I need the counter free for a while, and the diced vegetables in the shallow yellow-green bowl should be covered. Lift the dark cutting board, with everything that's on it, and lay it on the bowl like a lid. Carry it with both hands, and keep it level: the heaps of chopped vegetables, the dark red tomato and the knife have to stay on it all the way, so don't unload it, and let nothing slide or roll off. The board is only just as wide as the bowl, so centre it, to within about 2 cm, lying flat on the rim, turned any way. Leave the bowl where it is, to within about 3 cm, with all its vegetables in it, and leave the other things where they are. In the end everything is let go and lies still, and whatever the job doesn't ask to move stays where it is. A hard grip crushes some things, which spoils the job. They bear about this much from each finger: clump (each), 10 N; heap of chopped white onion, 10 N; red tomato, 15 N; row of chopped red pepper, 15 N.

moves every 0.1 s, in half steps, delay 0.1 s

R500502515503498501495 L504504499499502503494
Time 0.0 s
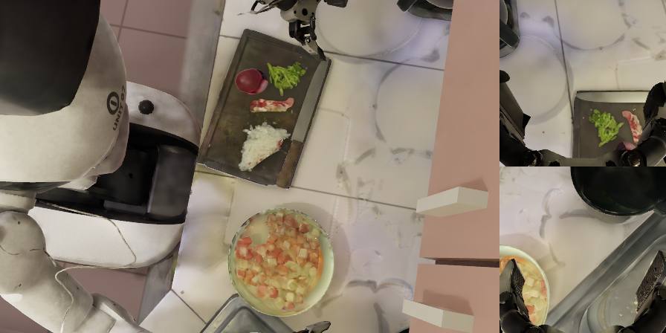C581 R540751208579561510510503401121e432760219 L545741356578558476469503405120e453752417

R498504528503496503495 L505506496499504504495
R499510563507494508480e495490483 L513512494497508509480e514472525
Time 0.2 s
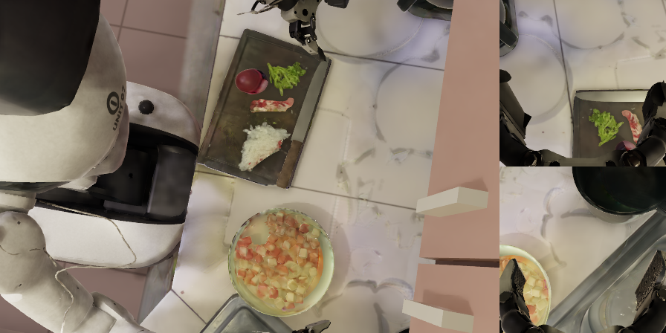C581 R540752209578561511511504401118e432760219 L545742355577559475468502405117e454751418

R500514592512490513483e498488480 L518520490495512512483e518464530
R500520613511486515469 L527528500498512513469
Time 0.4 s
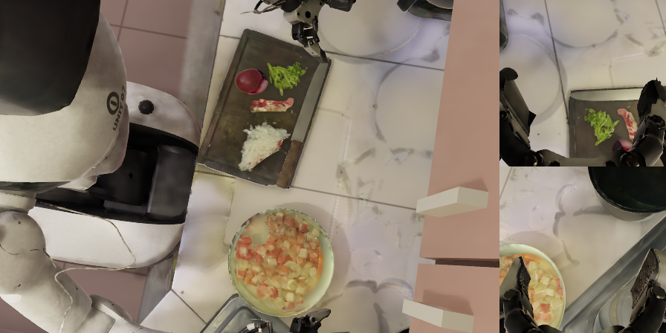C581 R540753217575564516513509401105e432759218 L546743354573562470463499407105e455749419

R502520627513486515478 L527534494495516518477
R505520637515486514466e528494510 L529536493493516519466e524476509
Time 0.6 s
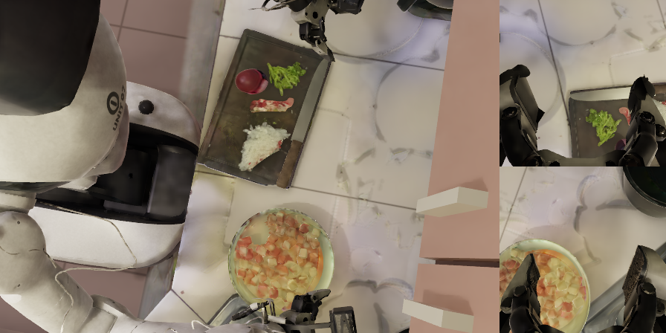C581 R540756229571567522517515402086e434759218 L549746353568565466458496409086e457747421

R507522636516486516477e528488504 L529538493495516516477e526470515
R507526630511486515466 L527542500497514516466
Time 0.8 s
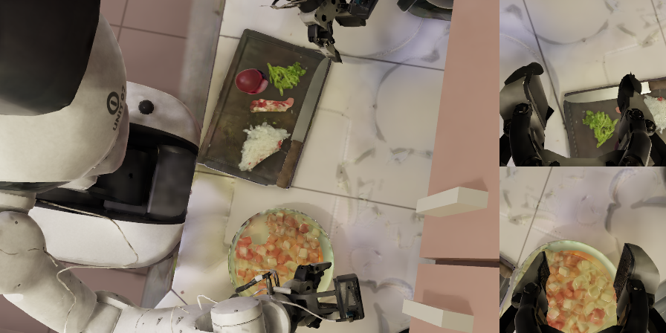C581 R540758243565569530520522405065e437758220 L551750352561568459453490412065e460745421

R508528634513486515477 L524544495495514518477
R508530634516486516464e538492528 L523546493495514518464e528484495
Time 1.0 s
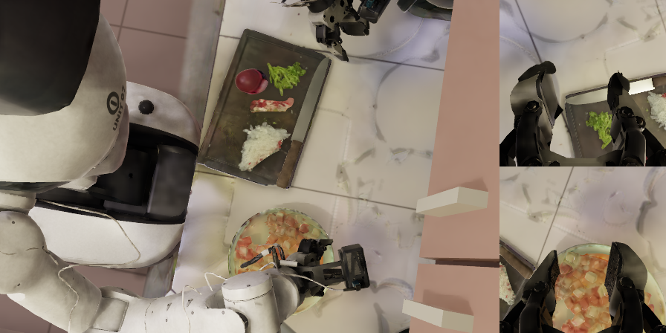C581 R541761257560572536523528407044e440758223 L554755351554571455449486415044e462743421

R510534631516486516475e539486524 L522548491495514516475e529480497
R510540625511486515479 L522556497497514516479
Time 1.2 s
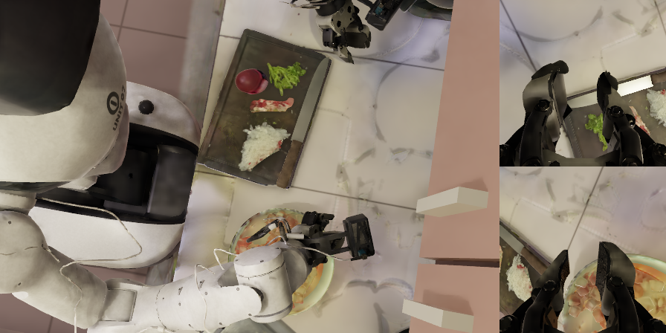C581 R542764271554572543526535410022e444757227 L556760350546574451445480419022e465742420

R507544630514486517491 L518560492495516518491
R507550623516486516500 L513568488494516521500
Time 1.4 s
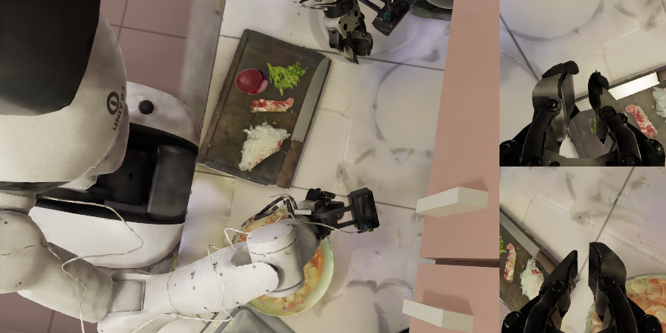C581 R543768284547573549528540413008e448757231 L558766350539575447441476423008e467742419

R505558616516486516500e531490539 L508572487493516519500e528492481
R500562588513490515500e521490521 L500572487495514516500e521492487
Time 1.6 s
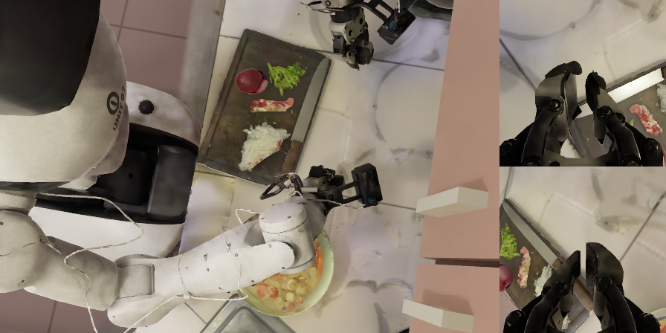C581 R543774297540572556530548417005e451757237 L559773348530576443438470427005e470742416

R498562559508492512500 L498568492498510513500
R496546535505494509500 L495548489499506509500
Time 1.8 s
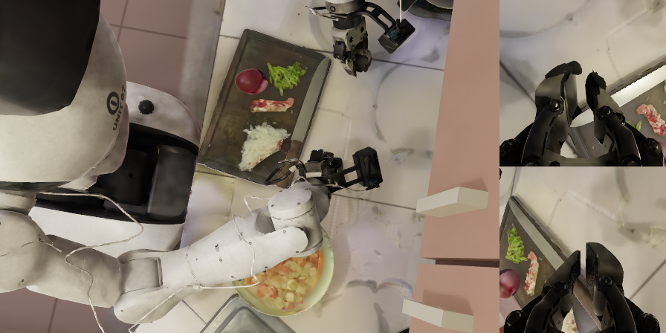C581 R543780305535572560530552420005e453756239 L559780347523577441437466431005e472741415

R495532518504496505500 L495532489
R500514506 L498514494
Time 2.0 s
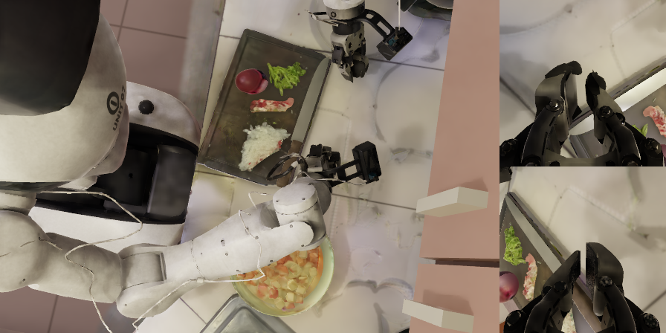C581 R543784308532572562530554422005e453756241 L558784346520577440436464432005e472742413

R499506503e501496491 L497508499e502494506
Re501496491 Le502492506
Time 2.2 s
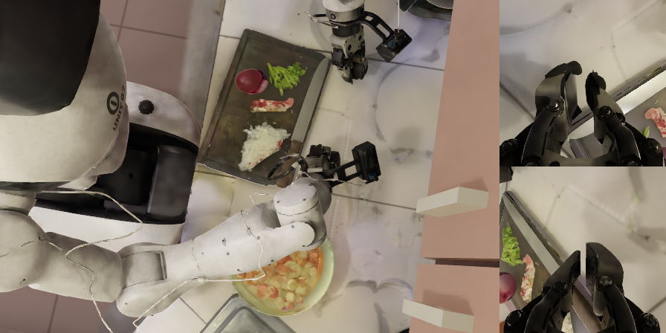C581 R543785308531571563530555423005e453756241 L558785345520577440436464432005e472742413

R501502496
R501500497
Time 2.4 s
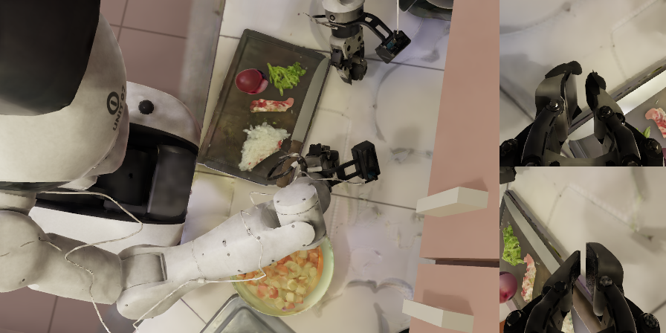C581 R543785309531571563531555423005e454756241 L558786345520577440436464432005e473741414

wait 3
R500504500 L500504500
R500510500 L500510500
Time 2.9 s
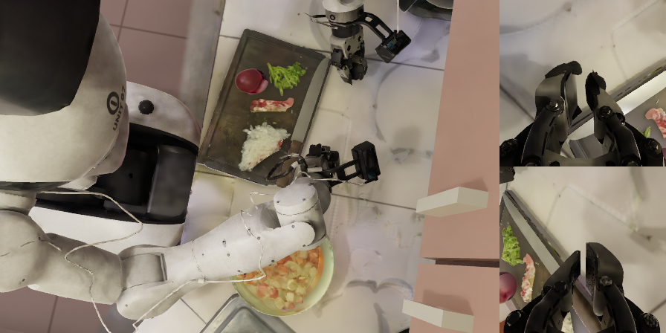C581 R543785308531571563531555422005e454756241 L558786346520577440436464432005e473741414

R500512500 L500512500
R498516501 L497514499
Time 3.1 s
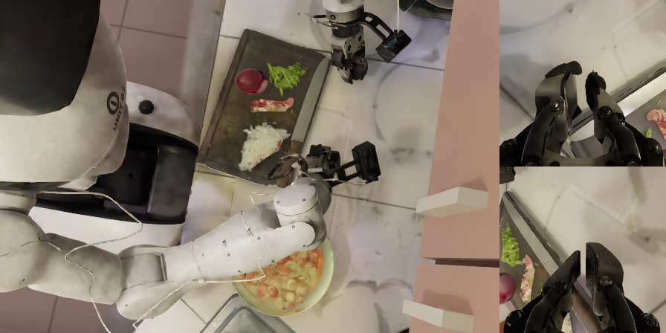C581 R543786308531571563531555422005e453756241 L558786346520577440436464432005e473741414

R498516501 L497516497
R498516501e500496487 L497516497
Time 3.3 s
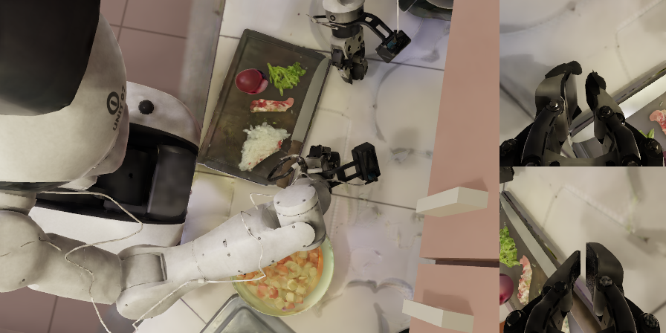C581 R543787308531571563531555422005e453756241 L558787346520577440436464432005e472742413

R499514503e500496487 L497516497e503494503
R499514498 L497516497e503494503
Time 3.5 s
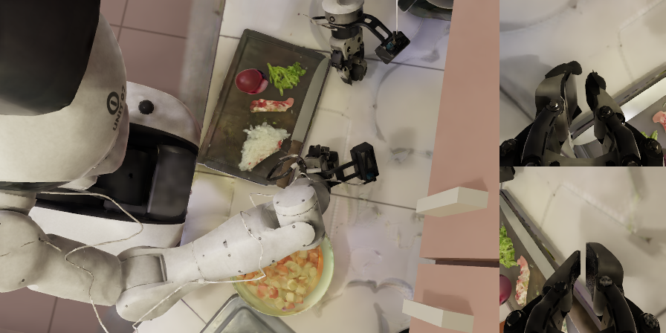C581 R543789309531571563531555423005e453756240 L558789346520577440436464432005e472742413

R500512500 L499512503
R498512501 L500512500
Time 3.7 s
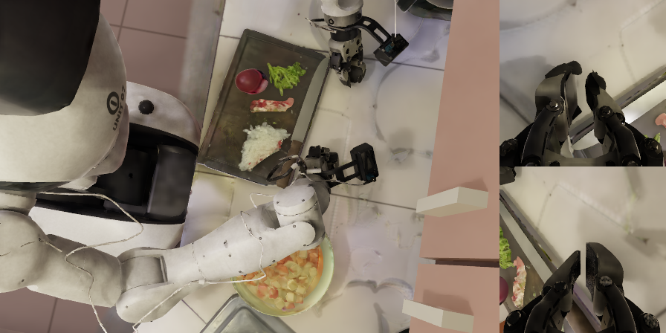C581 R543790308531571563531555422005e453756239 L558790346520577440436463432005e472741414

R498516501 L500514500
R498514501 L497512499
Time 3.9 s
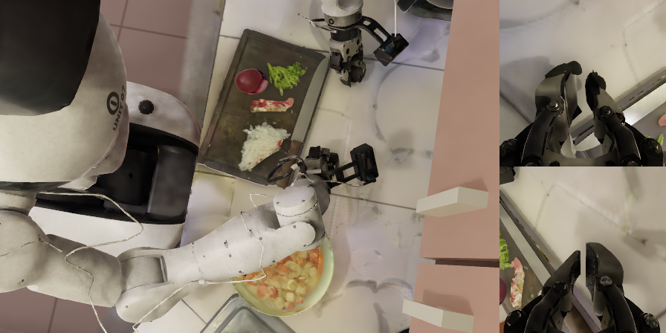C581 R543791308531571563531555422005e453756239 L558791346520577440436464432005e472741414

R496514501 L495518497
R500500500 L500500500500500500500
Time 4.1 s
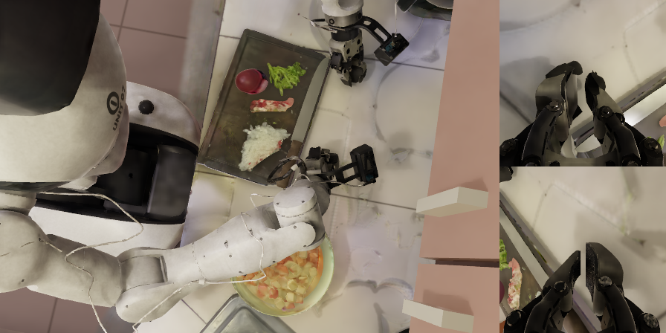C581 R543791308532571563531555422004e453756239 L559791346521577439436464432004e473741414

L500500500
hold
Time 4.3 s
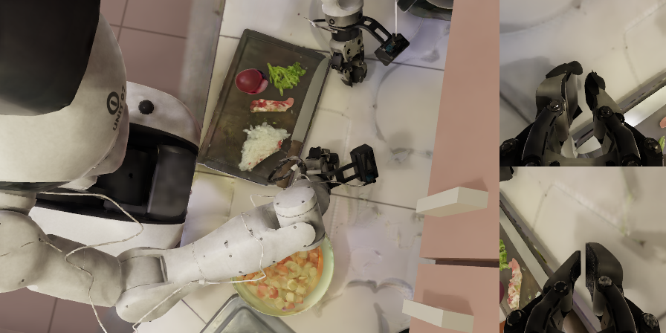C581 R543791308531571563531555422004e453756239 L559791346521577439436464432004e473741414

hold
L497502497
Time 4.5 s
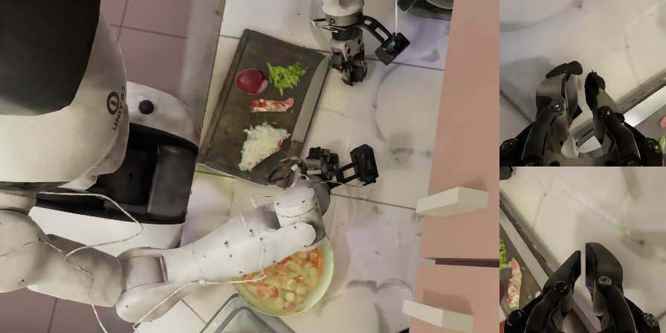C581 R543791308531571563531555422004e453756239 L559791346521577440436464432004e473741414

L497502497
R491500505 L487500498
R482498508 L477498499501504502500
R469498510 L467498508
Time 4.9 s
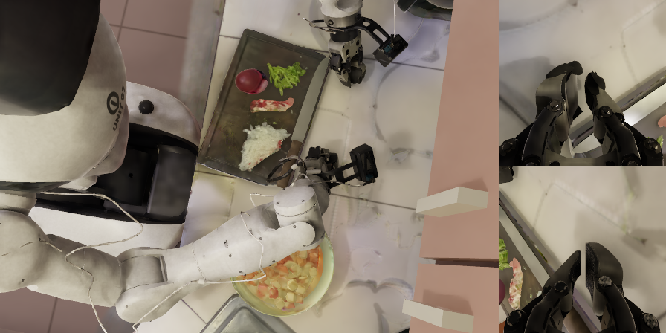C581 R543791309531571563530555422004e453756239 L557791345520577439436464432004e472742414

R463500509 L464496513500498500500
R463500508500496500500 L461500510
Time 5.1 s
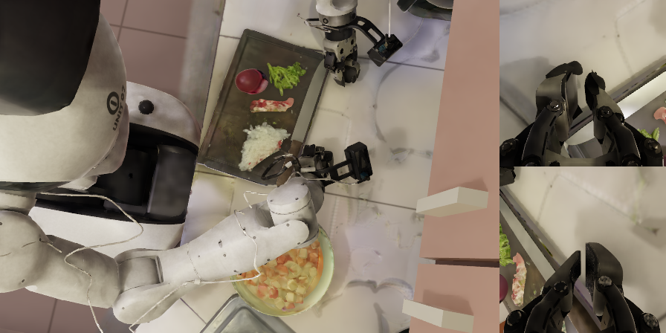C581 R539791309531571563530555422004e451758239 L554791346520577439436463433004e470741416

R464500505 L460500506500496500500
R467502502499494498500 L456504505500494500500
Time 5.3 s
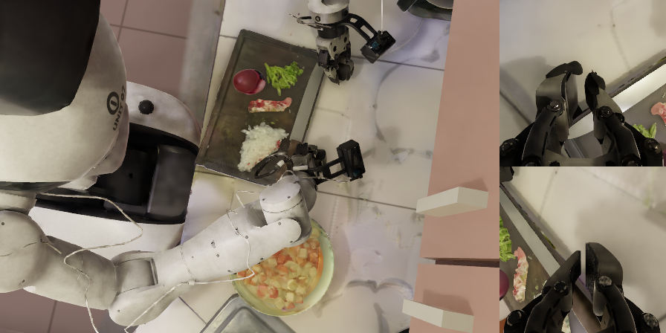C581 R536790310530571563531555423004e449759237 L551790347521577440437464432004e466741420

R465504503500492500500 L454504506500494500500
R463504503500494500500e486502475 L454506506
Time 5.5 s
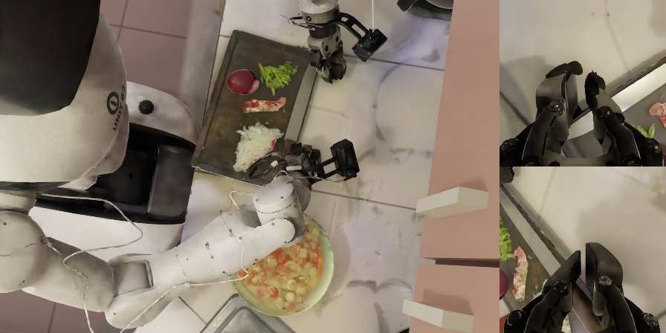C581 R533790310530571564533555423004e447760236 L547790347523577440439464430004e463741423

R463502503500494500500e485500473 L456504505501496502500
R465502501500492500500 L458504505501494502500
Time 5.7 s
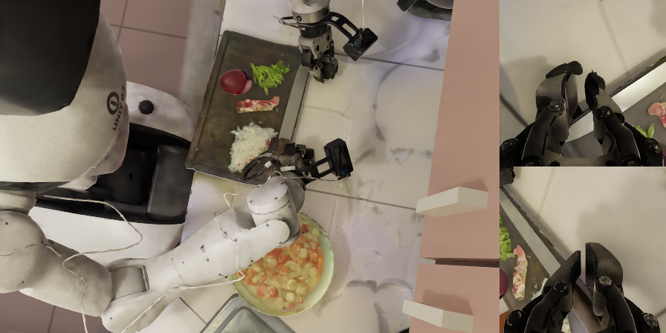C581 R530790310528571564534555424004e445760234 L542790348524577440440463429004e459741425

R465502503500492500500 L456502505500496500500
R465502503500494500500 L456504505500496500500
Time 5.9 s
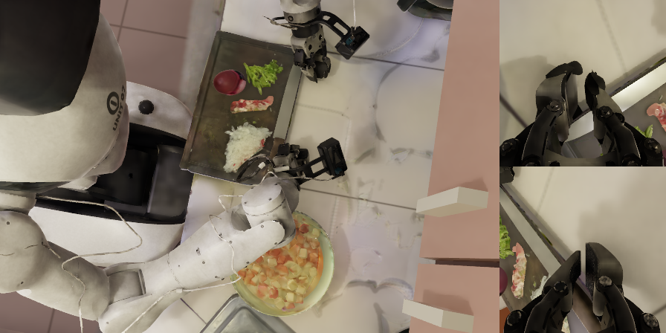C581 R526790310527571565536555425004e444760232 L538790348525577441441463428004e456740428

R463502503500494500500 L454504506501494502500
R463504503500494500500 L453504504
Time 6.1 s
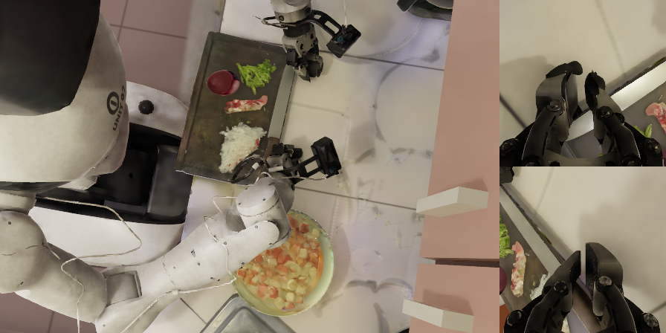C581 R523790310526571566538555425004e442761231 L535790349527576441443463427004e453739430

R463504503501494502500 L453504504501496502500
R470502503501494502500e493494479 L463504503
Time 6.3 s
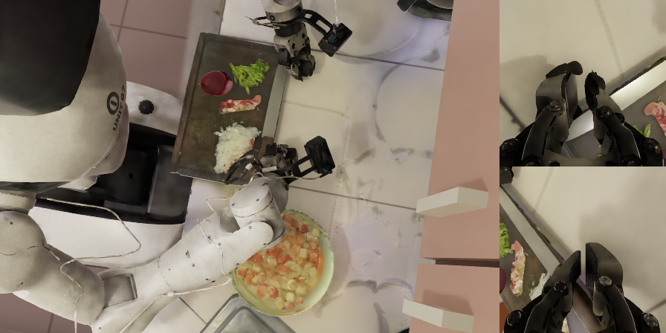C581 R520790310525571566539555426004e440761229 L530790349528576442444463425004e450737433

R476502503e497492478 L470504503501498502500
R489502499 L484502503
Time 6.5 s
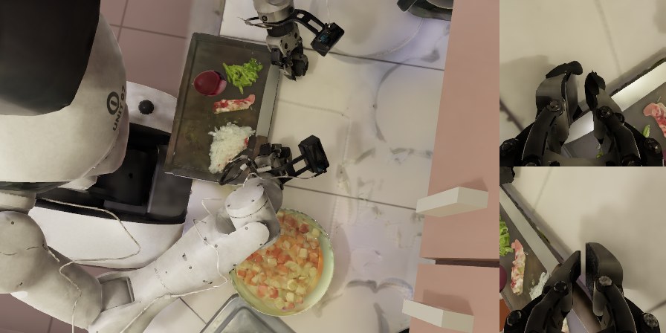C581 R517791311523571567540556427004e440761228 L527790349528577442445463425004e447736434

R496500501 L492502502
hold
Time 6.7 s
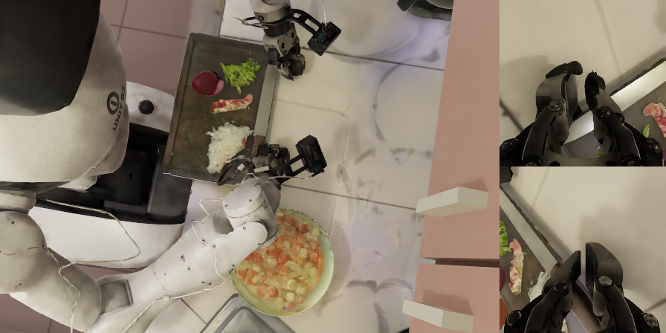C581 R516791311523571567540555427004e439760227 L526790349528577442446463425004e446735435

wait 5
R508496498 L508498498
R516494497 L516496497
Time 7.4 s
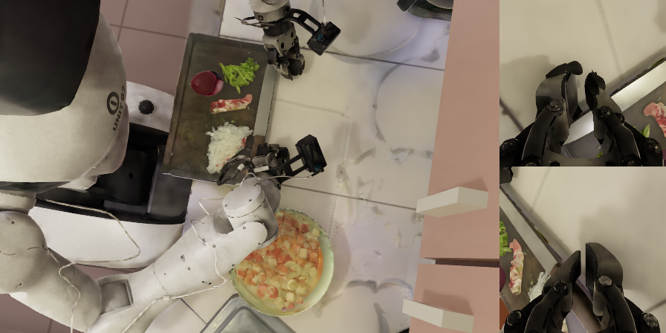C581 R516791311523571567540555427004e440760227 L526791349528577442446463424004e447735435

R511474488496500501500 L516476505497498499500
R502454479494502502500 L513458515493496498500
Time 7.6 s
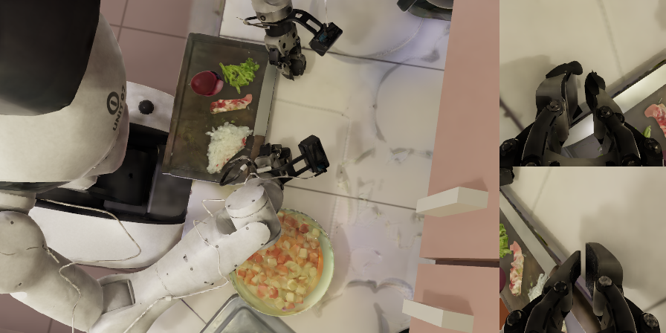C581 R517790310522572566540555427004e441760227 L527790349527577442446462425004e447735435

R491432463492508500500 L506446534489492499500
R480422450487512504500e512456446 L499442544484488503500
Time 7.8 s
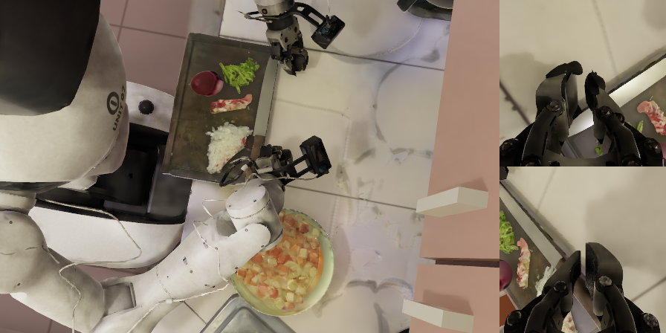C581 R517785308522574564538554425004e442758224 L527785351528575440448460425004e446732436

R460444439494514502505e475466428 L485462559483486505505
R444474429501516497505 L472484565483484507505
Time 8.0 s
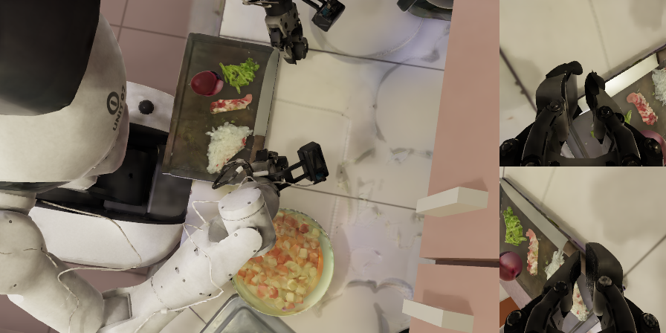C581 R514777302524576560533552421005e441754219 L527779356530571436452453426004e442727440

R421510437514518498508 L453510565487488510508
R411522448525518494506 L445520557487492512505e421502504
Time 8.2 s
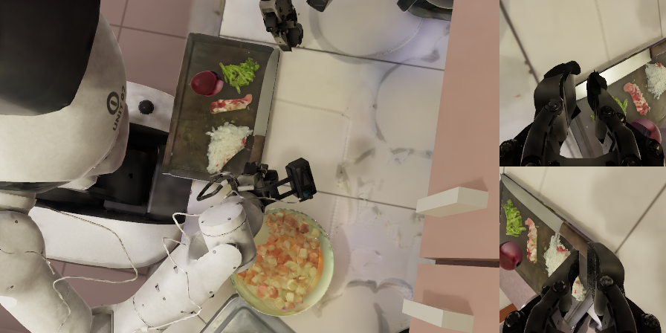C581 R508775295529574561529554421008e433753212 L523778362531568433457447427008e436722443

R399534458530518495509 L436524551485490513509e411524490
R396536463532520494506 L435520547485488513506
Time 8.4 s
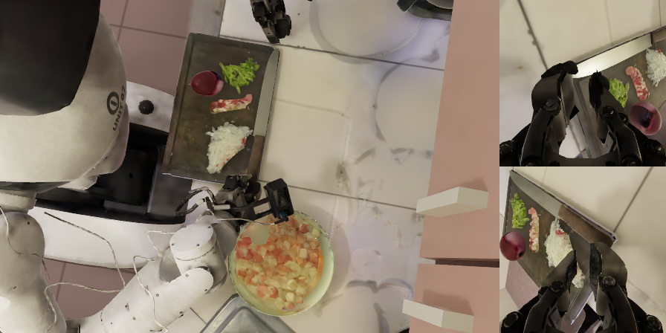C581 R500776291536566566526561425014e416754206 L517781368529566431461442429013e428722443

R394534476534522496512 L420516540477482513512
R393536485535522499510 L412510534471476513510
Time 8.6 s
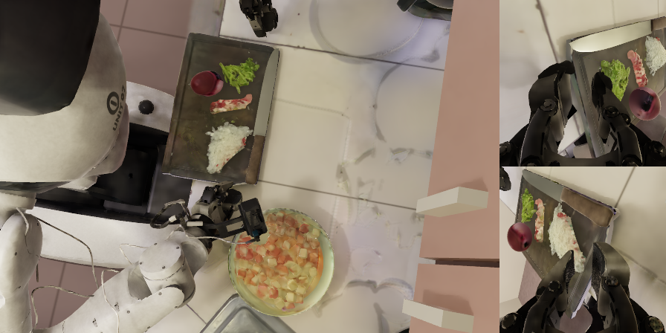C581 R490778288544555571524569432019e397750203 L509782372529563428467435431019e418725441

R399534492536520501513 L407512531466470513513
R406532494532520503508 L411506530465468509508e372508433
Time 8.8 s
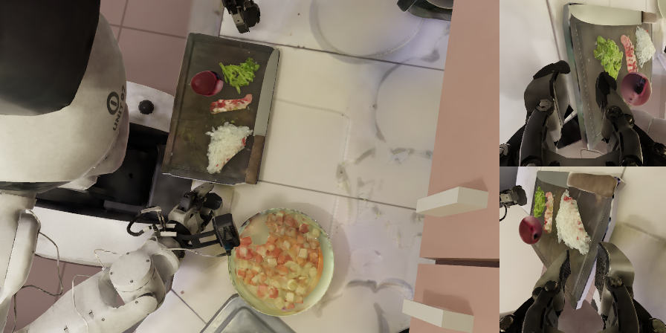C581 R481780287551543574521577440028e382743202 L500783375532555423476426437027e405726437

R415528497533522504511 L416508526463470508512e389504428
R423526501533522504508 L424506524462470506508
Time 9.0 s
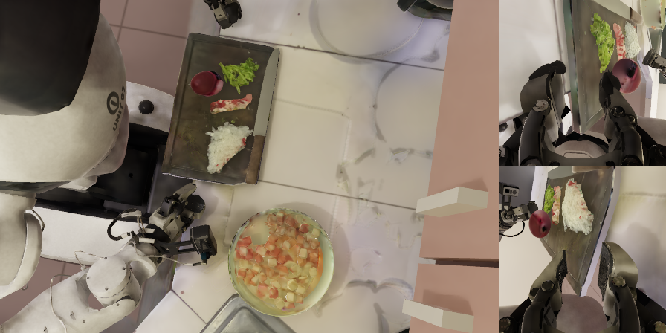C581 R473782287557533575518584449035e372737203 L490784377539545420485417446034e392727430

R430530505533524504510 L429514520462472506510
R436530510533526506506 L431518513462474506506
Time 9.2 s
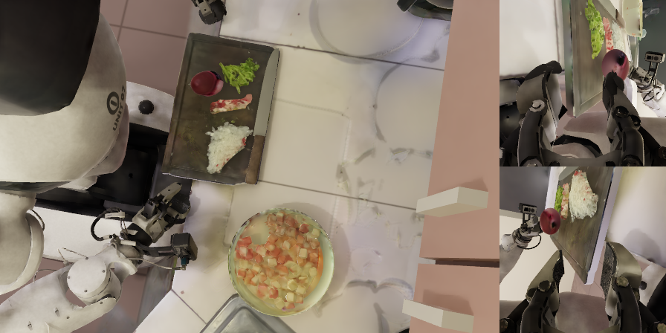C581 R466783287563523574515590459041e364734208 L483784379547534418491410457040e384726424

R443532520535530510505 L440524502464476505505
R450530528535532512500 L447530491468478504500
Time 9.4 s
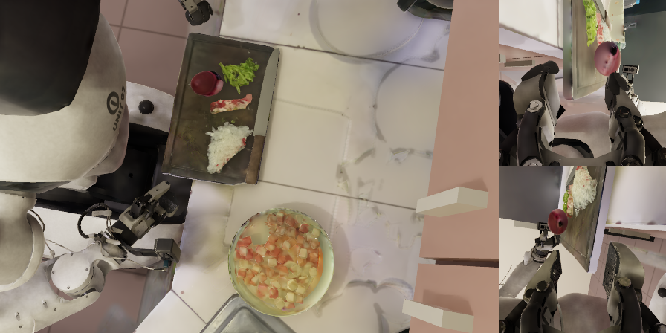C581 R460786289570515570510595470046e357733214 L476785380553523419495405470045e379726419

R461528542537530510500 L454530474468482504500
R470526551536528508500 L460528464467484502500e478540436
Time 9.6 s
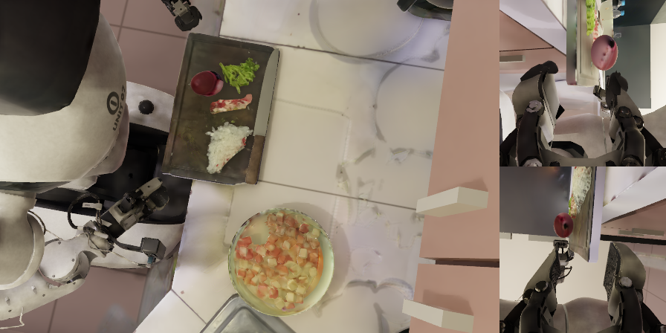C581 R456788292577509563504598482047e352735221 L470788378559514420498402481046e376727414

R507520555526518504500 L495518451473488502500e487552433
R539512553517508501500 L533510444482490502500
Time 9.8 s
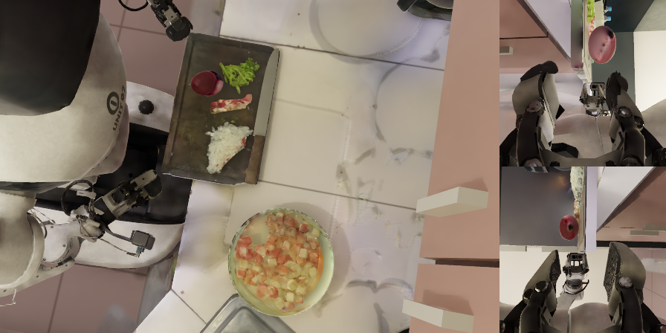C581 R453790297582503557500600494047e350738229 L467791374562506422500400492046e375731409

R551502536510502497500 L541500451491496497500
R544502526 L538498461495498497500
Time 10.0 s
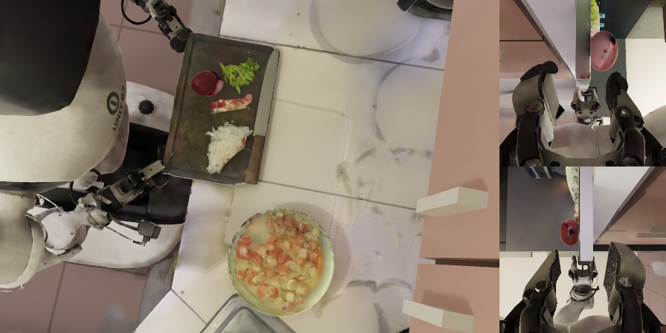C581 R458791302583500555500600499047e351743234 L470792369564502423501400497046e375735404

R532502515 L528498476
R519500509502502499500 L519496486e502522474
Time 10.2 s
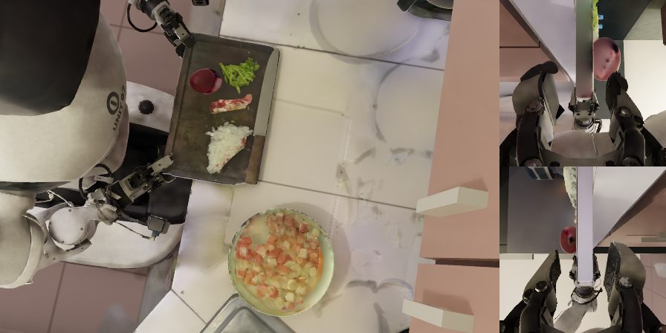C581 R462791305583500555501600500047e353747236 L473792365564501423500400499046e376738403

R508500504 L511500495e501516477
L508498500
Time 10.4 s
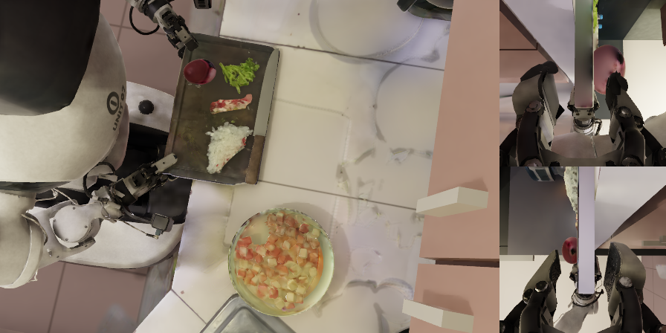C581 R464791305584499555501600500047e354748237 L474791364564501423501400499046e376739401

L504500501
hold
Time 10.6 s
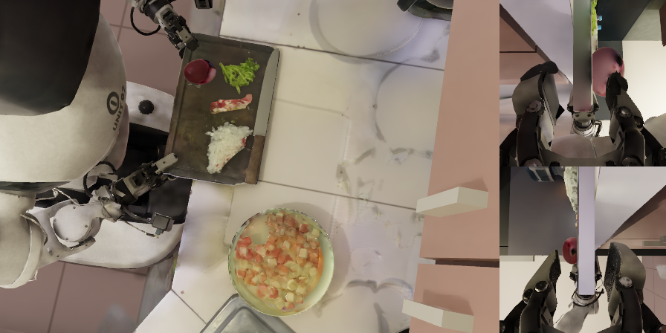C581 R464791305584499555501600500047e354748238 L475791364565501424500400499046e376740400

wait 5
R500502500500500500460 L501500502500500500460
R500502500500500500460 L501500502500500500460
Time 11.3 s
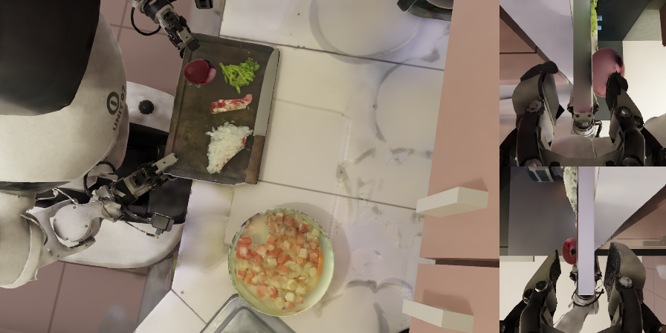C581 R464791305584499554501600500041e354748238 L475791364565501424500400499039e376740400

R500500500500500500466 L500500500500500500467
R500498500500500500486 L500500500500500500486
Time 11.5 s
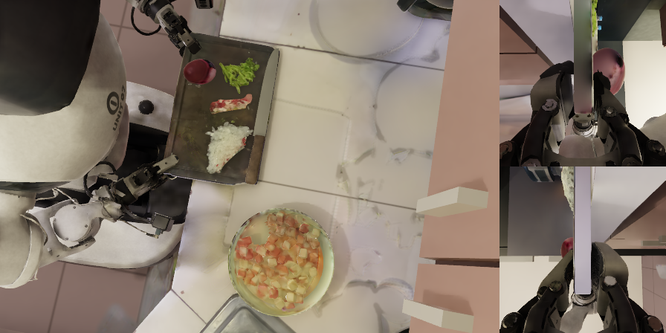C581 R464792305584499554501600500014e354748238 L475791364565501424500400499014e376740400

R500498500499500498487 L500500500500500500486
R500498500499500498487 L500500500500500500486
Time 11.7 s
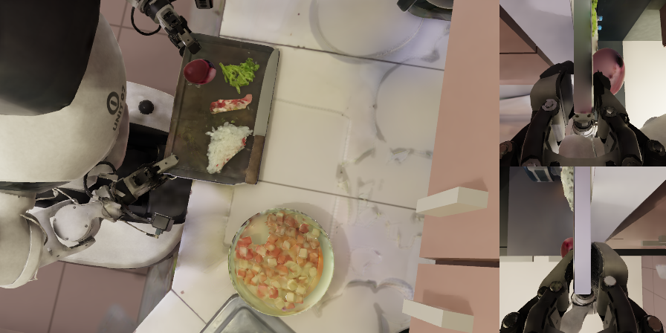C581 R464792305584499554501600500014e354748238 L475791364565501424500400499014e376740400

R500498500500500500487
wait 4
R500492500 L500494500
R500488500 L500488500
R502474499 L502474499
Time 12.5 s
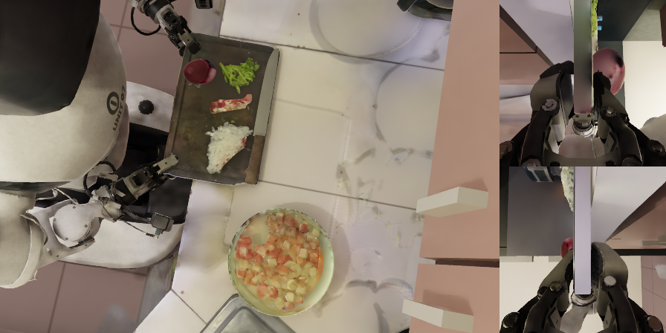C581 R464791305584500554500600500014e354748238 L475791364565501424501400499014e375739400

R502462499 L502462499
R504446492 L504446492
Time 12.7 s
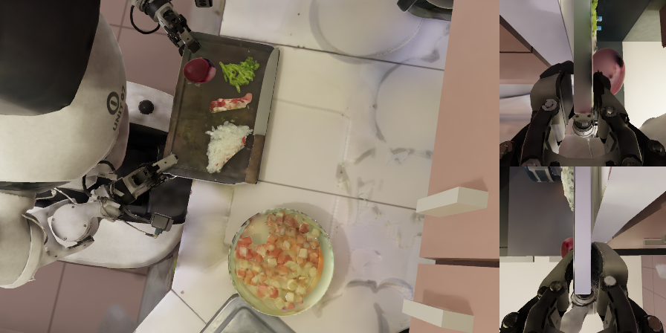C581 R464789305584500554500600500014e353747237 L475789364565501424501400499014e374738400

R505436488 L505436488e477476488
R507428477501502497490 L513426475499504498490e484480488
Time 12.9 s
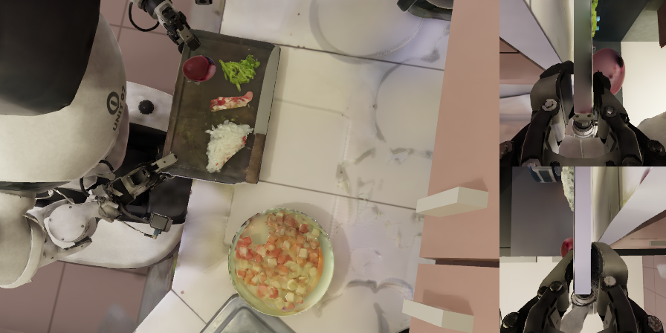C581 R464783305584500554500600500014e352744235 L475783363565502424501400499014e373735400

R508426466501506497490 L522424464499506498490
R512436452499510498490 L534432448501510496490
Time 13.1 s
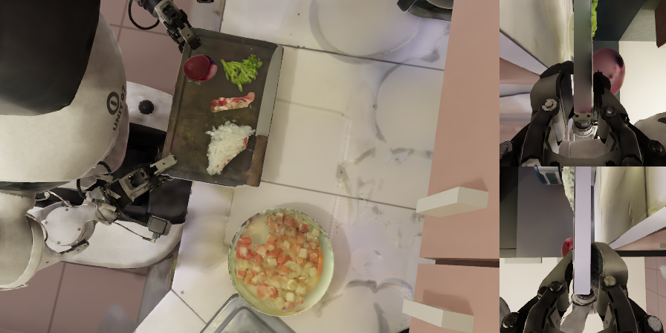C581 R465776302585500553500600500014e350741233 L477776360563502423502400499014e371734399

R516450443500512500490 L539444437501512496490
R519466433500512500490 L544460427499512496490
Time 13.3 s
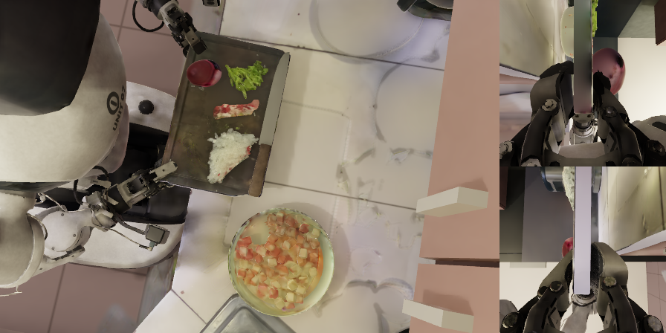C581 R466770297586500550500600500014e349737231 L480771354561502421502400499014e372735399

R522476430499512498490 L547470422499512496490
R524484428499512498490 L547478422499512496490
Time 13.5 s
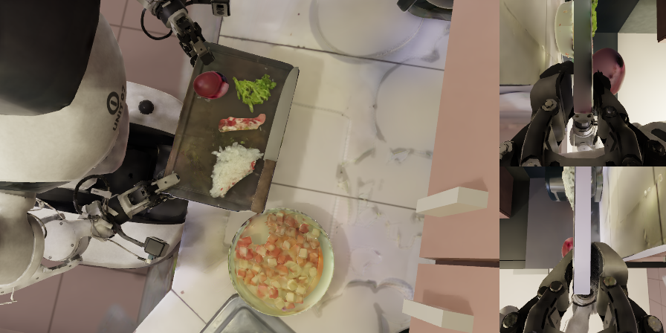C581 R468768290589500546500600500014e348735228 L485768347557502418502400499014e375739400

R524488428499510498490 L546482421498512494490
R524494428499510498490 L546488421498512494490
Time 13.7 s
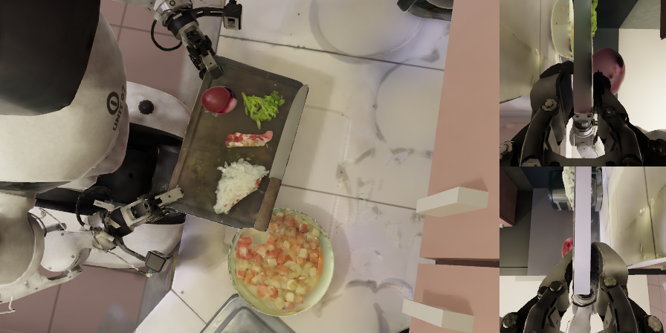C581 R471767283590500543500600500014e348733226 L489767339554502416502400499014e380744400

R524498428499510498490e501496496 L546492421499512496490
R524502428499510498490e501500497 L546496419501512496490
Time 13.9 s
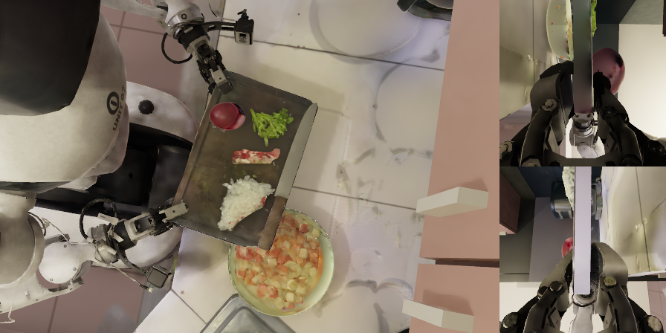C581 R473766275592500539500600501014e349732225 L494767331551502414502400499014e386750399

R523504426499510498490 L544498419499510496490
R523506426499510498490 L544500419499510496490
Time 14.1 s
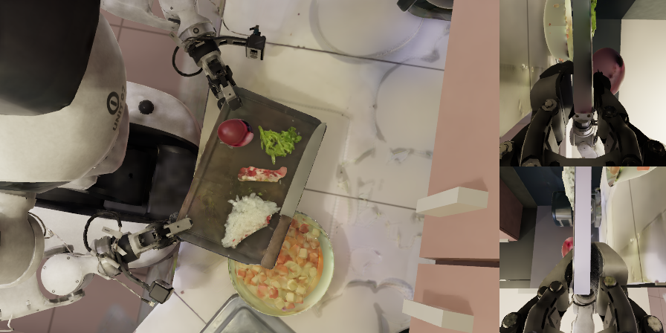C581 R475767268593500536500600501014e349732225 L498767322547502412502400499014e392756397

R525504427499510496490 L544500419499510496490
R525504427497510497490 L546498419499510496490
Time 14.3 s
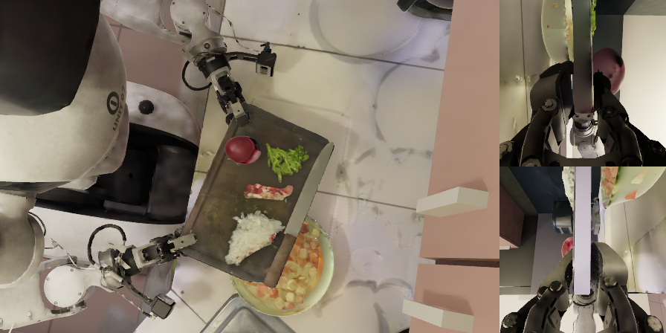C581 R477768260595500533500600501014e350732223 L502768314544502410501400499014e399761394

R525504425497510499490 L543500417499510498490
R524506430499508498490 L540500420499510498490
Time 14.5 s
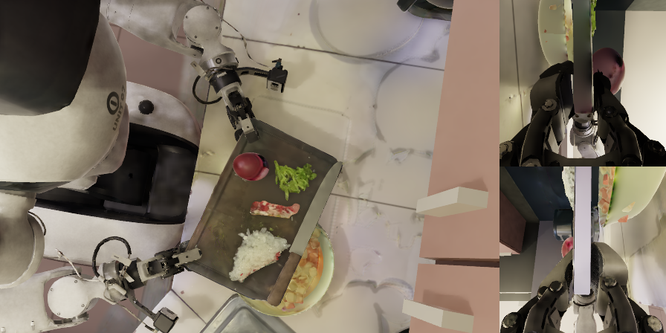C581 R480769253596500529500600501014e351733222 L507769306541502409501400499014e407765391

R523506434499508496490e510516499 L539500425499508496490
R519502442497508497490e507516502 L534498435499508496490
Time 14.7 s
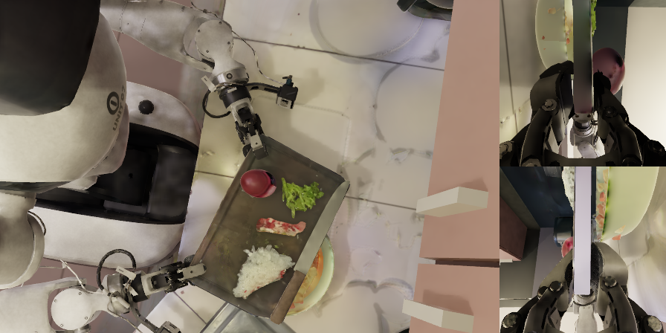C581 R482770246597500526500600501014e352733221 L511770298538502407501400498014e413768387

R516500449497506499490 L528496443499506498490
R513502460499504498490 L522496455499506498490
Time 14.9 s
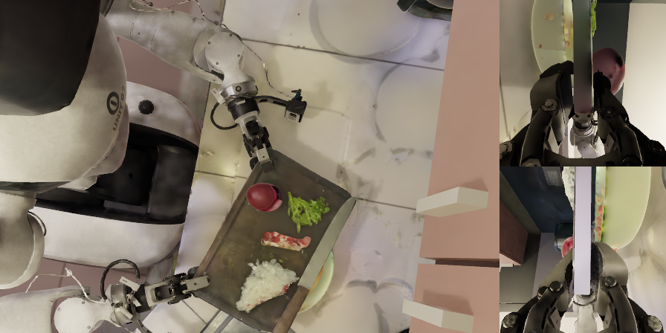C581 R484771241597500524500600501014e353735221 L514771292535502406501400499014e419769384

R511502469499504498490 L518496465
R508498479 L514494477
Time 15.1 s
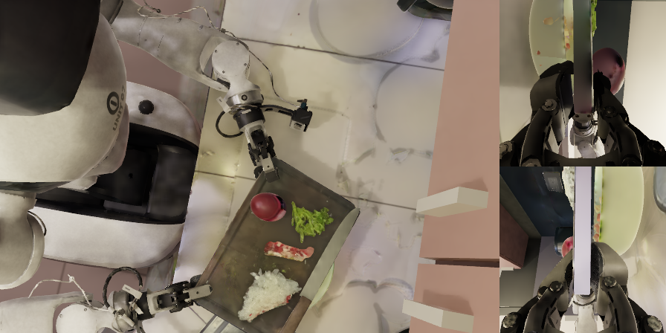C581 R485771237598500522500600501014e353735220 L516772288534502406501400498014e423770382

R506496486 L510492484
R504496492 L506492492
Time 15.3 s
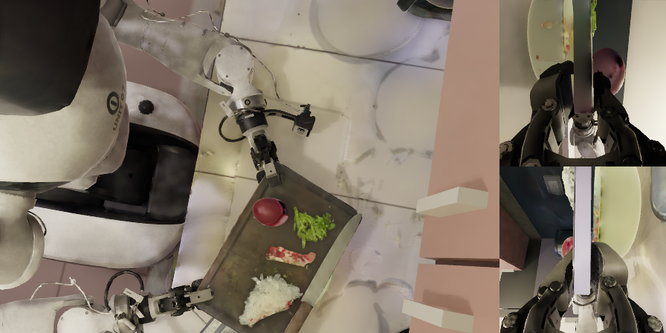C581 R485772235598500521500600501014e354735220 L516772286533502406501400498014e424770380

R503496497 L505492496
R501496497 L504492499
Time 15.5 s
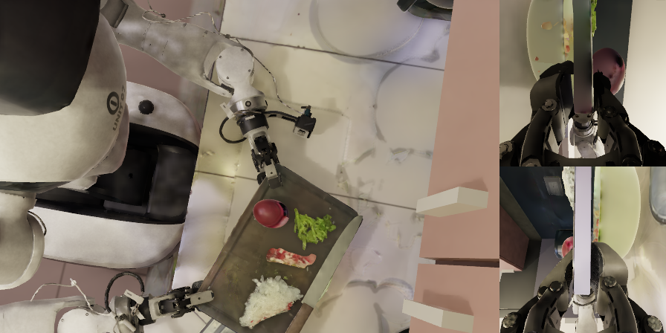C581 R485772235598500521500600501014e354735220 L517772285533502406501400498014e425770380

R501496497 L504492499
R502496499 L504492499
L502492499
L502494499
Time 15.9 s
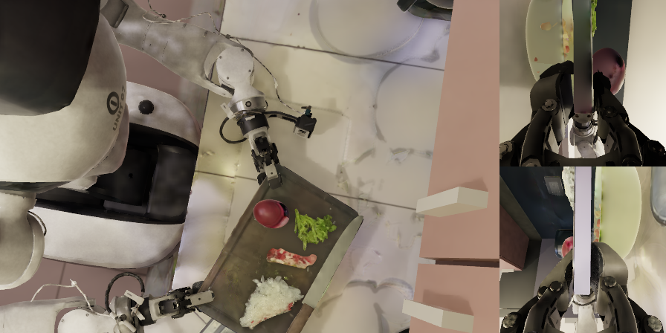C581 R485771235598499521501600501014e354736220 L517771285533502406501400499014e425770380

L502496499
hold
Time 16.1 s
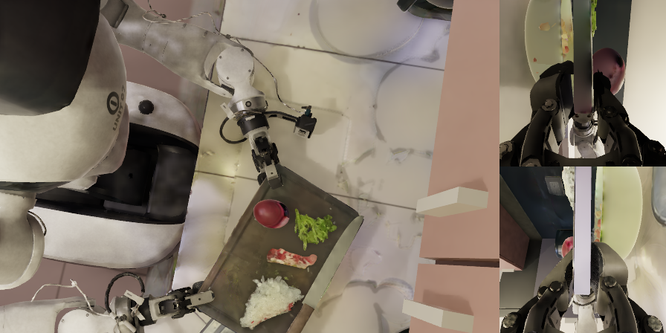C581 R486771235598499521501600500014e354736219 L517771285533501406500400499014e425770380

hold
R502504499 L502500499
R504506499 L504504499
R503512497 L506510498
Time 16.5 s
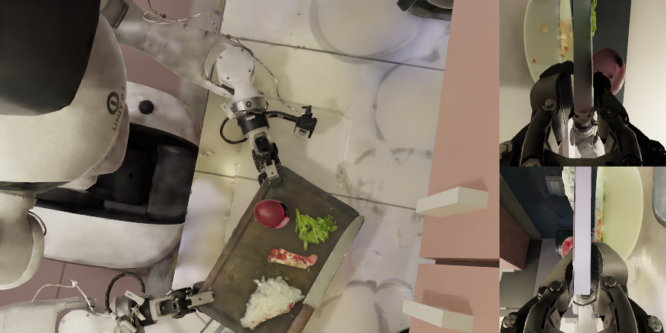C581 R486771235598499521501600500014e354736219 L517771285533501406500400499014e425770380

R503516497 L505514496
R504516499 L504514499
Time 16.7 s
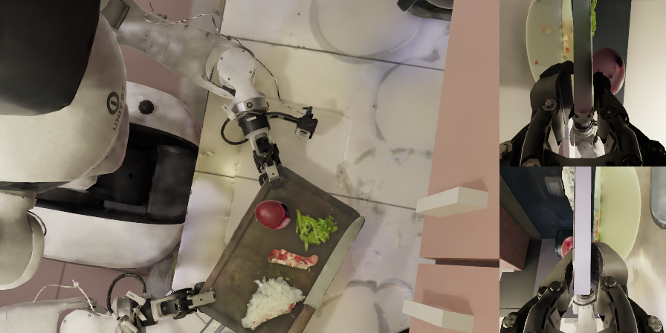C581 R486772234598499521501600501014e355737219 L518772285533501406500400499014e425770379

R504516499 L504514499
R502512499 L502512499
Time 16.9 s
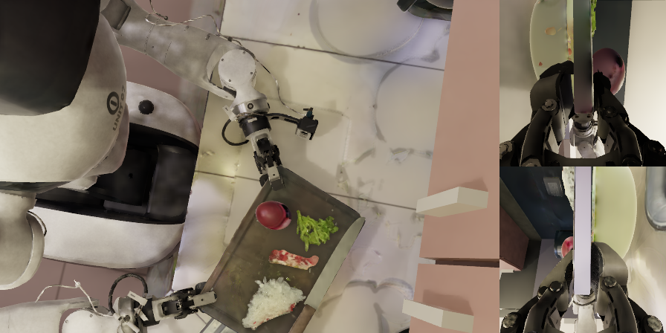C581 R487774234598499521501600501014e356738219 L518773285533501406500400499014e426770379

R500510500 L500510500
R500508500 L500508500
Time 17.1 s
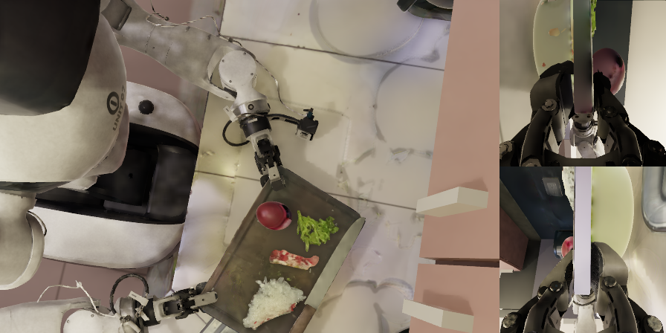C581 R487775234598499521501600501014e356738219 L518774285533501406500400499014e426770379

R500506500 L500506500
R498504501
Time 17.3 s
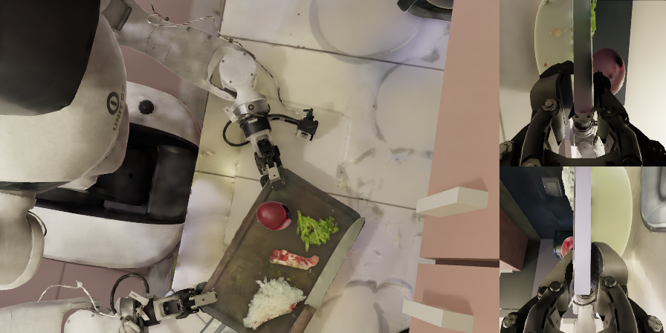C581 R487775234598499521501600501014e356738219 L518775285533501406500400499014e426770379

R498504501
R498504501
R498504501
R498504501
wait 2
R500502500501502502537 L500502500500502500536
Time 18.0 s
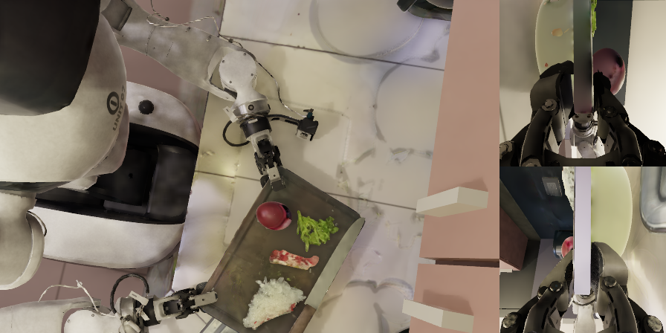C581 R487775234598498521502600500014e356739219 L518775284533501406500400499014e426770379

R500502500500502500537 L500502500500502500536
R499504498501500502529 L498500501500502500528
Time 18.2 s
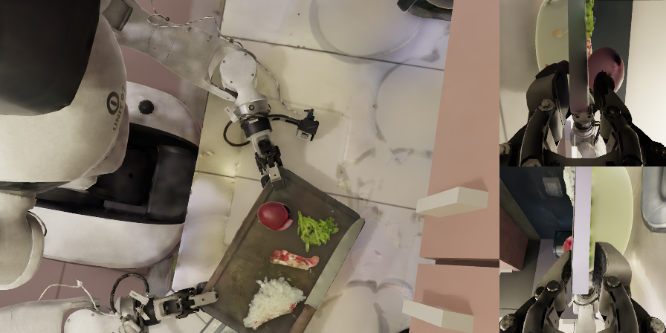C581 R487775234598498521502600500031e356739219 L519775284533501406499400499031e427770379

R499504496501500502509 L496504501501502502509
L498504501
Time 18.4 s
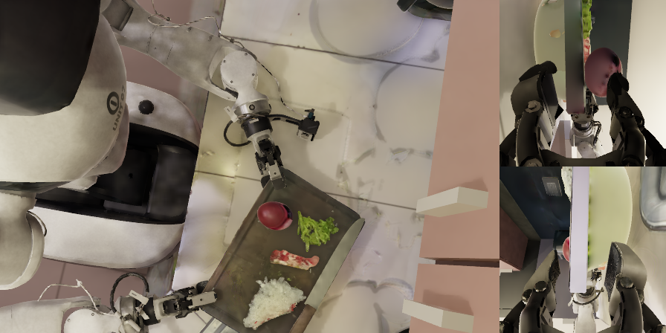C581 R487775234598499521501600501049e356739219 L519775284533501406499400499048e427770379

hold
hold
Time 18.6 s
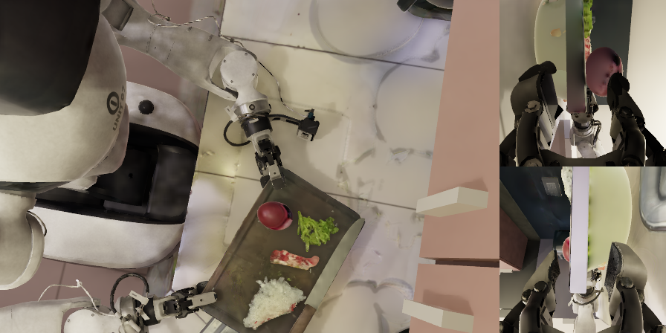C581 R487775234598499521501600500050e356738219 L518775284533501405500400499049e427770379

R492500496 L496502508
R486500496 L494500514
R467498494 L487500533
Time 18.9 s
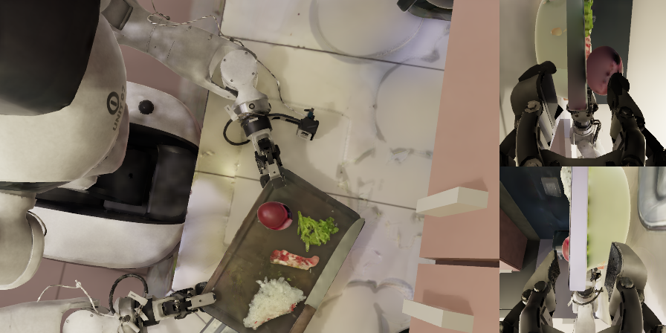C581 R486776234598499521501600500050e355738219 L518775285532501405500400499049e426770380

R449496491 L484500549
R435494487 L480494563
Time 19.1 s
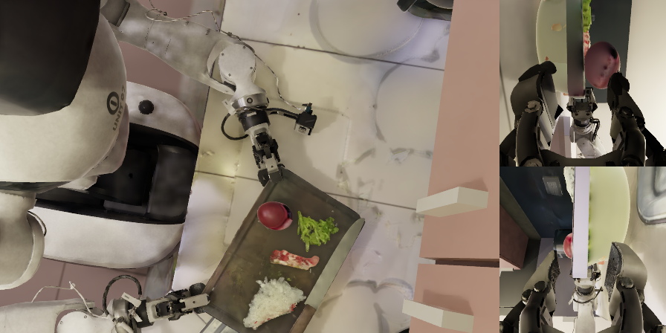C581 R482775233598499521501600500050e353735220 L517775289532501405500400499049e424770382

R428486485 L475484568
R437470486 L479470559
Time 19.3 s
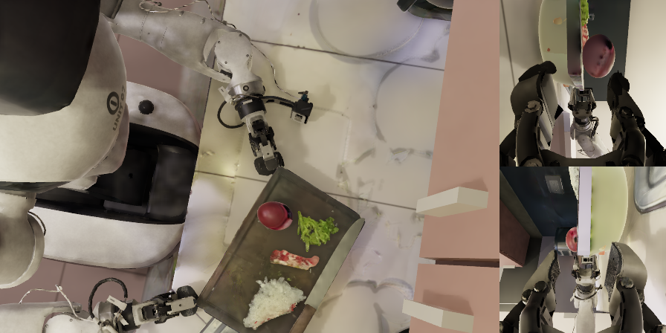C581 R475774232598498521502600501050e350730222 L515773296532501405500400499049e421769386

R448458489e463444537 L484458549
R469460495e472468538 L488460529
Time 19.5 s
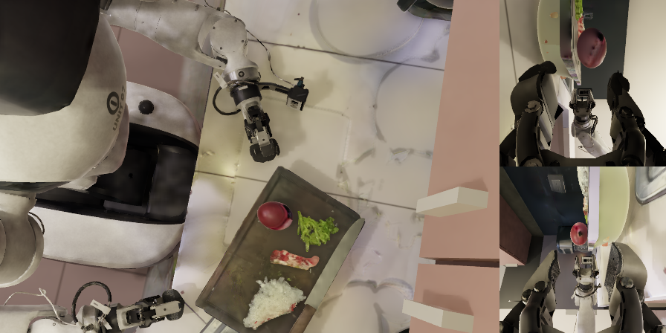C581 R469770230598499521501600501050e346724224 L513770302532501405500400499049e418768389

R486472494 L494472514
R495484497 L497486505
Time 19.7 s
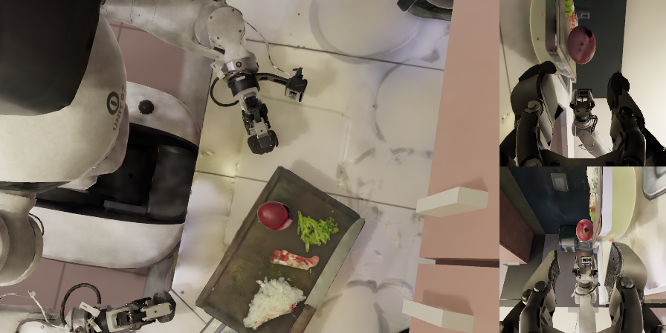C581 R466767230598499521501600501050e343721228 L512766304532501405500400499049e417768391

R498494501 L499494503
hold
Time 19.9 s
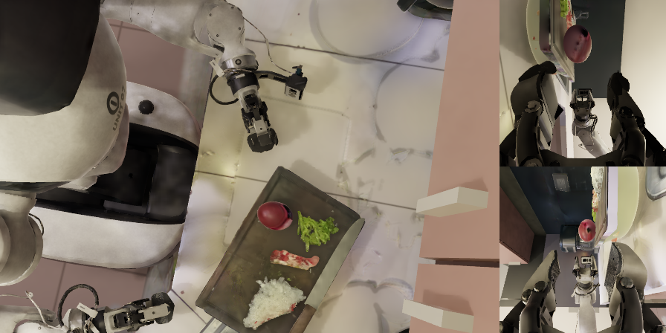C581 R466766229598499521501600500050e343719228 L512765305532501405500400499049e417767391

hold
hold
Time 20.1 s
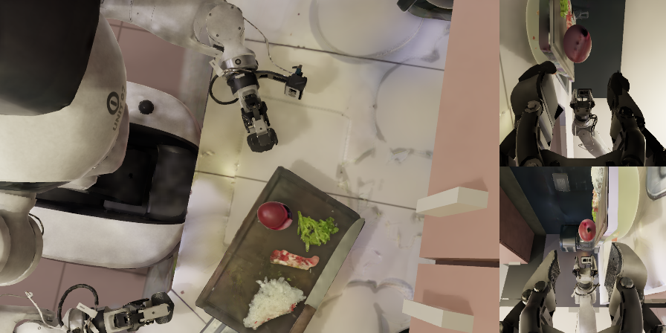C581 R466766229598499521501600500050e343719228 L512765305532501405500400499049e417767391

hold
hold
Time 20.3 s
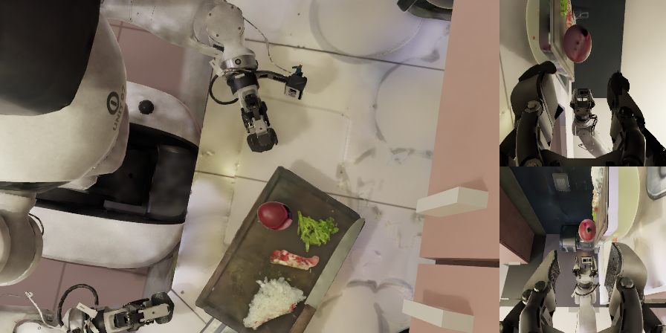C581 R466766230598499521501600500050e343719228 L512765305532501405500400499049e417767391

hold
hold
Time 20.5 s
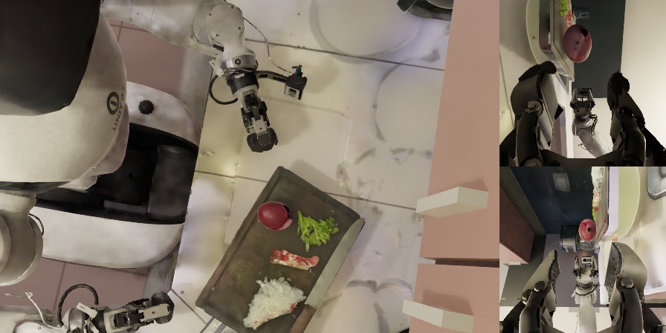C581 R466765230598499521501600500050e343719228 L511765305532501405500400499049e417767392

hold
hold
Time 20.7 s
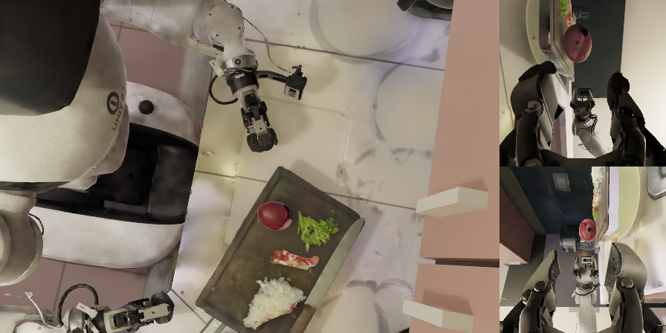C581 R466765230598499521501600500050e343719228 L511765305532501405500400499049e417767392

hold
hold
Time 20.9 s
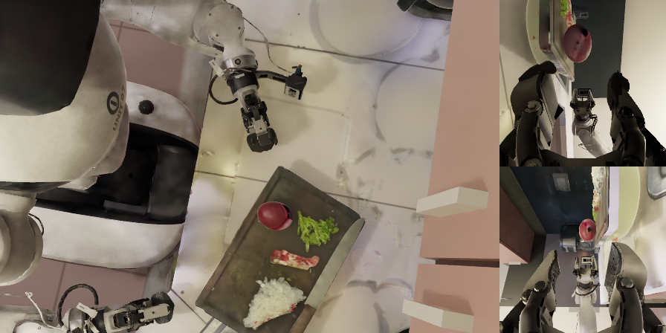C581 R466765230598499521501600500050e343719228 L511765305532501405500400499049e417767392

hold
hold
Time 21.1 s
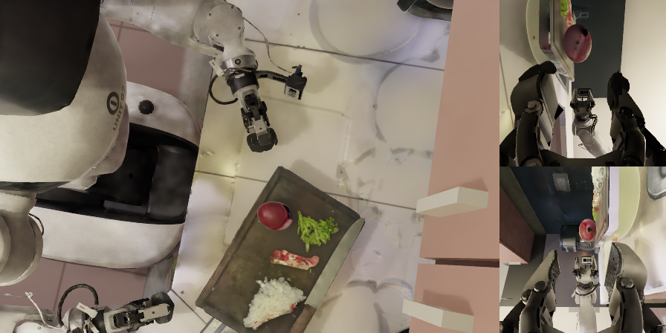C581 R466765230598499521501600500050e343719228 L511765305532501405500400499049e417767392

done
